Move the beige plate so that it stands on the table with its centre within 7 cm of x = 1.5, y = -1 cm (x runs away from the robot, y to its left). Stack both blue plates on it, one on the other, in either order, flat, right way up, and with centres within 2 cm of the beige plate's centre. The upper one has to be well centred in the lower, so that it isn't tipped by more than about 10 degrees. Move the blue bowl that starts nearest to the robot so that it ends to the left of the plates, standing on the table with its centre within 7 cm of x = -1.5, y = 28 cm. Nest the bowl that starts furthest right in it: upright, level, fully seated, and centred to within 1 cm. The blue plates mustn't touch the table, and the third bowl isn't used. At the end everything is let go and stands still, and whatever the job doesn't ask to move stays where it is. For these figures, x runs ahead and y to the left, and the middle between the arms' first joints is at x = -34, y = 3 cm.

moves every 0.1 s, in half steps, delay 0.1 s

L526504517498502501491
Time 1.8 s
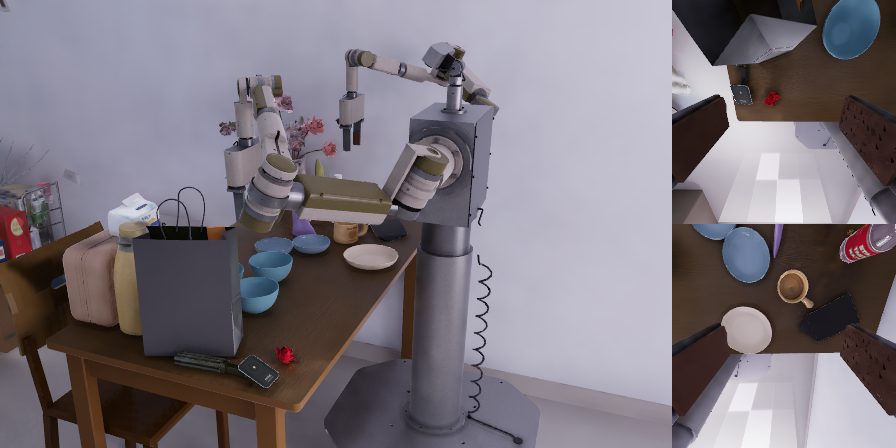C520 R515630794500600501539499592084 L449631616502600500538500592084

R498498496 L549506534499502503491
R498498496 L552524569499500503488
L549540599497498503490
L546564602493506505488
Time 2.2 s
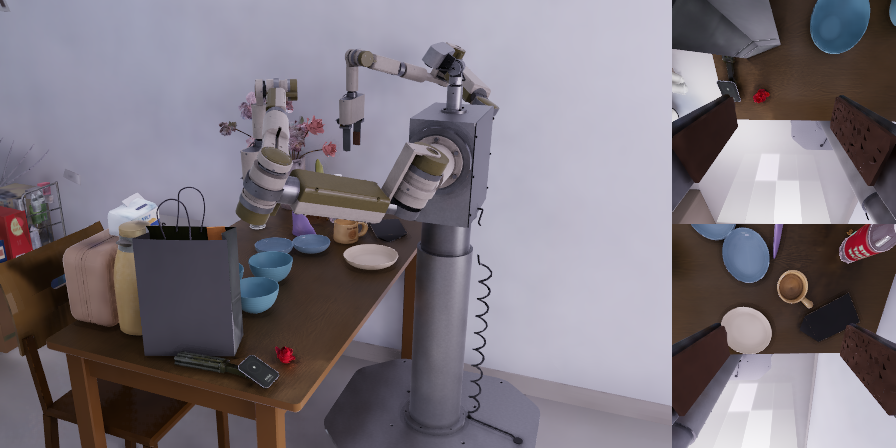C520 R515630794500600501539499592084 L458635627501600498538501592069

L540582598490512506490
L528590596490512506487
L520596596489514505489
L501598592491510504487
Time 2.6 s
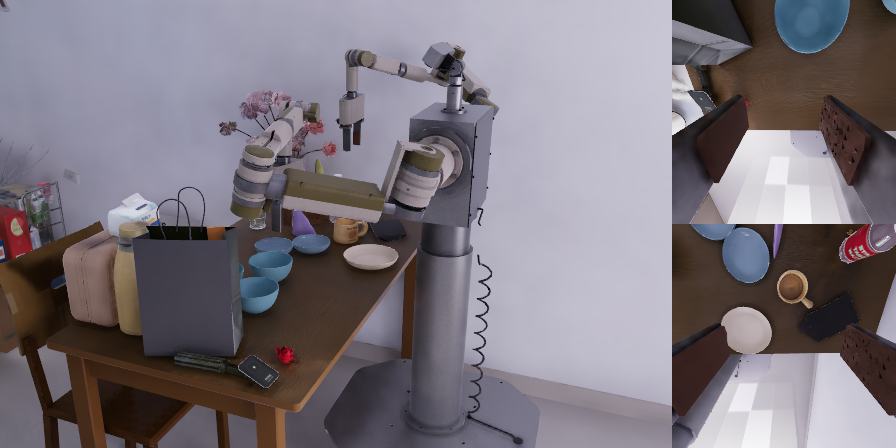C520 R515630794500600501539499592084 L465653648496600491545510589052

L489600595491508506490
L479602591491508506488
L473604587493508503490
L466600576494506502500
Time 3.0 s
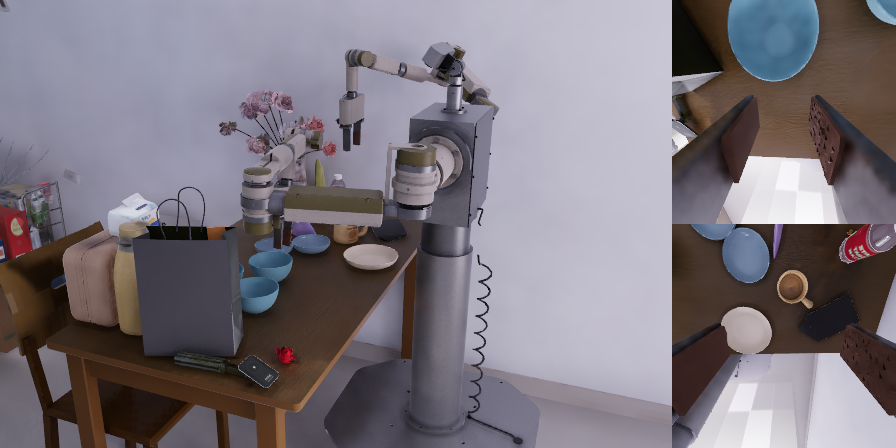C520 R515630794500600501539499592084 L462674668491598485550517585036

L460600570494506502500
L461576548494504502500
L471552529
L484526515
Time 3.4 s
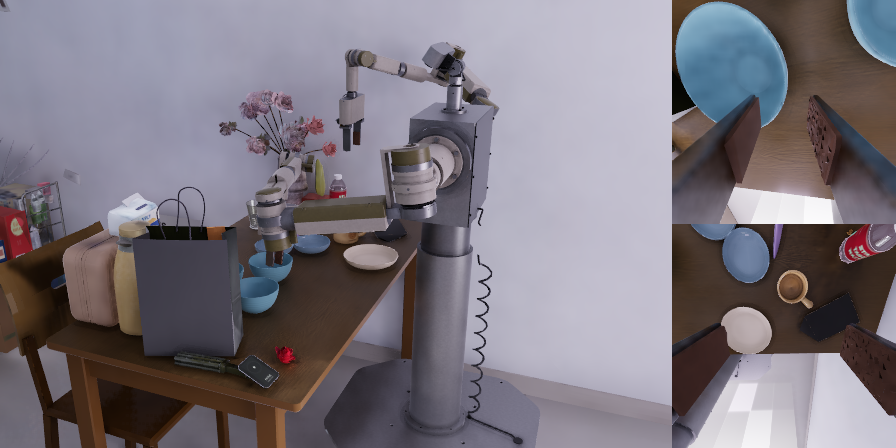C520 R515630794500600501539499592084 L454693681489598481553522582034

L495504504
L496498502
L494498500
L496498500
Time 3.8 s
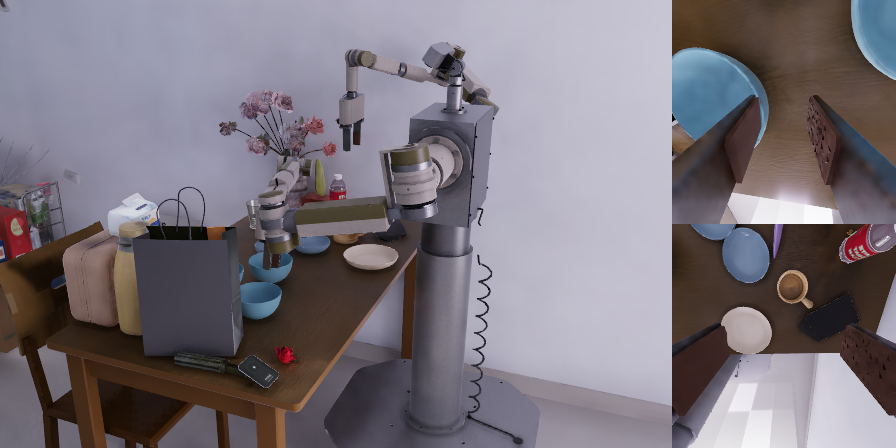C520 R515630794500600501539499592084 L452695681489597480552523582034

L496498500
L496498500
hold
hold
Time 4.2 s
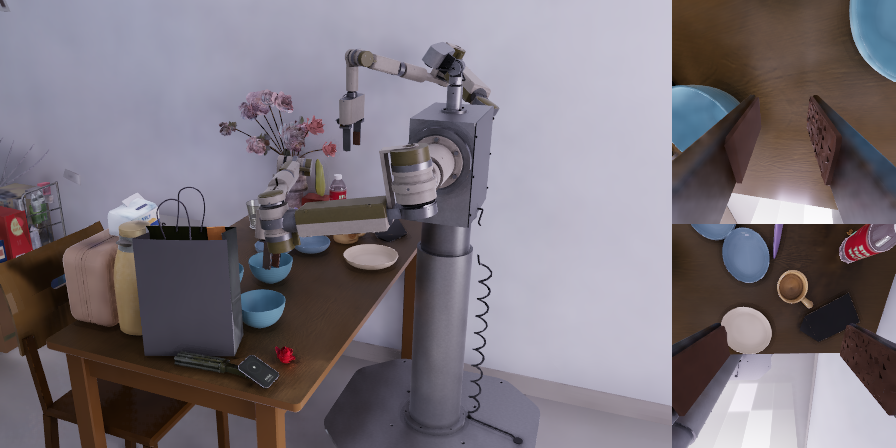C520 R515630794500600501539499592084 L452695682489597481552522582034

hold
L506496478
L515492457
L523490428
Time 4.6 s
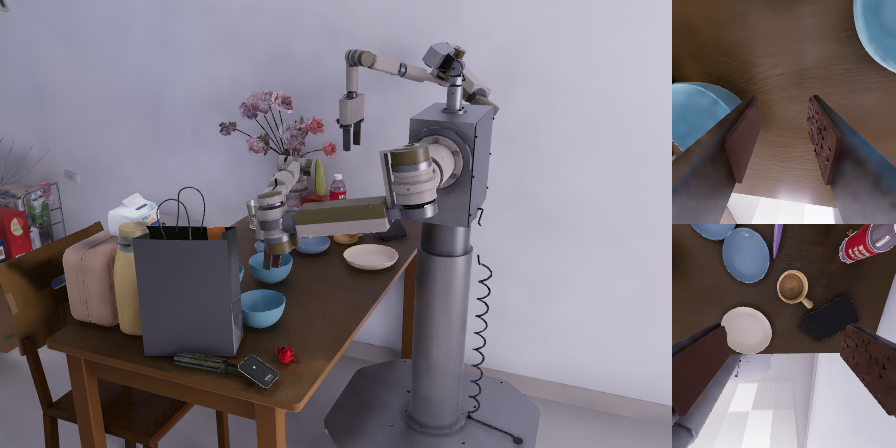C520 R515630794500600501539499592084 L453694679489598481553522582034

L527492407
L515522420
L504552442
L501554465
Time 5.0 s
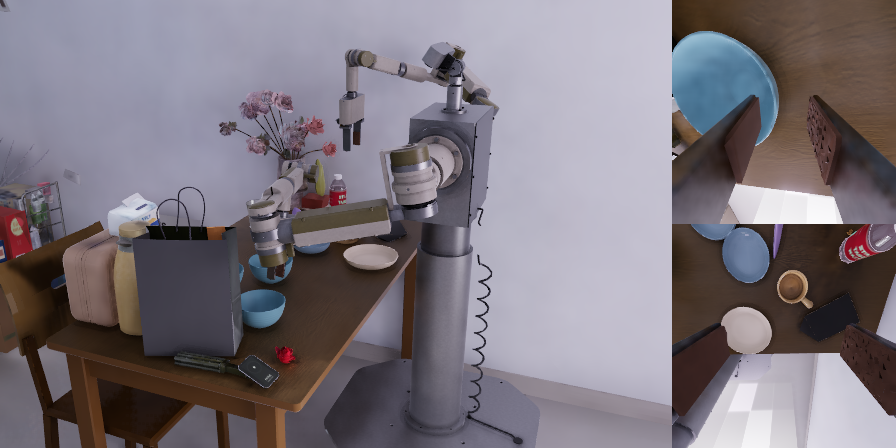C520 R515630794500600501539499592084 L457696663488597481553522582034

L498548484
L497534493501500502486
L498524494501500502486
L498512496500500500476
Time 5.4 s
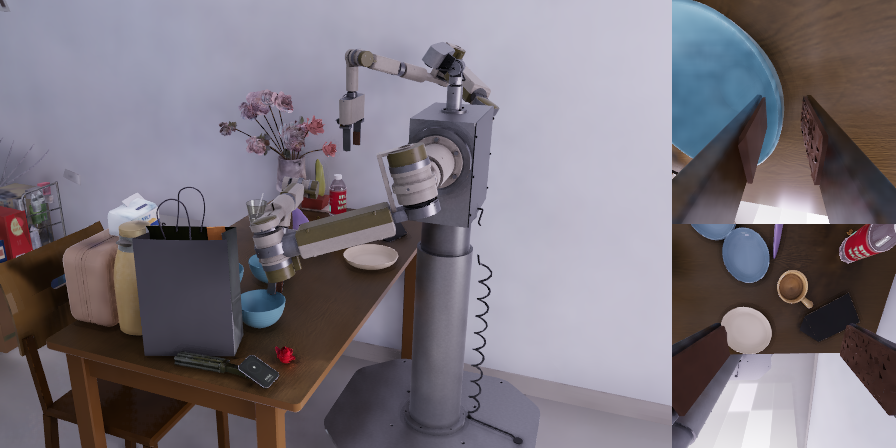C520 R515630794500600501539499592084 L457705659488597481552522582023

L502504499499500498478
hold
hold
hold
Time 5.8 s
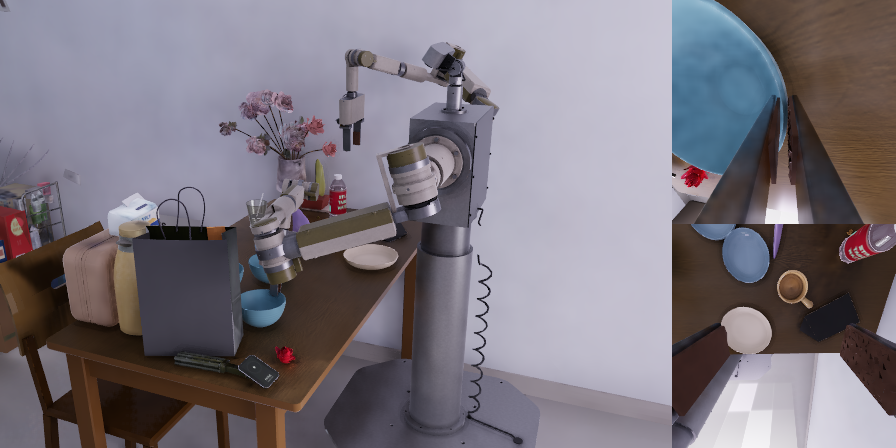C520 R515630794500600501539499592084 L457706659488597481552522582005

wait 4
L502476499
L504454498
L510448498
L517448495
L512472497
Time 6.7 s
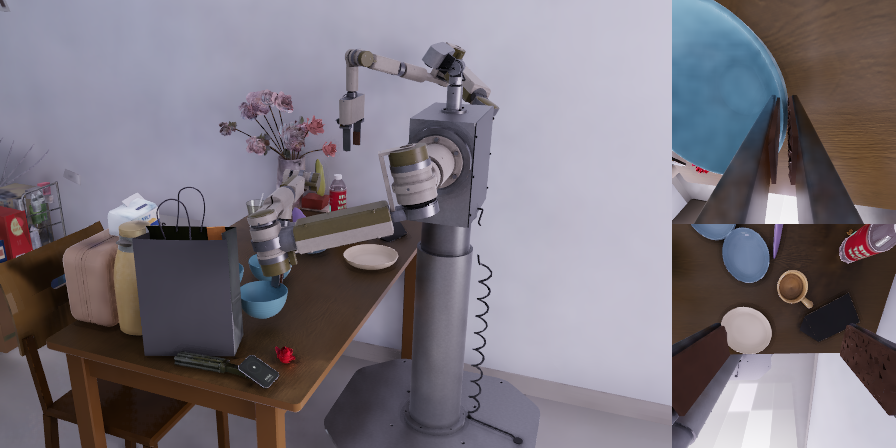C520 R515630794500600501539499592084 L459698659489598481553522582005

L500494500
hold
hold
L520496496500488500496
L540492492500474500496
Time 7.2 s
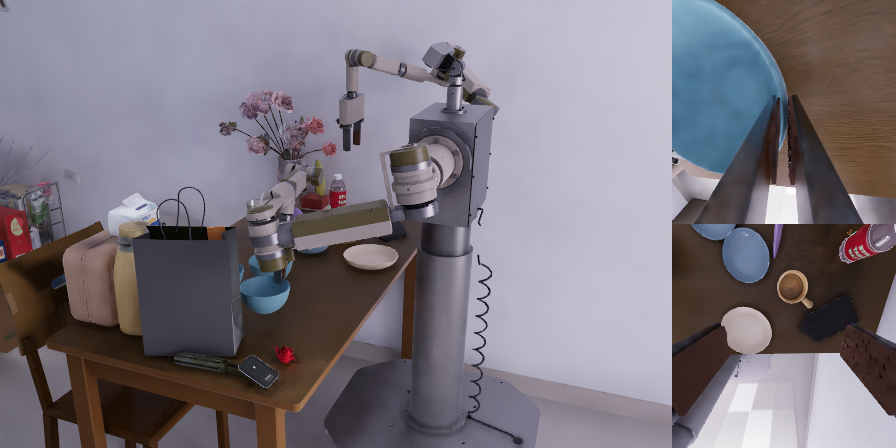C520 R515630794500600501539499592084 L461695658489598481551522583004

L557504487500460500496
L569514485498446501496
L566524486500452500497
L556530488500460500496
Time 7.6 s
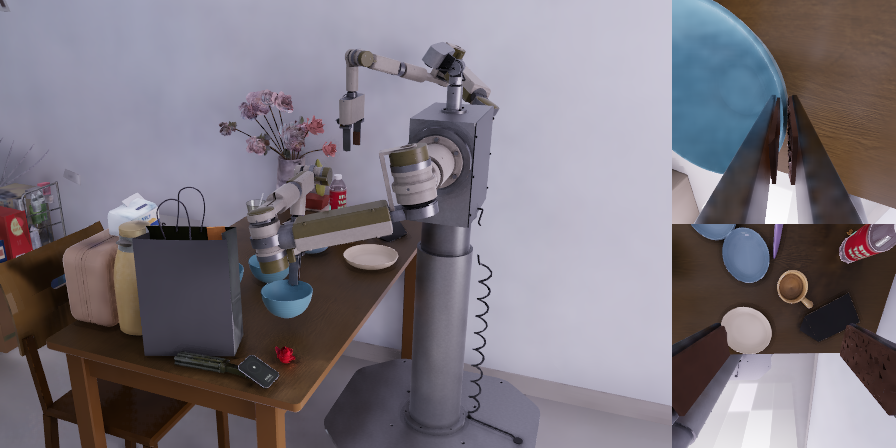C520 R515630794500600501539499592084 L473696655495597478520522595004

L534534493499476498496
L514540497499492498496
L506532498
L504522498
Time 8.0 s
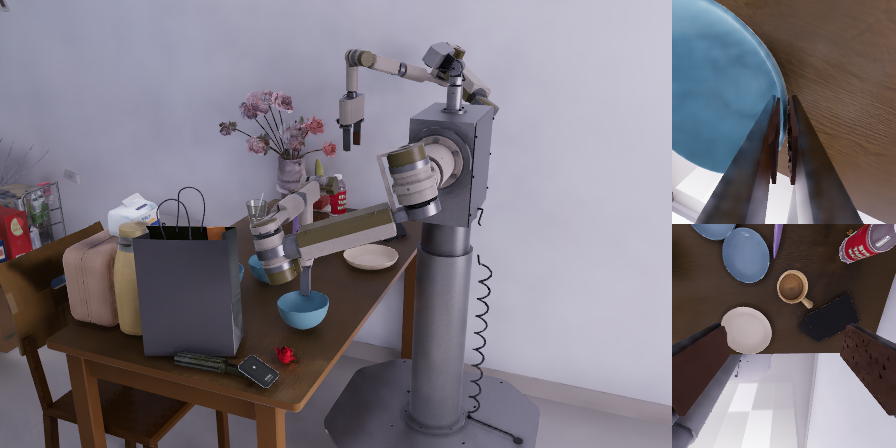C520 R515630794500600501539499592084 L479704653499597477505523597004

L502510499
hold
hold
hold
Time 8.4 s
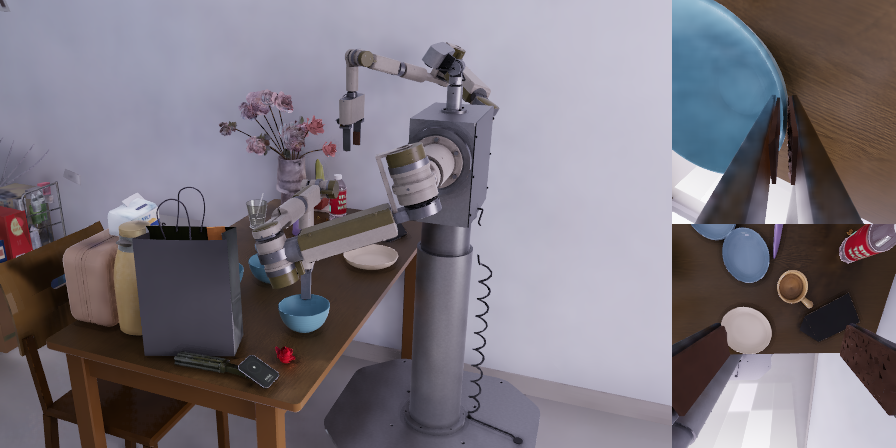C520 R515630794500600501539499592084 L479706653499597477504523597004

L500500500500500500519
L500500500500500500518
L500500500500500500506
hold
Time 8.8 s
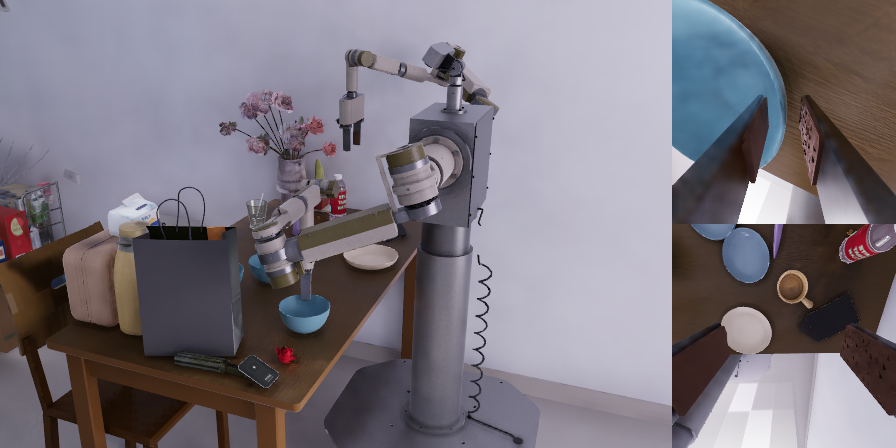C520 R515630794500600501539499592084 L479706653499597477504523597022

hold
hold
L499472507
L498444516
L496436521
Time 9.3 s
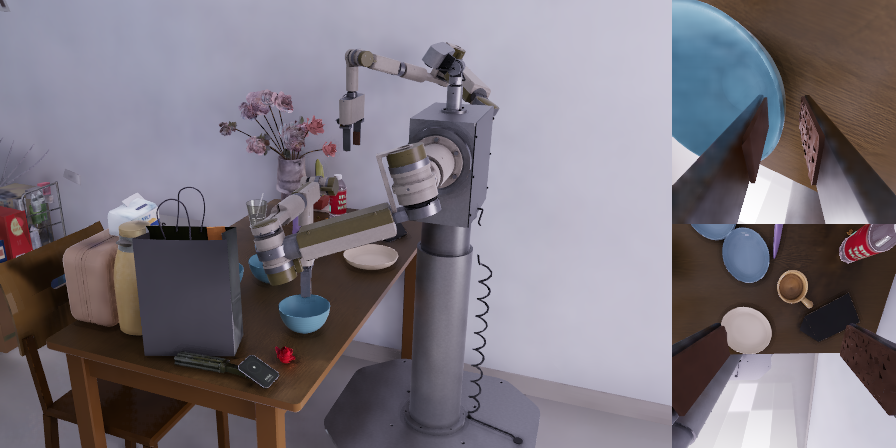C520 R515630794500600501539499592084 L479702655500597477505523597022

L494436522
L495462513
L497490503
hold
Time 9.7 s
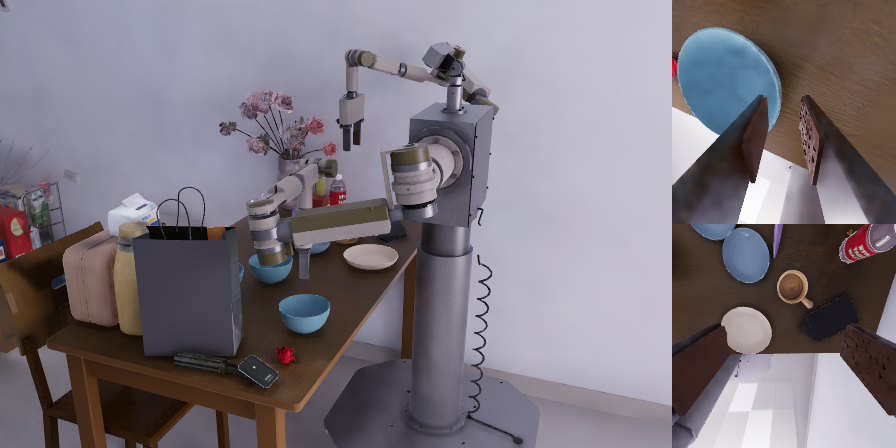C520 R515630794500600501539499592084 L479692658499597477505523597022

hold
L485492521506498500500
L471482540512496502500
L451484565520492502506
L438490586529488501506
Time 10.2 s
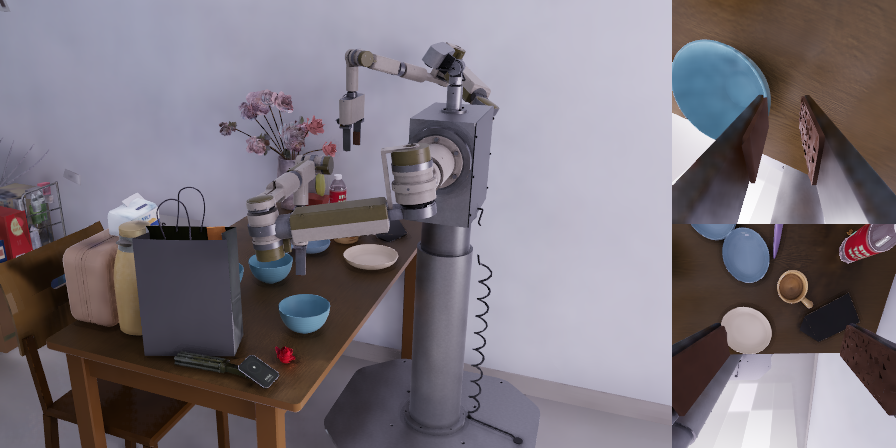C520 R515630794500600501539499592084 L474690664499599484502516599025

L431496591533486502505
L430504593536486503500
L434512587531488502500
L438518581529490501500
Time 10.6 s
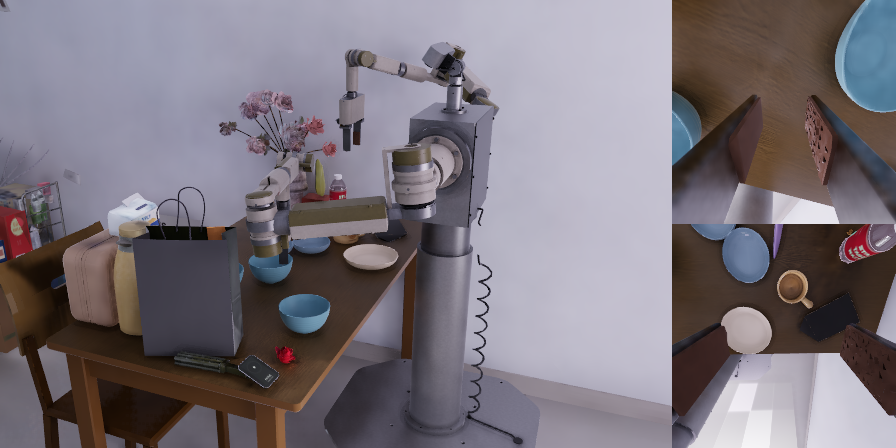C520 R515630794500600501539499592084 L460690685498600509492490599031

L457522559520492501500
L474524537509494501500
L490516517
L500504504
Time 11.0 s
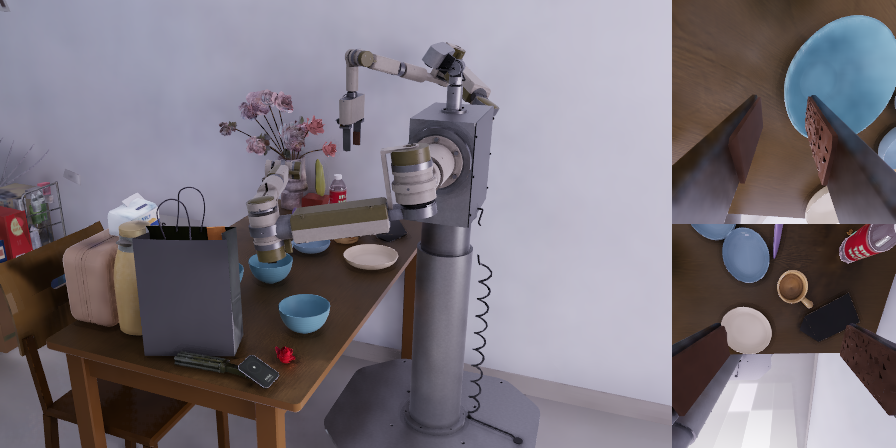C520 R515630794500600501539499592084 L452694696497598522486478597031

hold
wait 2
L500522504
L498544512
L501548513
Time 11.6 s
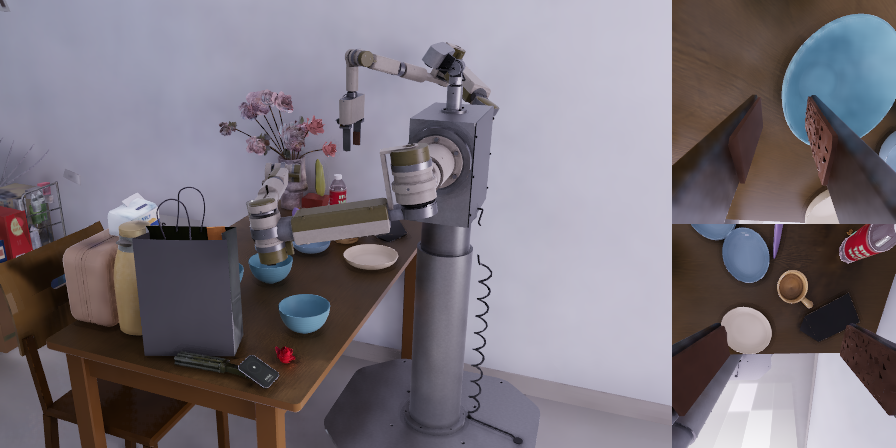C520 R515630794500600501539499592084 L451697697497598522487478597031

L500544511
L501532508502502499489
L500524506502502499489
L501514502500500500476
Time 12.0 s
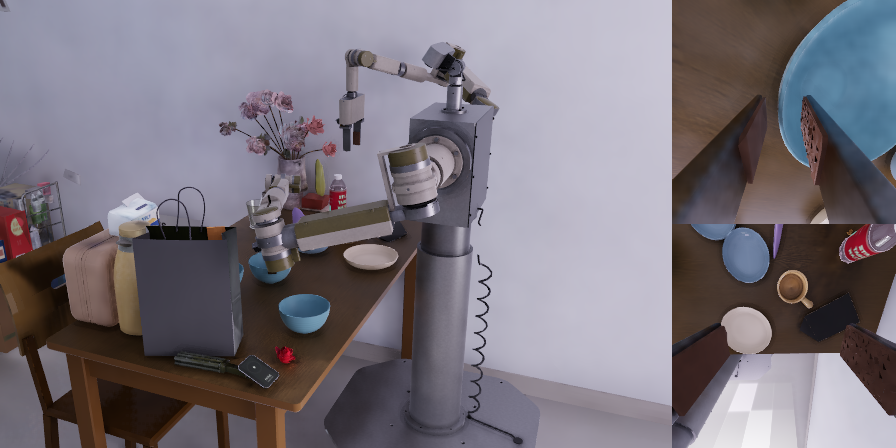C520 R515630794500600501539499592084 L451706700497597523487477597023

L502504499500500500478
hold
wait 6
L500476500
L501452497
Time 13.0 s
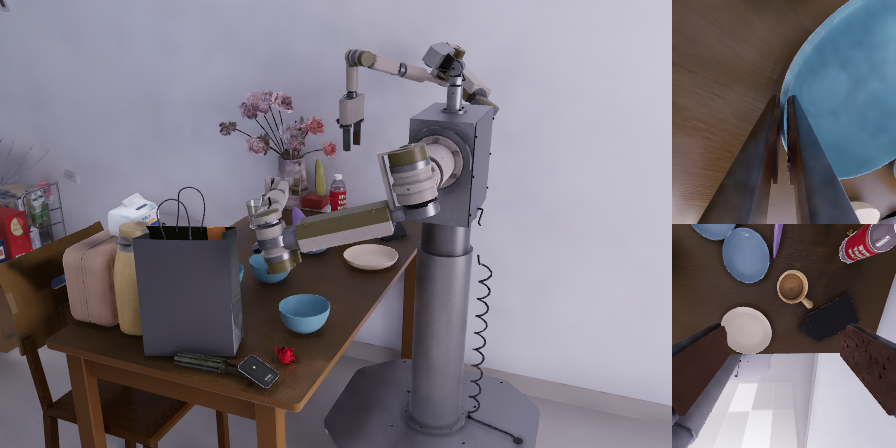C520 R515630794500600501539499592084 L451706700497597523488477597004

L503446486
L506450478
L503472486
L498492496
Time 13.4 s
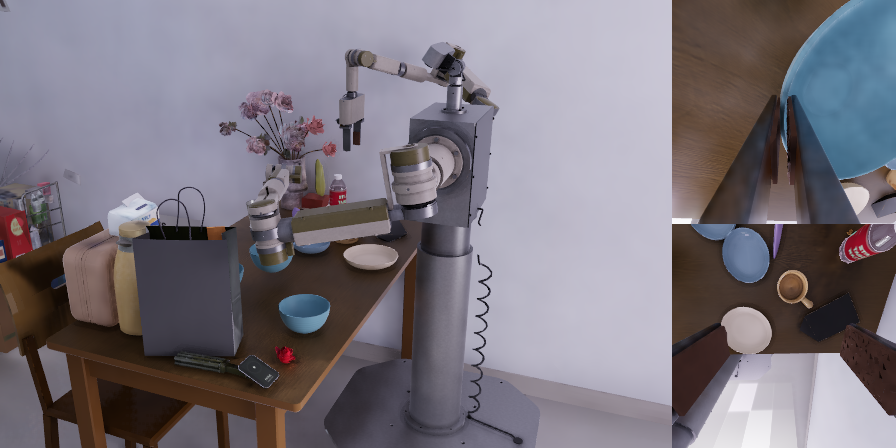C520 R515630794500600501539499592084 L452696697497597523488477596004

hold
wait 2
L505492487500514500497
L509482475500528500497
L510480461500544500497
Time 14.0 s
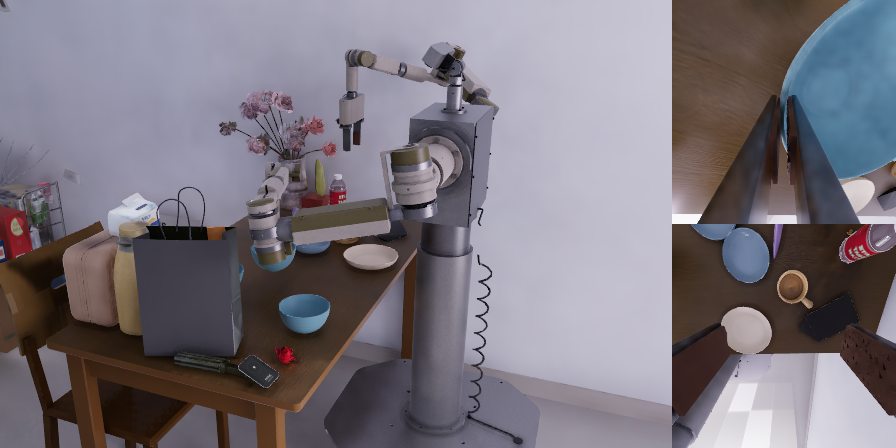C520 R515630794500600501539499592084 L453694695499597523495477597004

L511480452500558500497
L511482452500560500497
L512484454500560500497
L512486456500560500497
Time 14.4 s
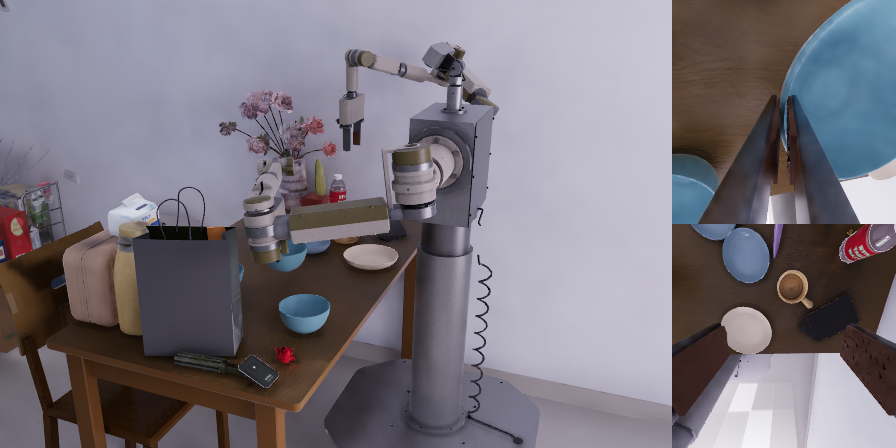C520 R515630794500600501539499592084 L456690686509597522538477590004

L511488459500560500497
L512490461500562500497
L512490461500562500498
L510490461500562500498
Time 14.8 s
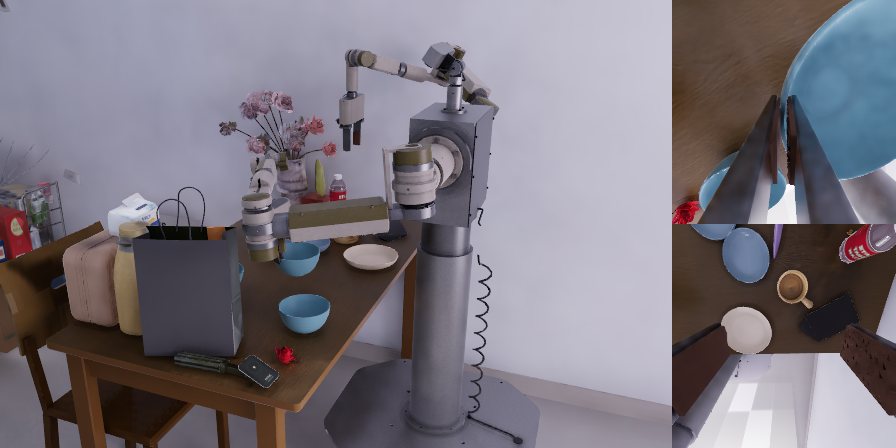C520 R515630794500600501539499592084 L460688677518597515576477561003

L510492461500562500498
L512494461500562500498
L512492461500562500498
L512494461500562500498
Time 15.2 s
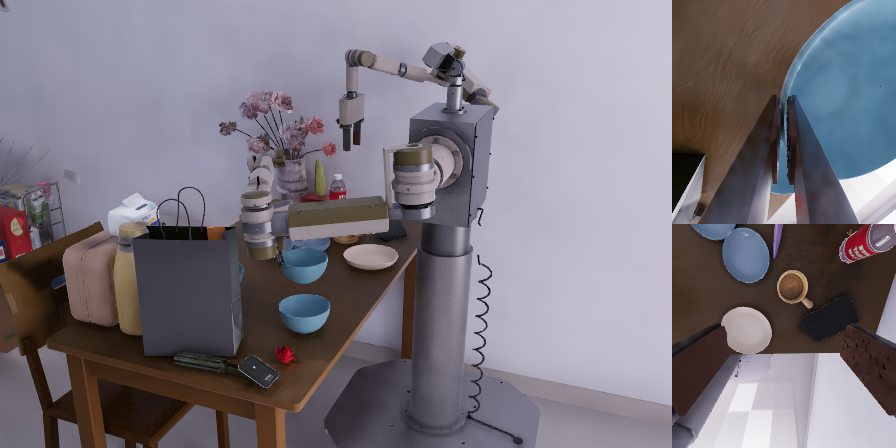C520 R515630794500600501539499592084 L462686668523597504596477517003

L511494459500562500498
L512496456500562500498
L513498453500562500498
L515500451500560500498
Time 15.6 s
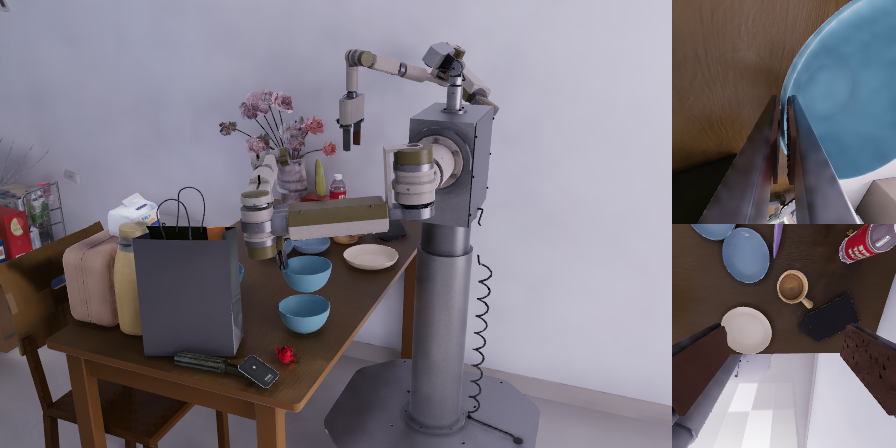C520 R515630794500600501539499592084 L465685658522597493592477469003

L516502448500558500498
L512510461500542500498
L508516473500528500498
L505510485500514500498
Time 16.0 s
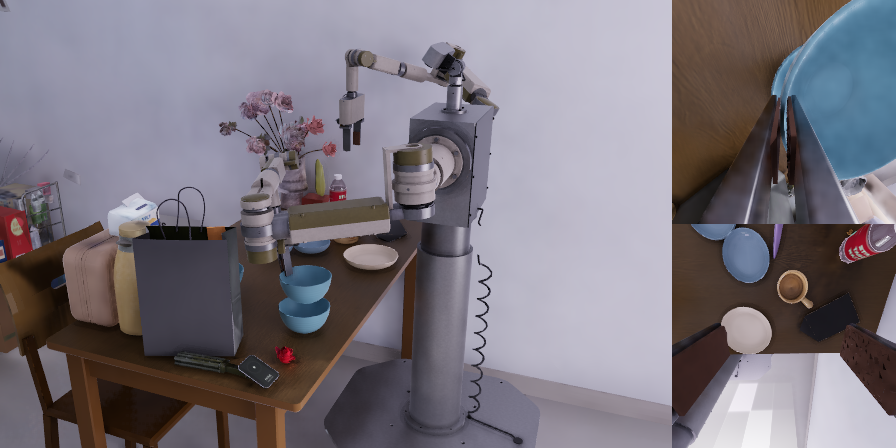C520 R515630794500600501539499592084 L468686649518597486574477437003

hold
hold
hold
L497522499
L495544498
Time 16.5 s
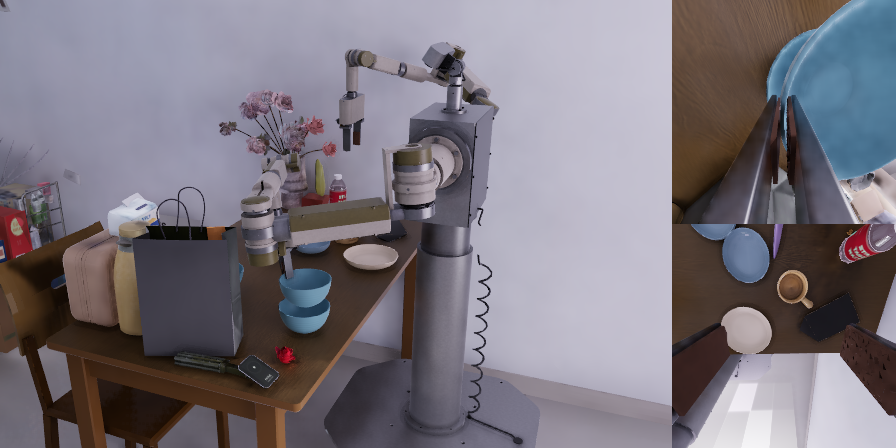C520 R515630794500600501539499592084 L468688647517597485572477434003

L498546496
L499542498
L499536498
L501528497
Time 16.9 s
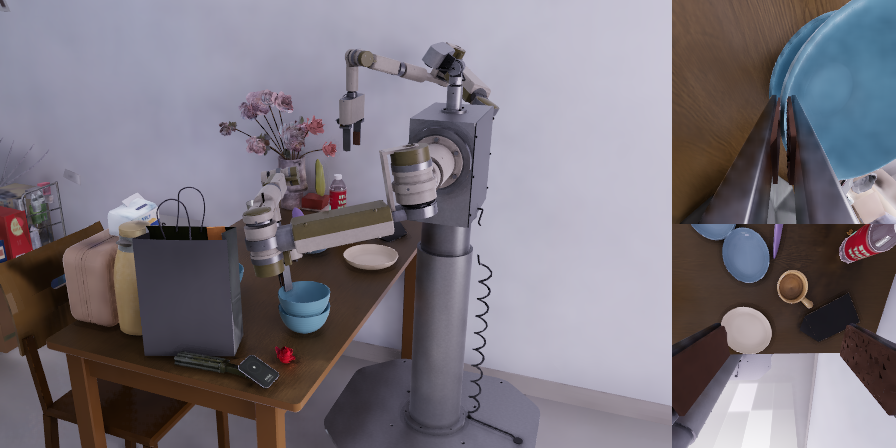C520 R515630794500600501539499592084 L467697647517597485572477435003

L502520499
L500514500
L500508500
hold
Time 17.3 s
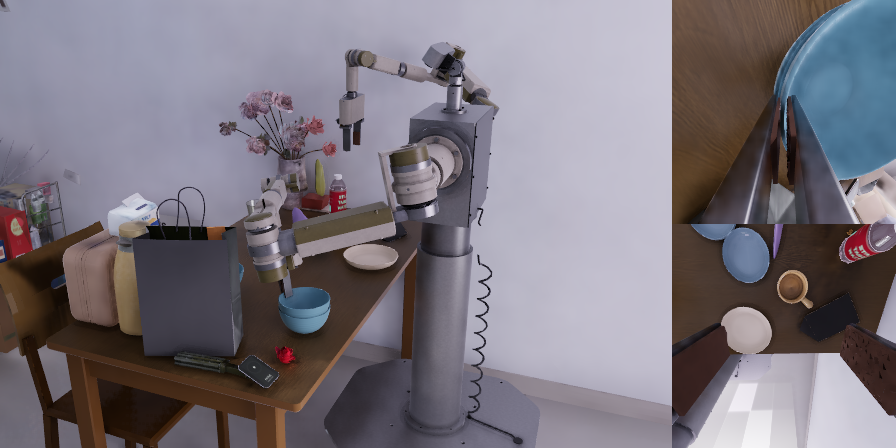C520 R515630794500600501539499592084 L467701646517597485572477435003

hold
hold
L500500500500502500520
L500500500500500500520
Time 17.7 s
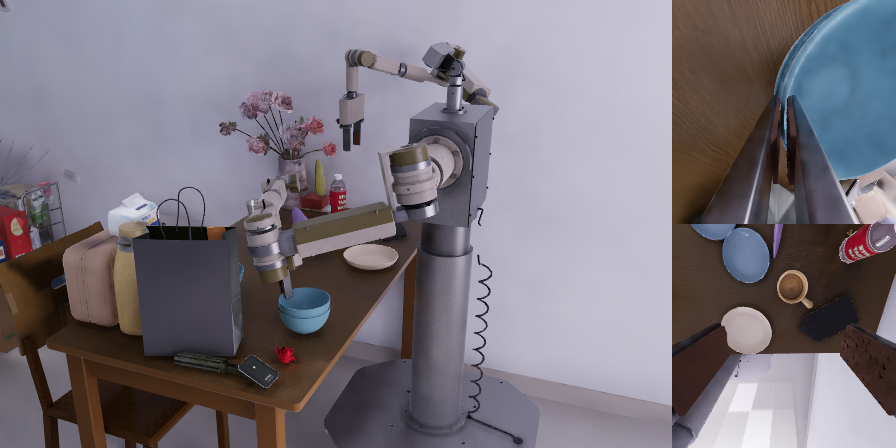C520 R515630794500600501539499592084 L467701646517597485572477434010

L501500502500500500506
hold
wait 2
L498480501
L494462502
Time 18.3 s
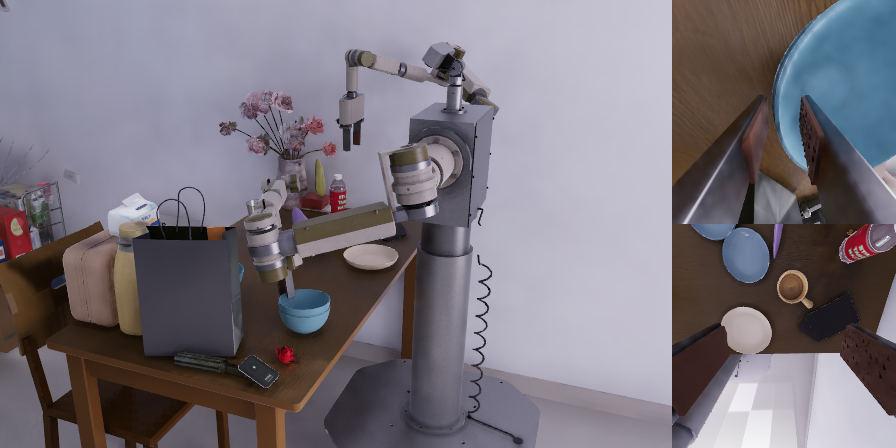C520 R515630794500600501539499592084 L467701647517597485572477434022

L485436491500500500540
L481416480500500500540
L477414466500500500540
L477420455501500502522
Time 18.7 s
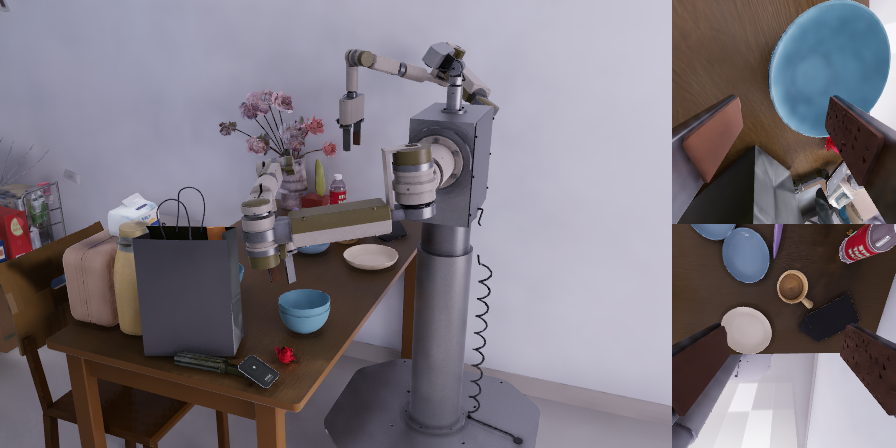C520 R515630794500600501539499592084 L464686644518597484572476434071

L482440462501498502505
L488460470
L492480486
L497496497
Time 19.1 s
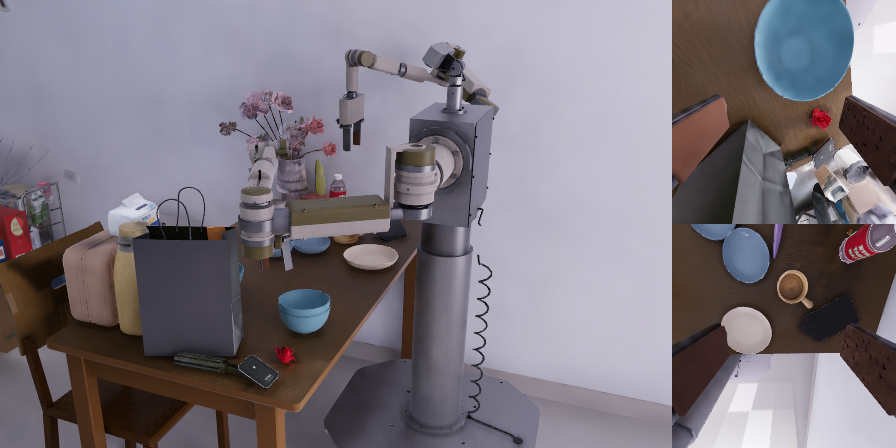C520 R515630794500600501539499592084 L461675637518597485572477435084

hold
hold
R494518479501510497490
R485534458502520495490
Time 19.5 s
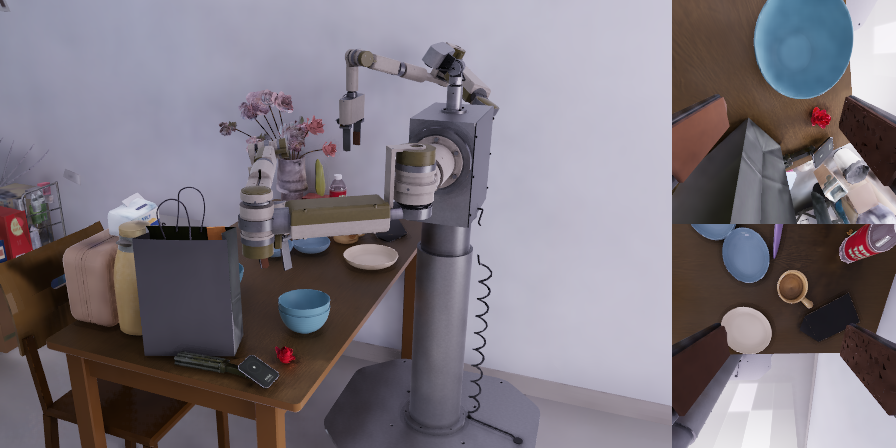C520 R515630793500600501541499591081 L461675636518597485572477435084

R483566448504536488487
R481590443507550484489
R482600445508552482486
R484600450507556480489
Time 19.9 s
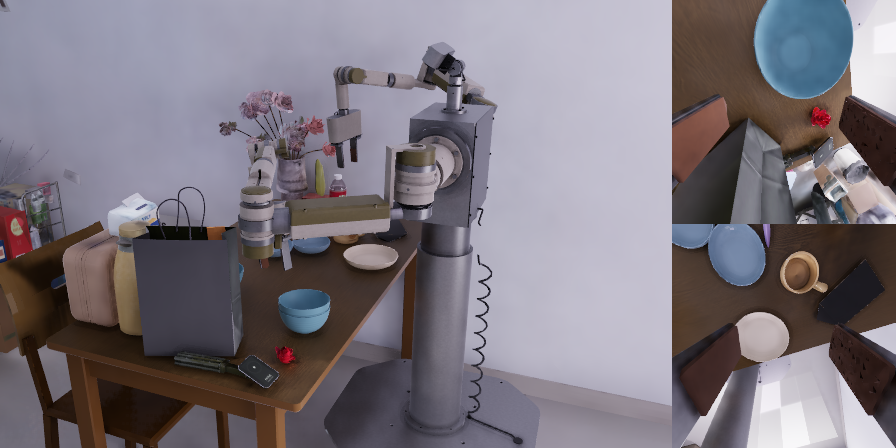C520 R511645782510599503567491574063 L461675636518597485572477435084

R486598454505558481486
R489596457505558481489
R490596461507560480486
R490596461507560480489
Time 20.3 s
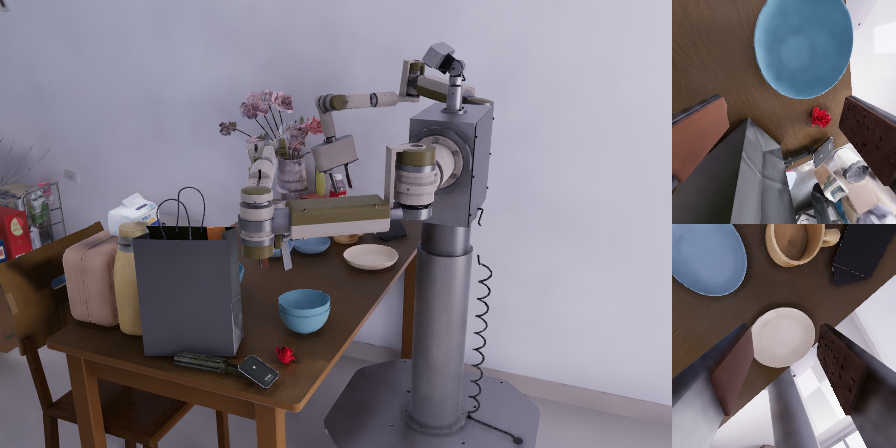C520 R508665773525597500591477535043 L461675636518597485572477435084

R492600460506558483487
R495606461506558483489
R500610463505556481500
R503612464506554483500
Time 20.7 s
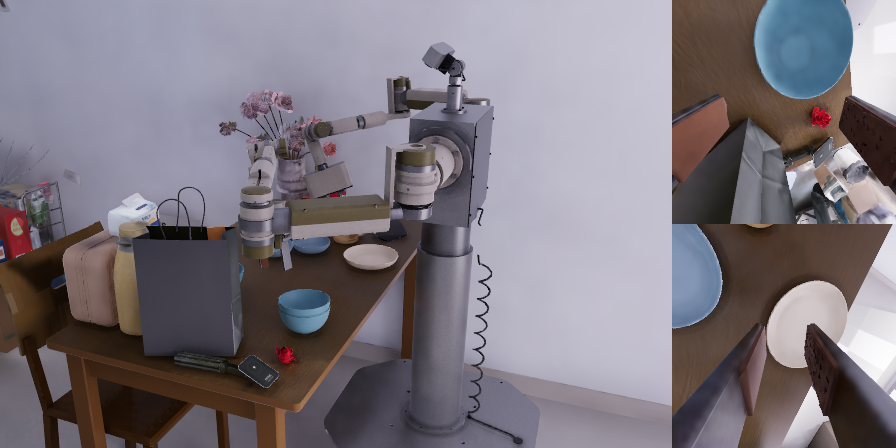C520 R506687765535593491593464490028 L461675636518597485572477435084

R507588474505538487500
R508564484503522490500
R505534491500510496500
R503508497
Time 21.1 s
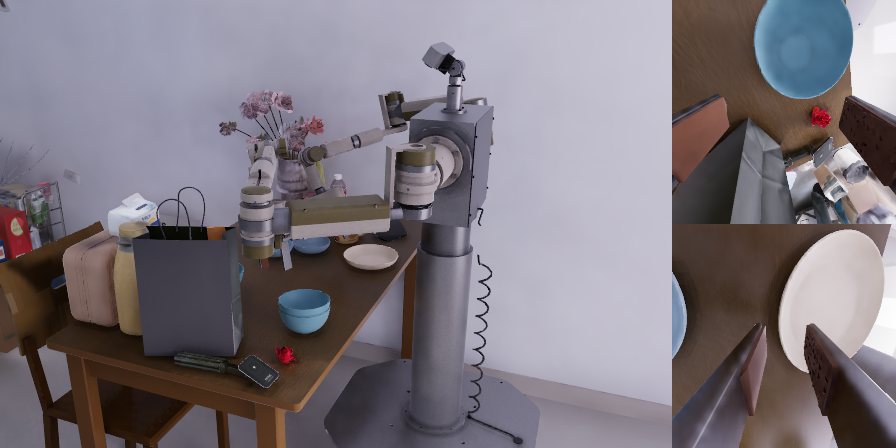C520 R506704761540590484584457466027 L461675636518597485572477435084

hold
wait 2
R505520496
R510542492
R515544490
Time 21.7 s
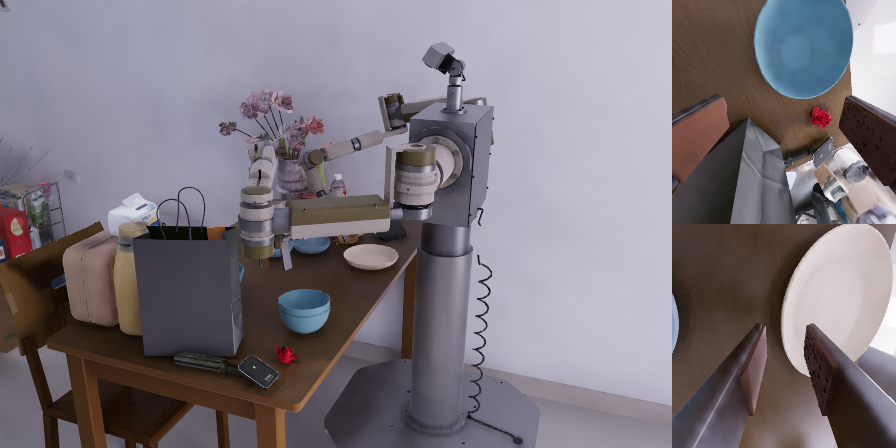C520 R507707760540590484583457465027 L461675636518597485572477435084

R518540491
R513532495500500500493
R511524495500500500493
R507512497500500500477
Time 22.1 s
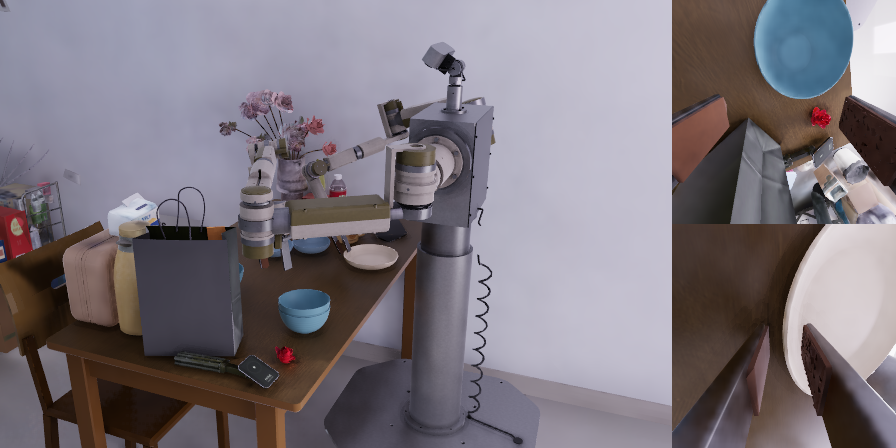C520 R510715758540590484584457466022 L461675636518597485572477435084

R502502499500500500479
hold
hold
hold
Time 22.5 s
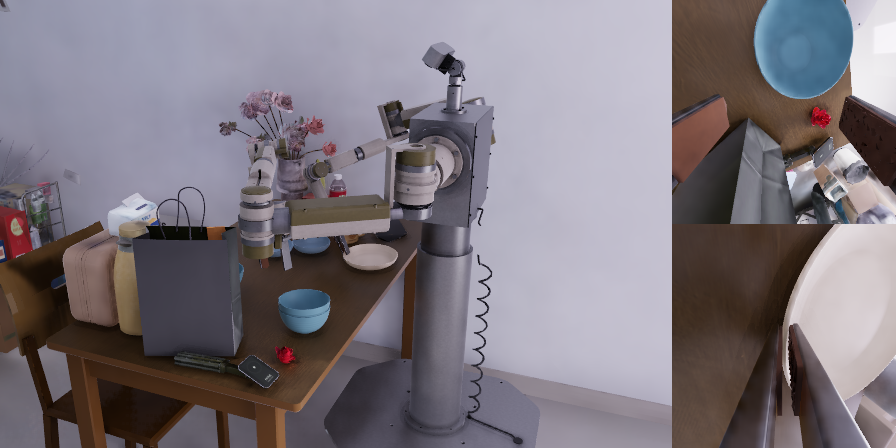C520 R510716758540590484584457466004 L461675636518597485572477435084

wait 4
R499476498
R497452497
R489448489
R484450483
R489472489
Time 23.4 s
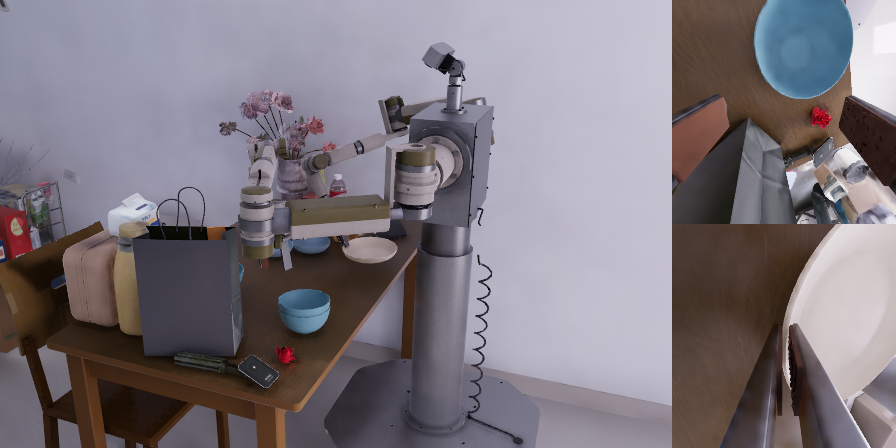C520 R509708756540590484583457465004 L461675636518597485572477435084

R496492495
R499500498
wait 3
R487490479500512500497
R472482457500524500497
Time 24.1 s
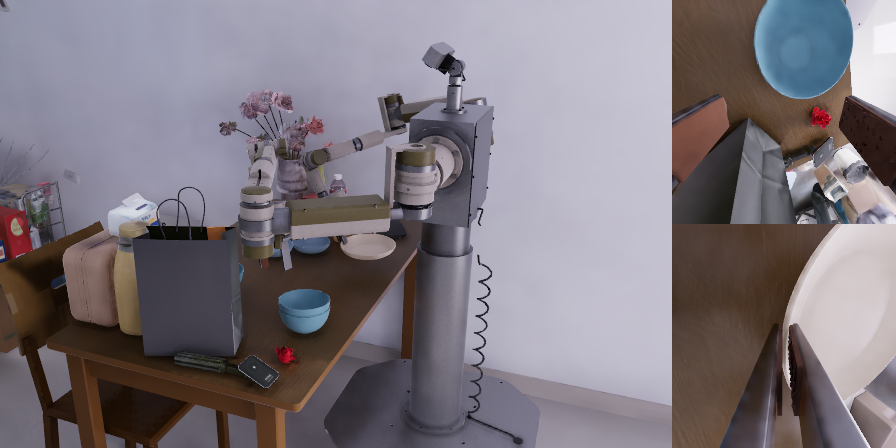C520 R508705754539590483583457464004 L461675636518597485572477435084

R460492439498540501497
R452502425499554503497
R452512425499556503497
R452520425498556501497
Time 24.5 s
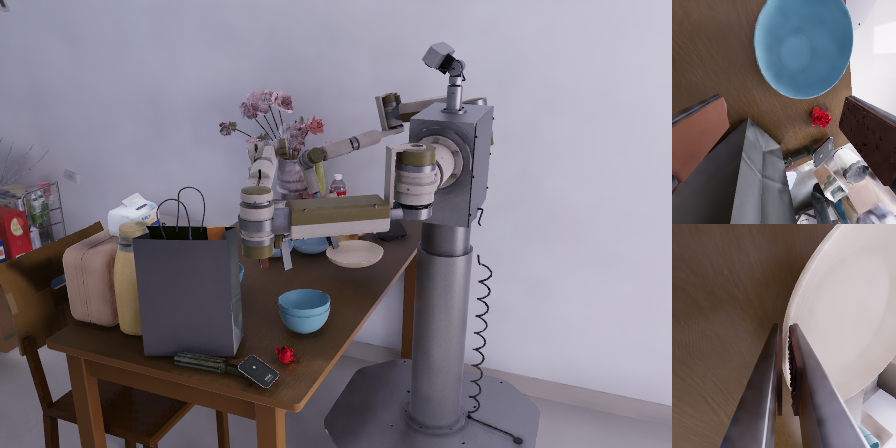C520 R498704741530591471566458438004 L461675636518597485572477435084

R462530440500544500497
R471538451500532500497
R487538473498518501497
R499536492498506501497
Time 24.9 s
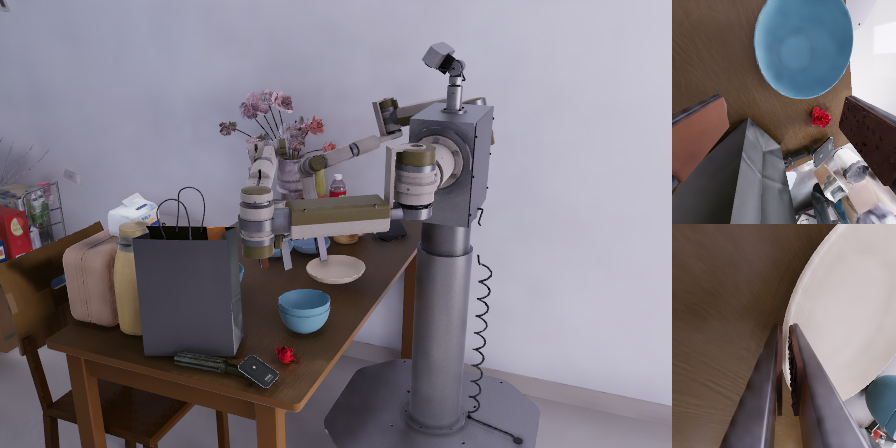C520 R490710728519591463545458421004 L461675636518597485572477435084

R502528499
R500520500
R500510500
hold
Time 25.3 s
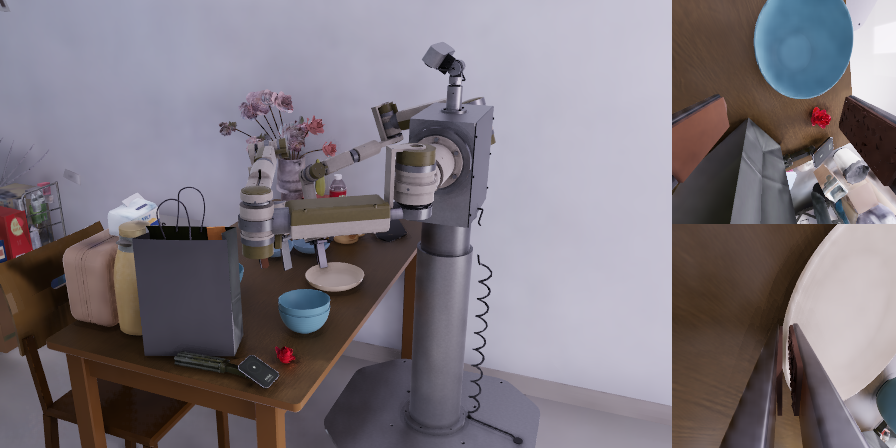C520 R490715728518591462543458420004 L461675636518597485572477435084

hold
hold
R500500500500500500521
R499500498500500500521
R500500500500500500508
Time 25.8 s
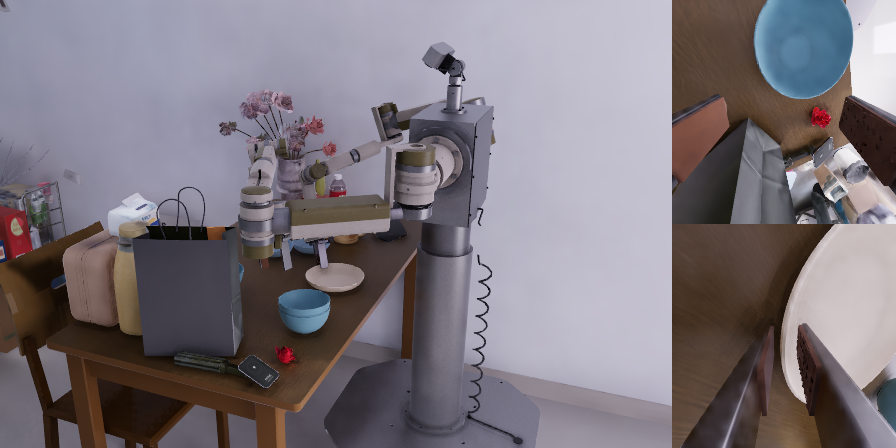C520 R490716728518591462543458420020 L461675636518597485572477435084

hold
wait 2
R495474509
R490446519
R486436523
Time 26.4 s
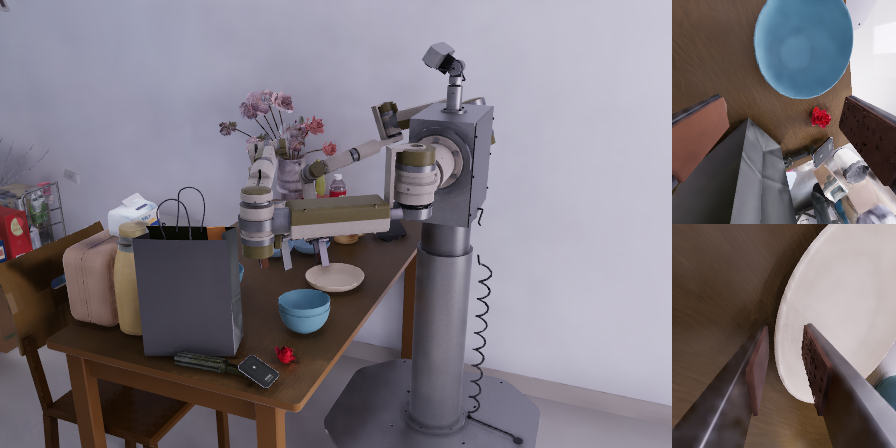C520 R490713729519590461542457420024 L461675636518597485572477435084

R486436523
R493464514
R498492505
hold
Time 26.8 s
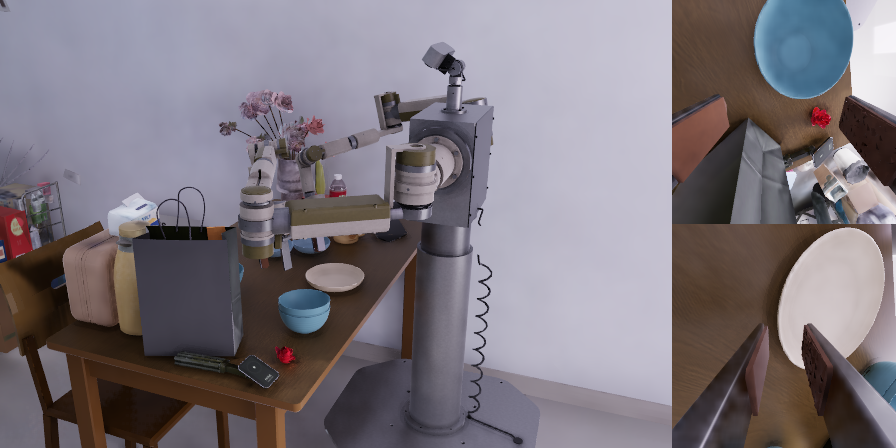C520 R488702733518591462543458420024 L461675636518597485572477435084

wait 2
R491492515509510501500
R482486531517520500500
R474486543526532500500
R467488552535540501500
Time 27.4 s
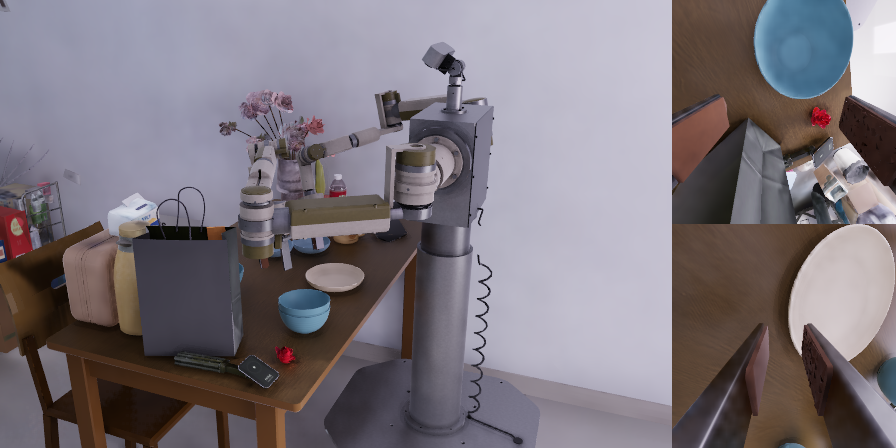C520 R486701737515594468533465412024 L461675636518597485572477435084

R469494551538542502500
R470498549538544502500
R472500548537544500500
R472502548538544502500
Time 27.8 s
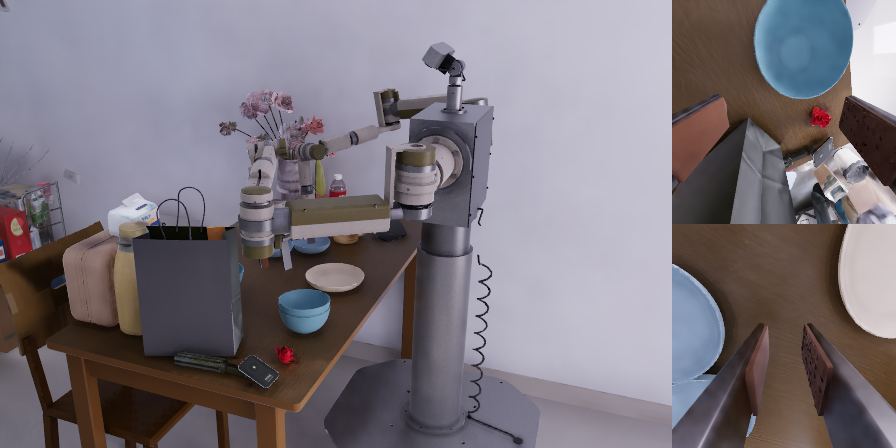C520 R479700749508599493500493400024 L461675636518597485572477435084

R472506548538542502500
R472510548535538501500
R479516534524528501500
R488520522515520500500
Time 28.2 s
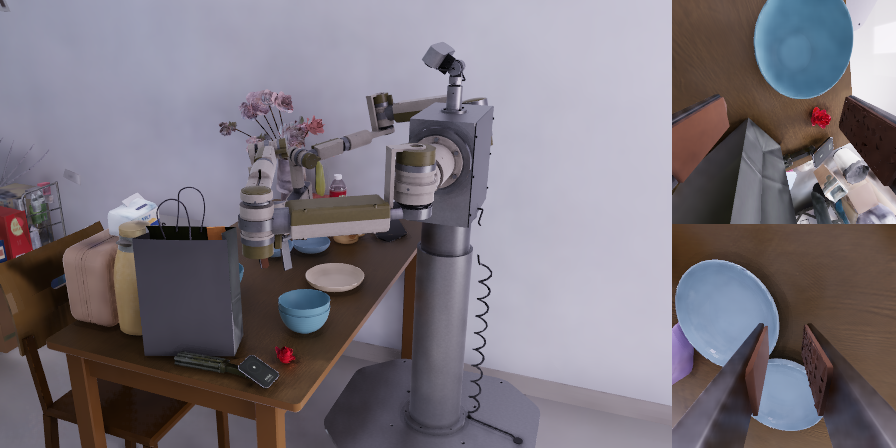C520 R473701760508598518469520407024 L461675636518597485572477435084

R496512512508510499500
R499504503
hold
hold
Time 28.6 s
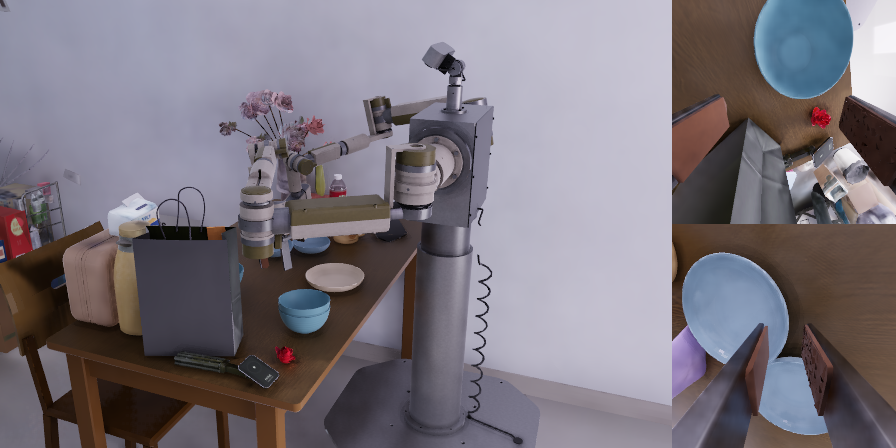C520 R472703763509597523463525410024 L461675636518597485572477435084

hold
R498522505
R497544510
R502548510
R503544507
R503534507500502500496
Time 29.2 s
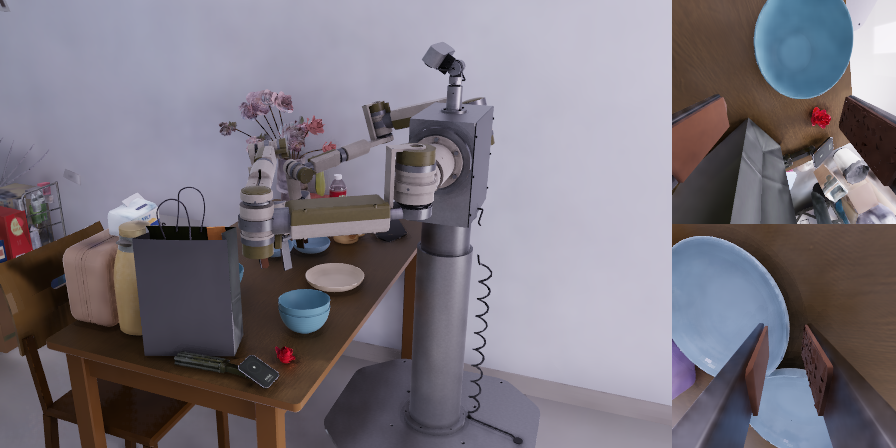C520 R472711765509597523463525410024 L461675636518597485572477435084

R502526506
R502514504500500500478
R503504501500500500479
hold
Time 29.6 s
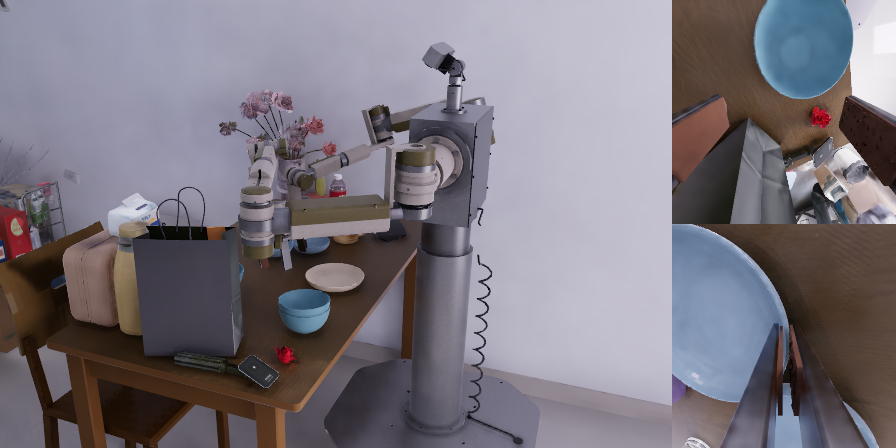C520 R472715766509597523462525411003 L461675636518597485572477435084

hold
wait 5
R501476497
R500452496
R501446487
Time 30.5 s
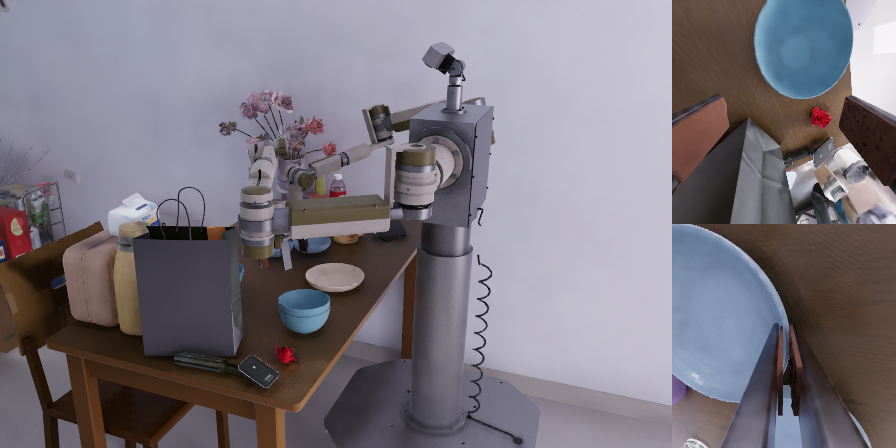C520 R473713764510597523463525410003 L461675636518597485572477435084

R504448479
R503472486
R499492498
hold
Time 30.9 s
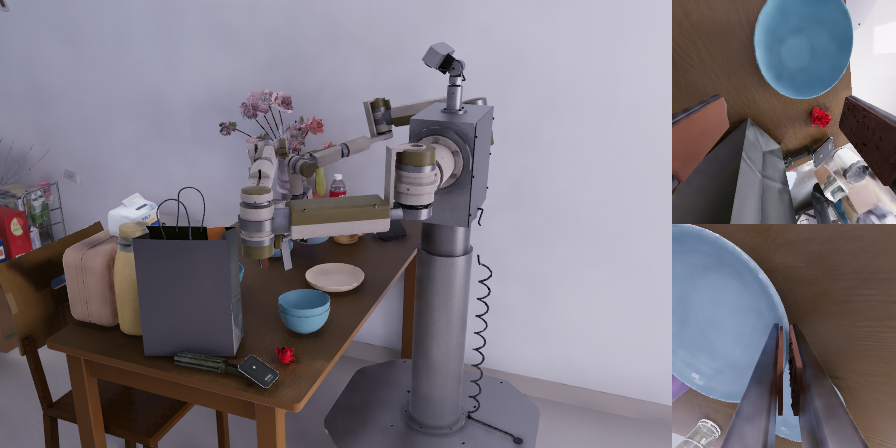C520 R473705762509597523463525410003 L461675636518597485572477435084

hold
R505492474500510500498
R511484448500520500498
R514486419500536500498
R518488400500550500498
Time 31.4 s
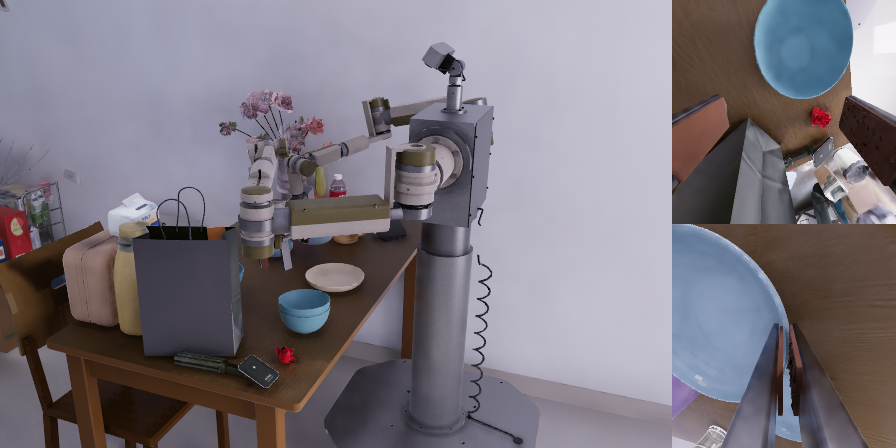C520 R475703754512597522451525416003 L461675636518597485572477435084

R521492392500552500498
R521496397500556500498
R519500393500558500498
R518504396500558500498
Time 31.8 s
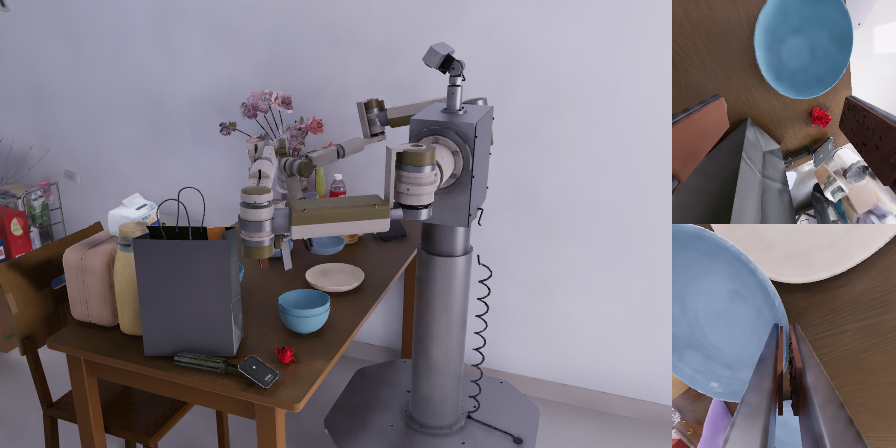C520 R479702732520597515420525445003 L461675636518597485572477435084

R520510395500554500498
R521516397500550500498
R517520420500534500498
R513524447500520500498
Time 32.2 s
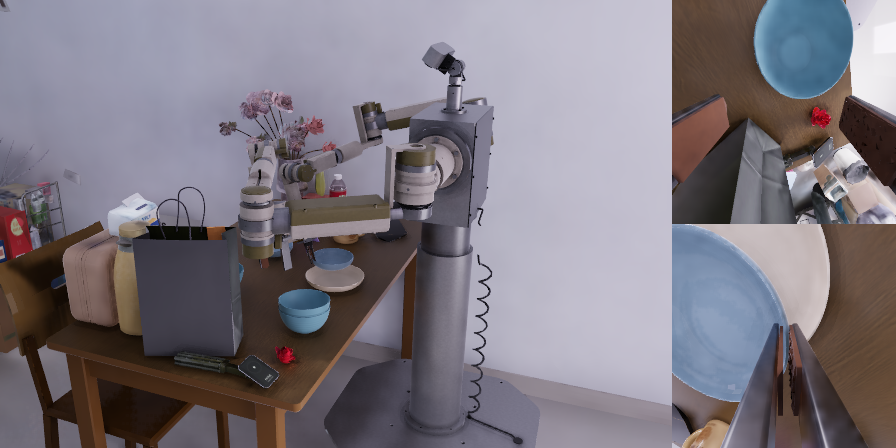C520 R483704711524597506405525481003 L461675636518597485572477435084

R507514474500508500498
R502504495
hold
hold
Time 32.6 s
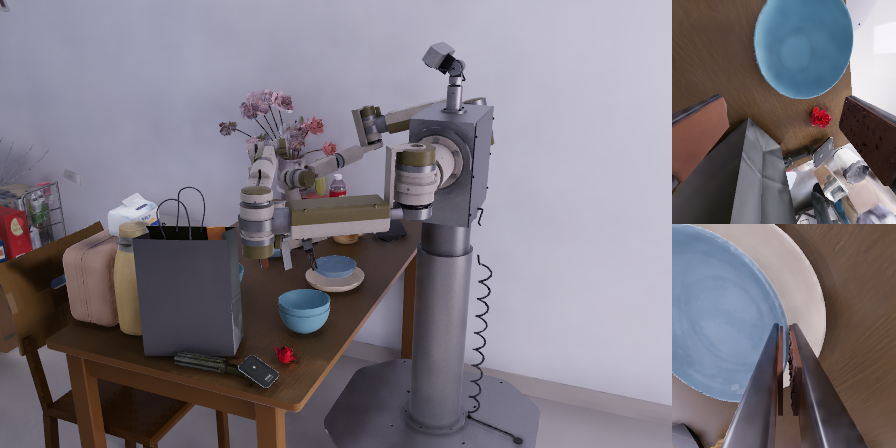C520 R484706706524597505404525488003 L461675636518597485572477435084

hold
R501514502
R500528506497500499498
R502530504
R501524502
R502518499
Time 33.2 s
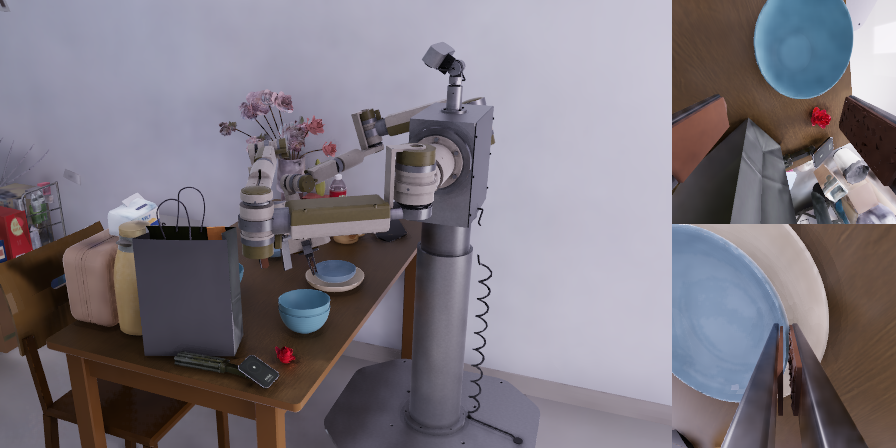C520 R484711707525597504404525487003 L461675636518597485572477435084

R503516501
R500508500
hold
hold
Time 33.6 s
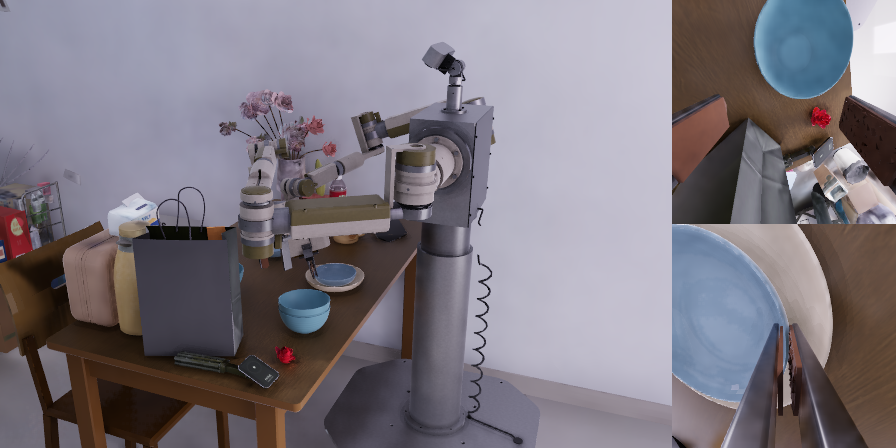C520 R484714707525597504404525487003 L461675636518597485572477435084

hold
hold
R500500500500500500516
R500500500500500500516
R500500500500500500505
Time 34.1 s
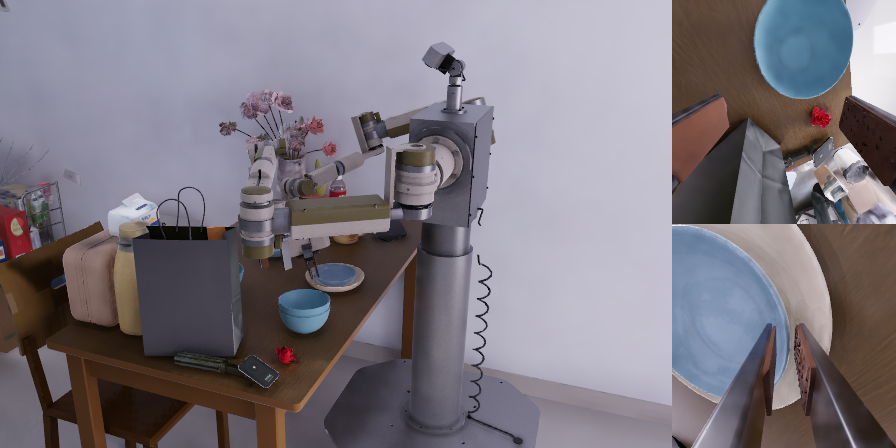C520 R484714707525597504404525487015 L461675636518597485572477435084

hold
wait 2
R495472504
R490444506
R487436512
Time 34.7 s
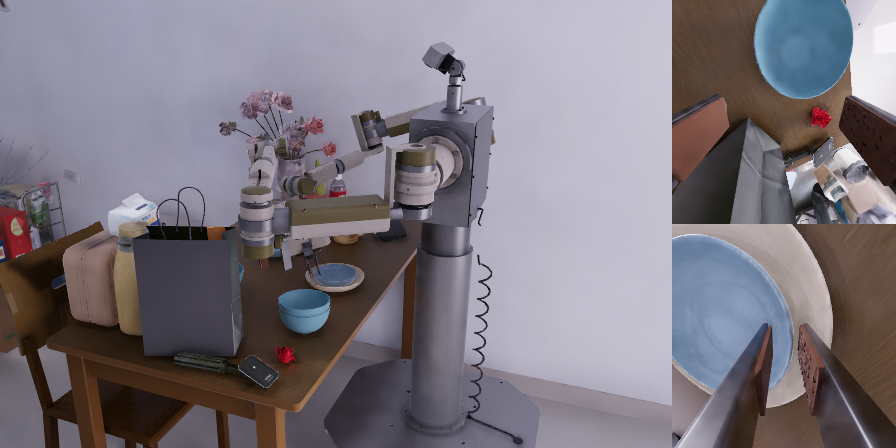C520 R484710707525597503404526487018 L461675636518597485572477435084

R488436518
R492464512
R497490503
hold
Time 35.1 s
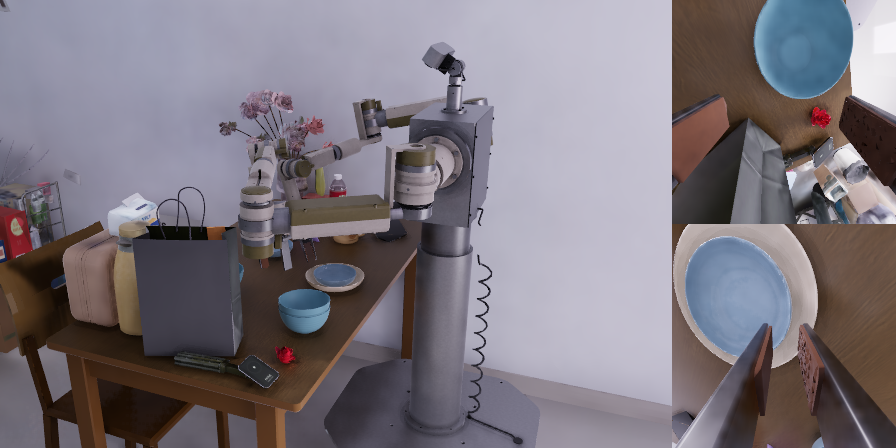C520 R482700709524597504404525487018 L461675636518597485572477435084

hold
hold
R493494531500500504500
R486486560499498509500
R475486599496494517505
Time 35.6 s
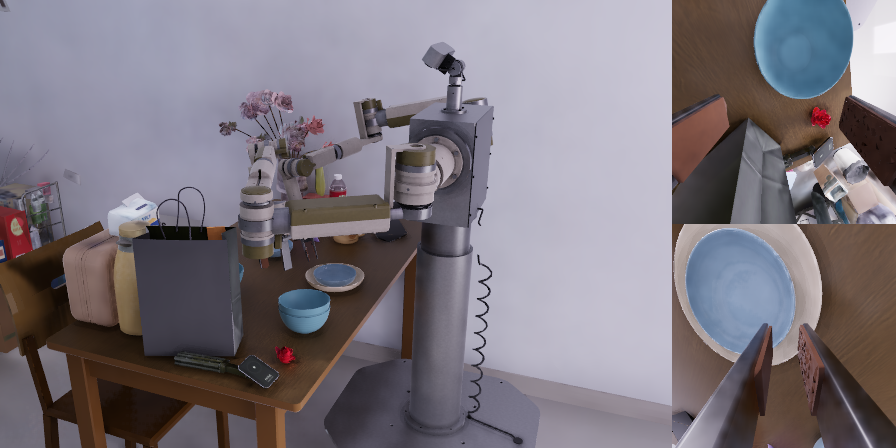C520 R482699713523597503404523486018 L461675636518597485572477435084

R471490624495492524505
R469496640495494526500
R469500642494492528500
R471504641495492530505
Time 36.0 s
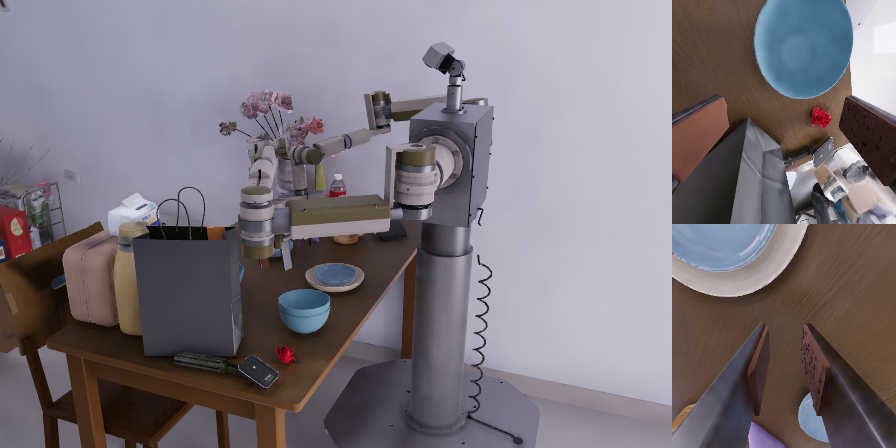C520 R475698738505600500402504479023 L461675636518597485572477435084

R471508641494492528505
R471514635493492525500
R474520632495494524500
R480524599498498516500
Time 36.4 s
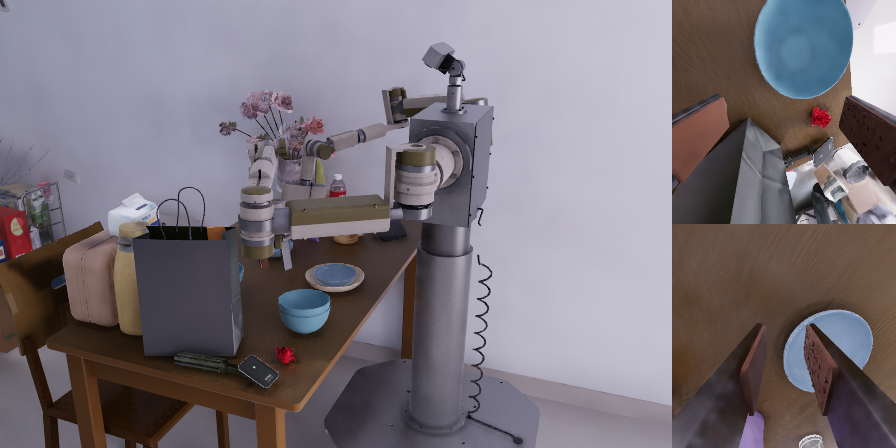C520 R467699767482598494406482472027 L461675636518597485572477435084

R486526566499500507500
R492514529
R500504506
hold
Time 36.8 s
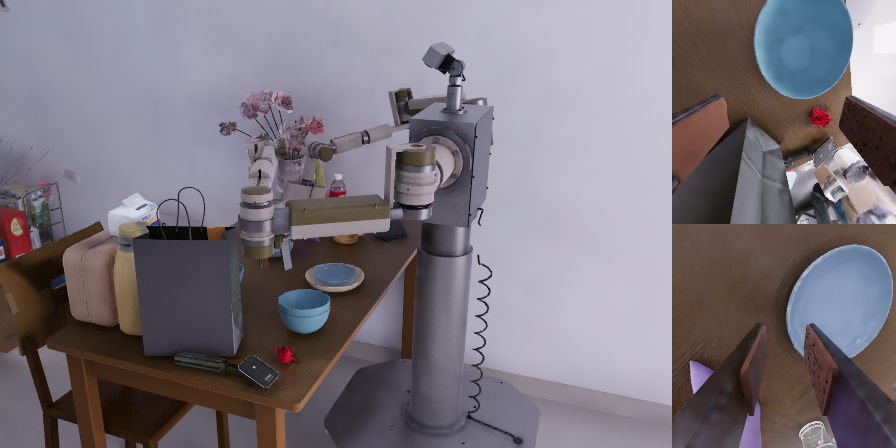C520 R464703779477597494407476471027 L461675636518597485572477435084

hold
R492522497
R484542493
R484546493
R486544493
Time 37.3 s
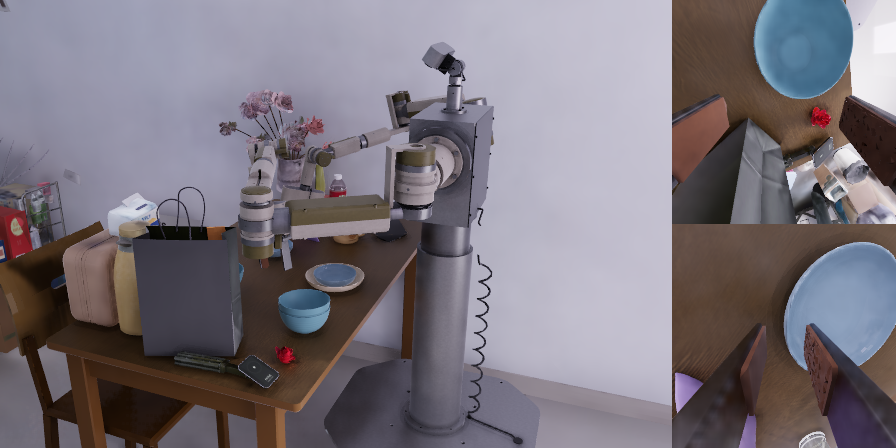C520 R462708778477597493407476471027 L461675636518597485572477435084

R491534493500498500493
R496524495500498500493
R499512498500500500477
R500504500500500500478
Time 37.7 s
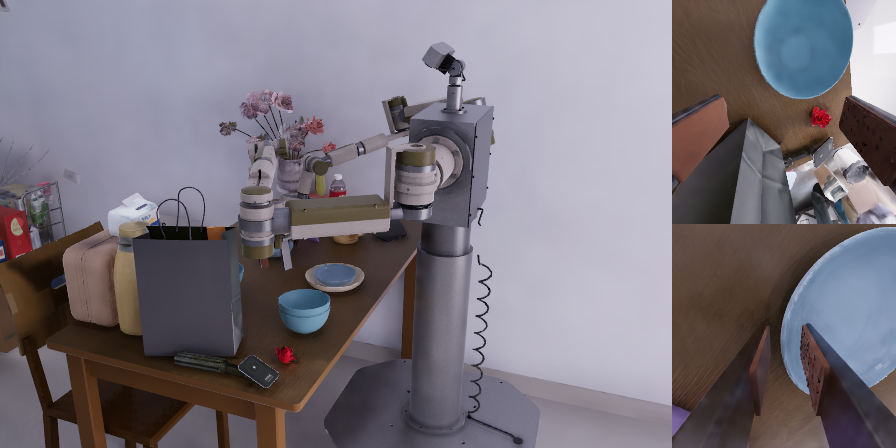C520 R461715777477597493408476470012 L461675636518597485572477435084

hold
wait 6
R503476497
R504454494
R507446491
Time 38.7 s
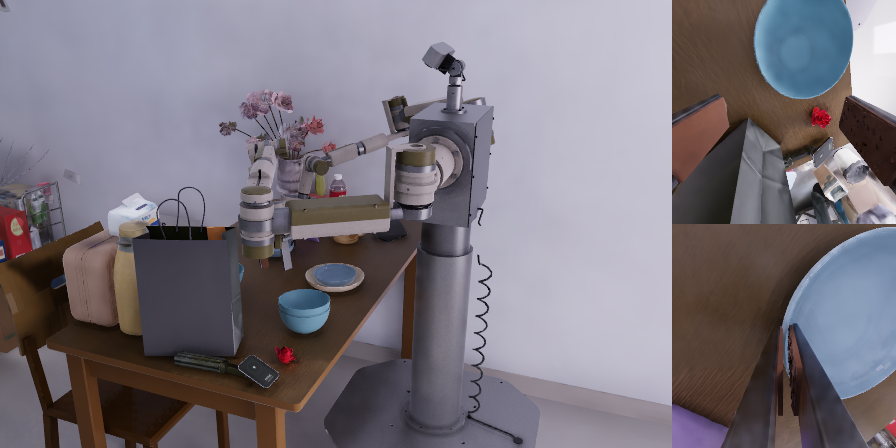C520 R461713776478597493407476470003 L461675636518597485572477435084

R513448484
R507470491
R499492498
hold
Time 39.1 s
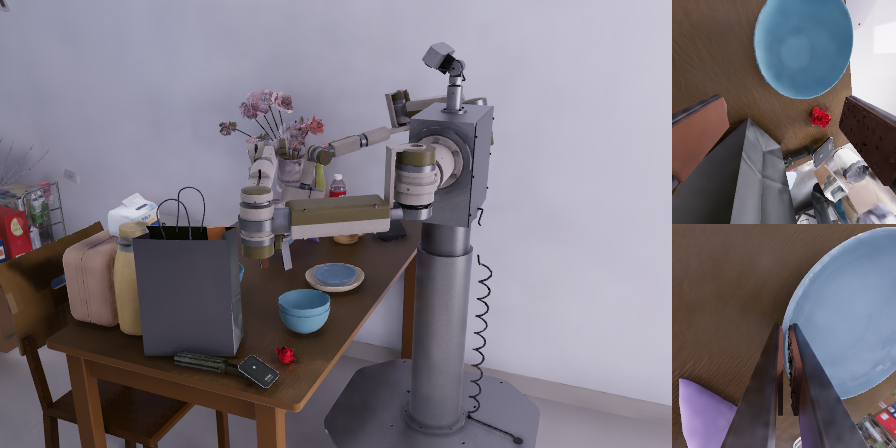C520 R463705774477597493408476470003 L461675636518597485572477435084

hold
R515490483500490500498
R529480465500480500498
R546480443500464500498
R559482426500452500498
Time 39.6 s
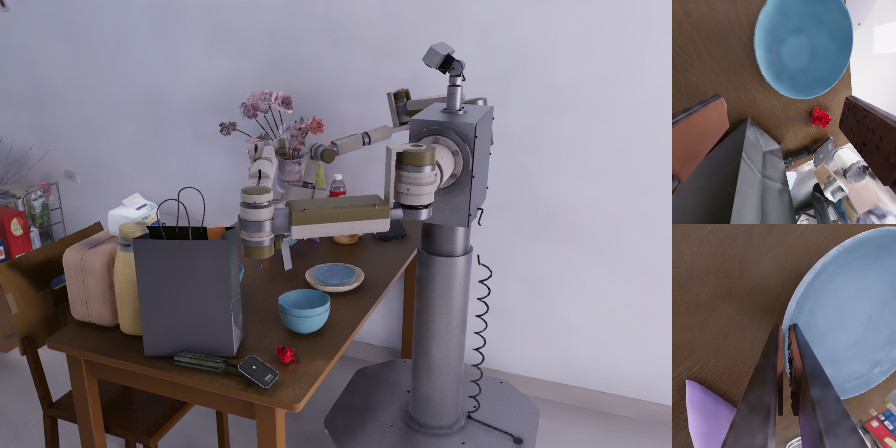C520 R467702768478597490412476459003 L461675636518597485572477435084

R560488424500446500498
R559492426500444500498
R556496430500444500498
R555498428500442500498
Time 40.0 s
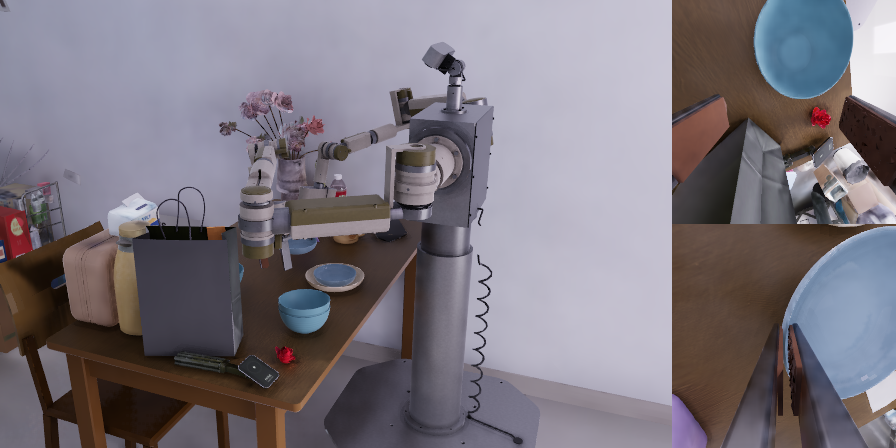C520 R480700752484597483436476427003 L461675636518597485572477435084

R557502427500444500498
R558504425500444500498
R560508424500446500498
R560512424498450501498
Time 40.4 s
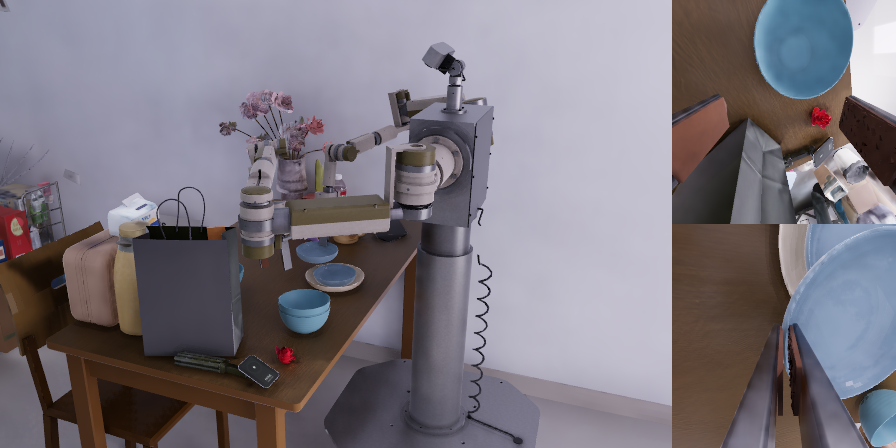C520 R492700737492597478473477406003 L461675636518597485572477435084

R546518443498466501498
R532522461500480500498
R516514481500490500498
R504504494
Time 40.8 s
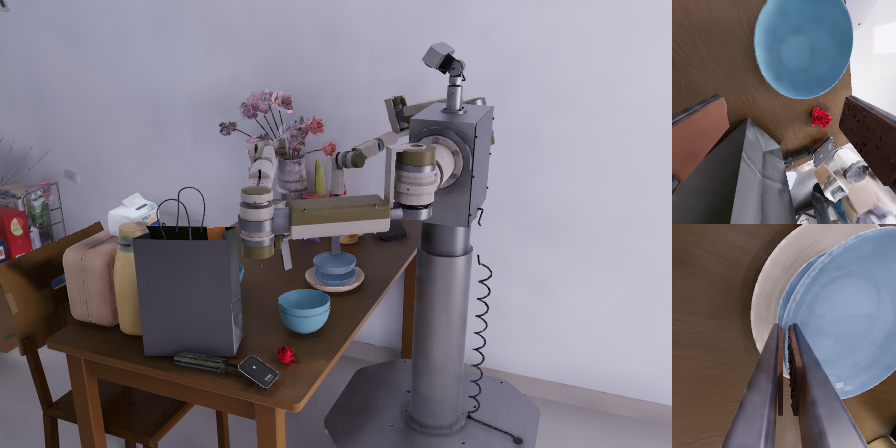C520 R501703726498597476495476403003 L461675636518597485572477435084

hold
hold
R498510496
R495522493
R496522495
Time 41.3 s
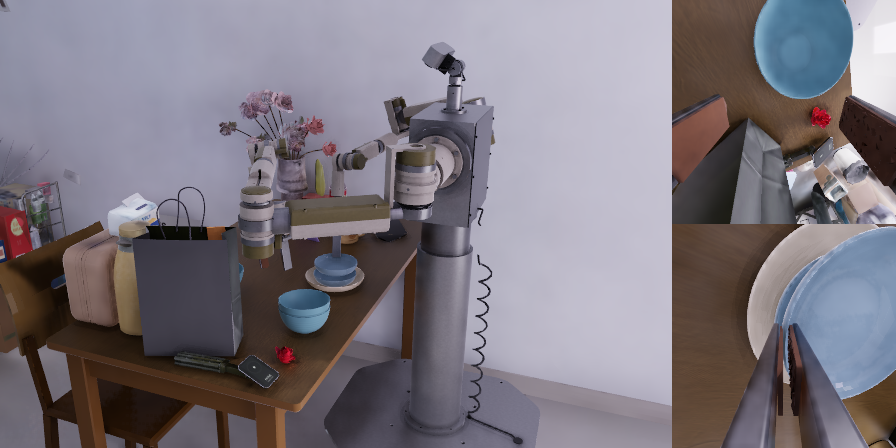C520 R501705725498597476496476403003 L461675636518597485572477435084

R499518498
R500514500
R501512497
R501508497
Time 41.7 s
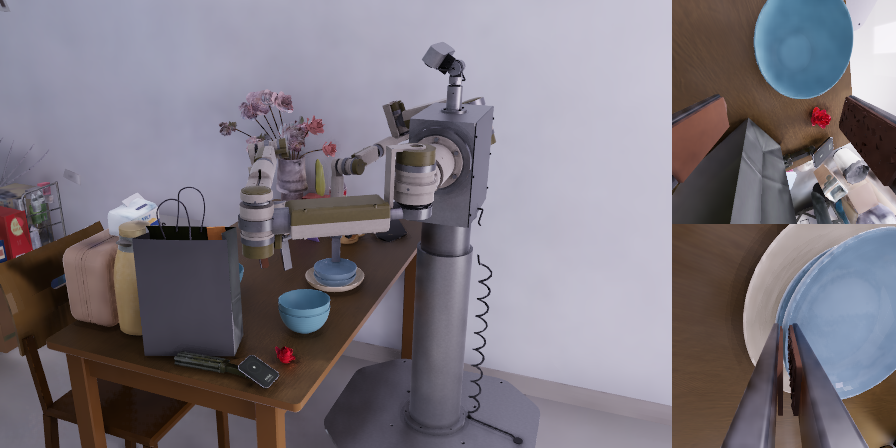C520 R501709725498597476496476403003 L461675636518597485572477435084

hold
hold
hold
R500500500500500500516
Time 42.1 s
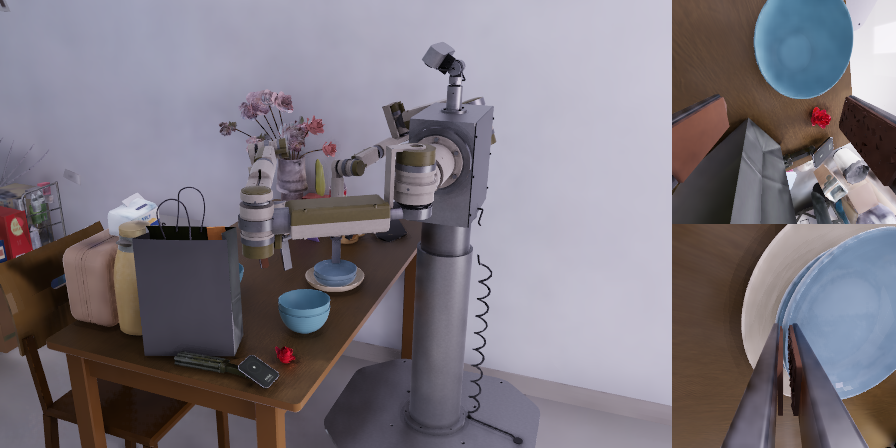C520 R501709724498597476496476403003 L461675636518597485572477435084

R500500500500500500516
R500500500500500500505
hold
hold
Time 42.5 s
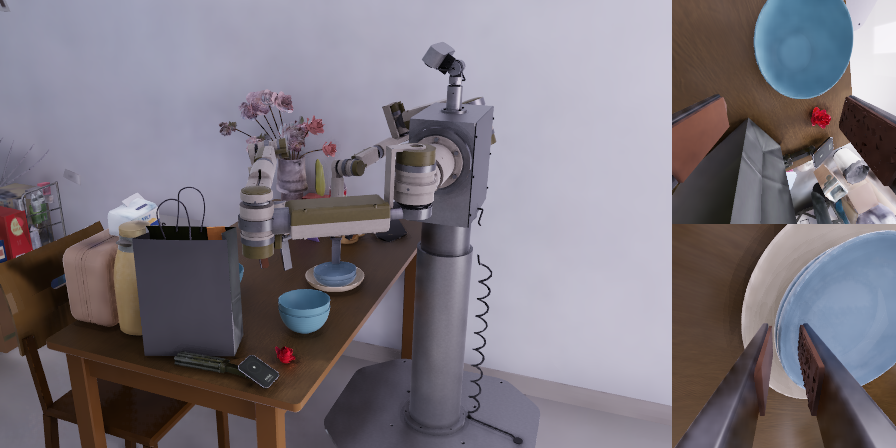C520 R501709724498597476496476403018 L461675636518597485572477435084

hold
R500482504
R499464509
R499436509500500500540
R497412510500500500540
R496406506501500502540
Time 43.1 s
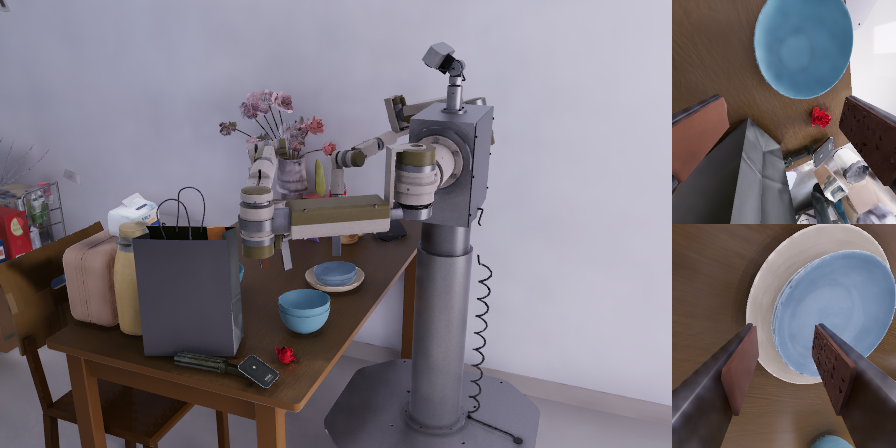C520 R501700725499597476496475403049 L461675636518597485572477435084

R494404502501500502526
R496426500501500502509
R496450500
R497474499
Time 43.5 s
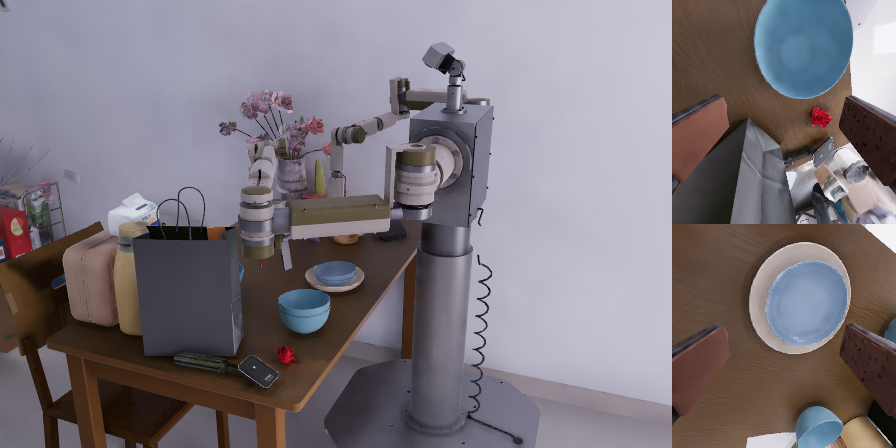C520 R501682726498597476497476403083 L461675636518597485572477435084

R498492501
hold
hold
hold
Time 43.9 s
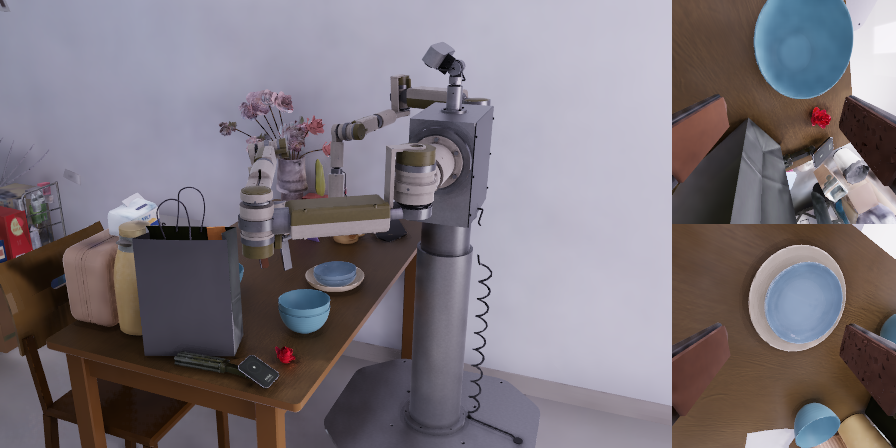C520 R501680725498597476497476403083 L461675636518597485572477435084

hold
hold
hold
hold
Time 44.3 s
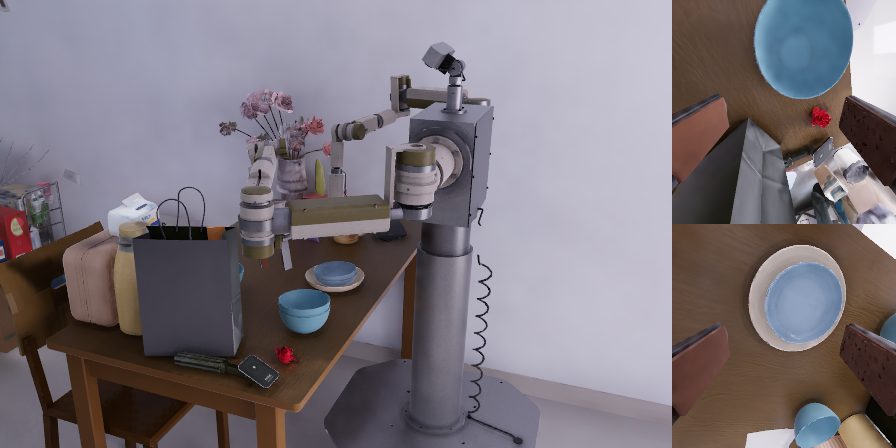C520 R501680725498597476497476403083 L461675636518597485572477435084

hold
hold
hold
hold
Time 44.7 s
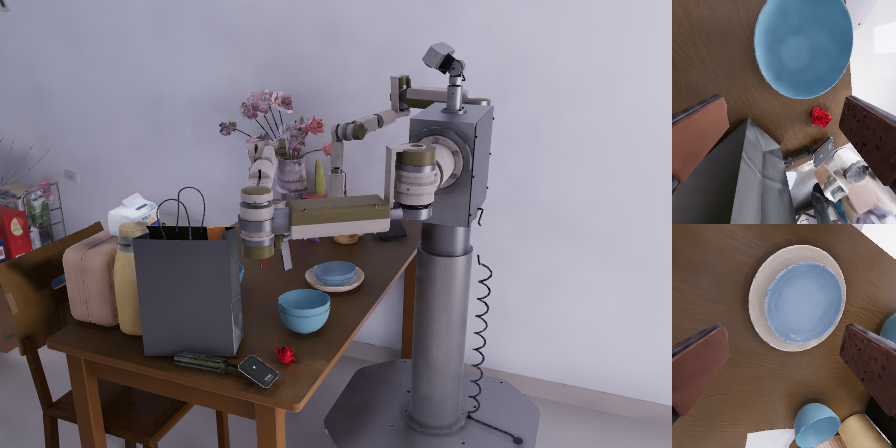C520 R501680725498597476497476403083 L461675636518597485572477435084

hold
hold
hold
hold
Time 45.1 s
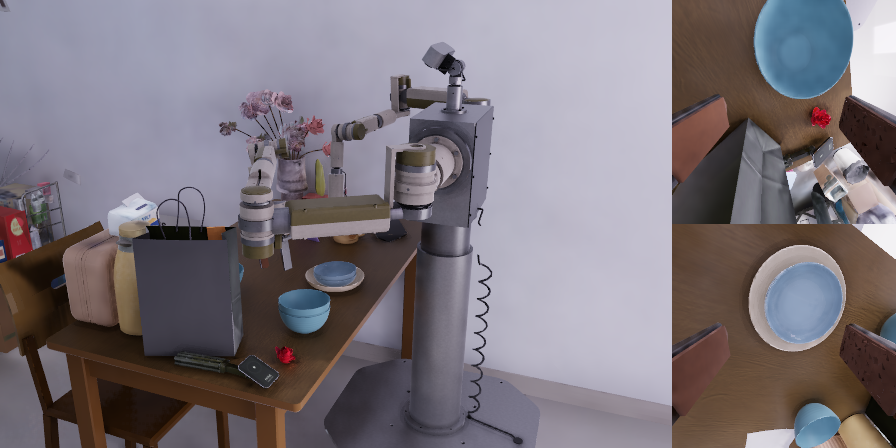C520 R501680725498597476497476403083 L461675636518597485572477435084

done
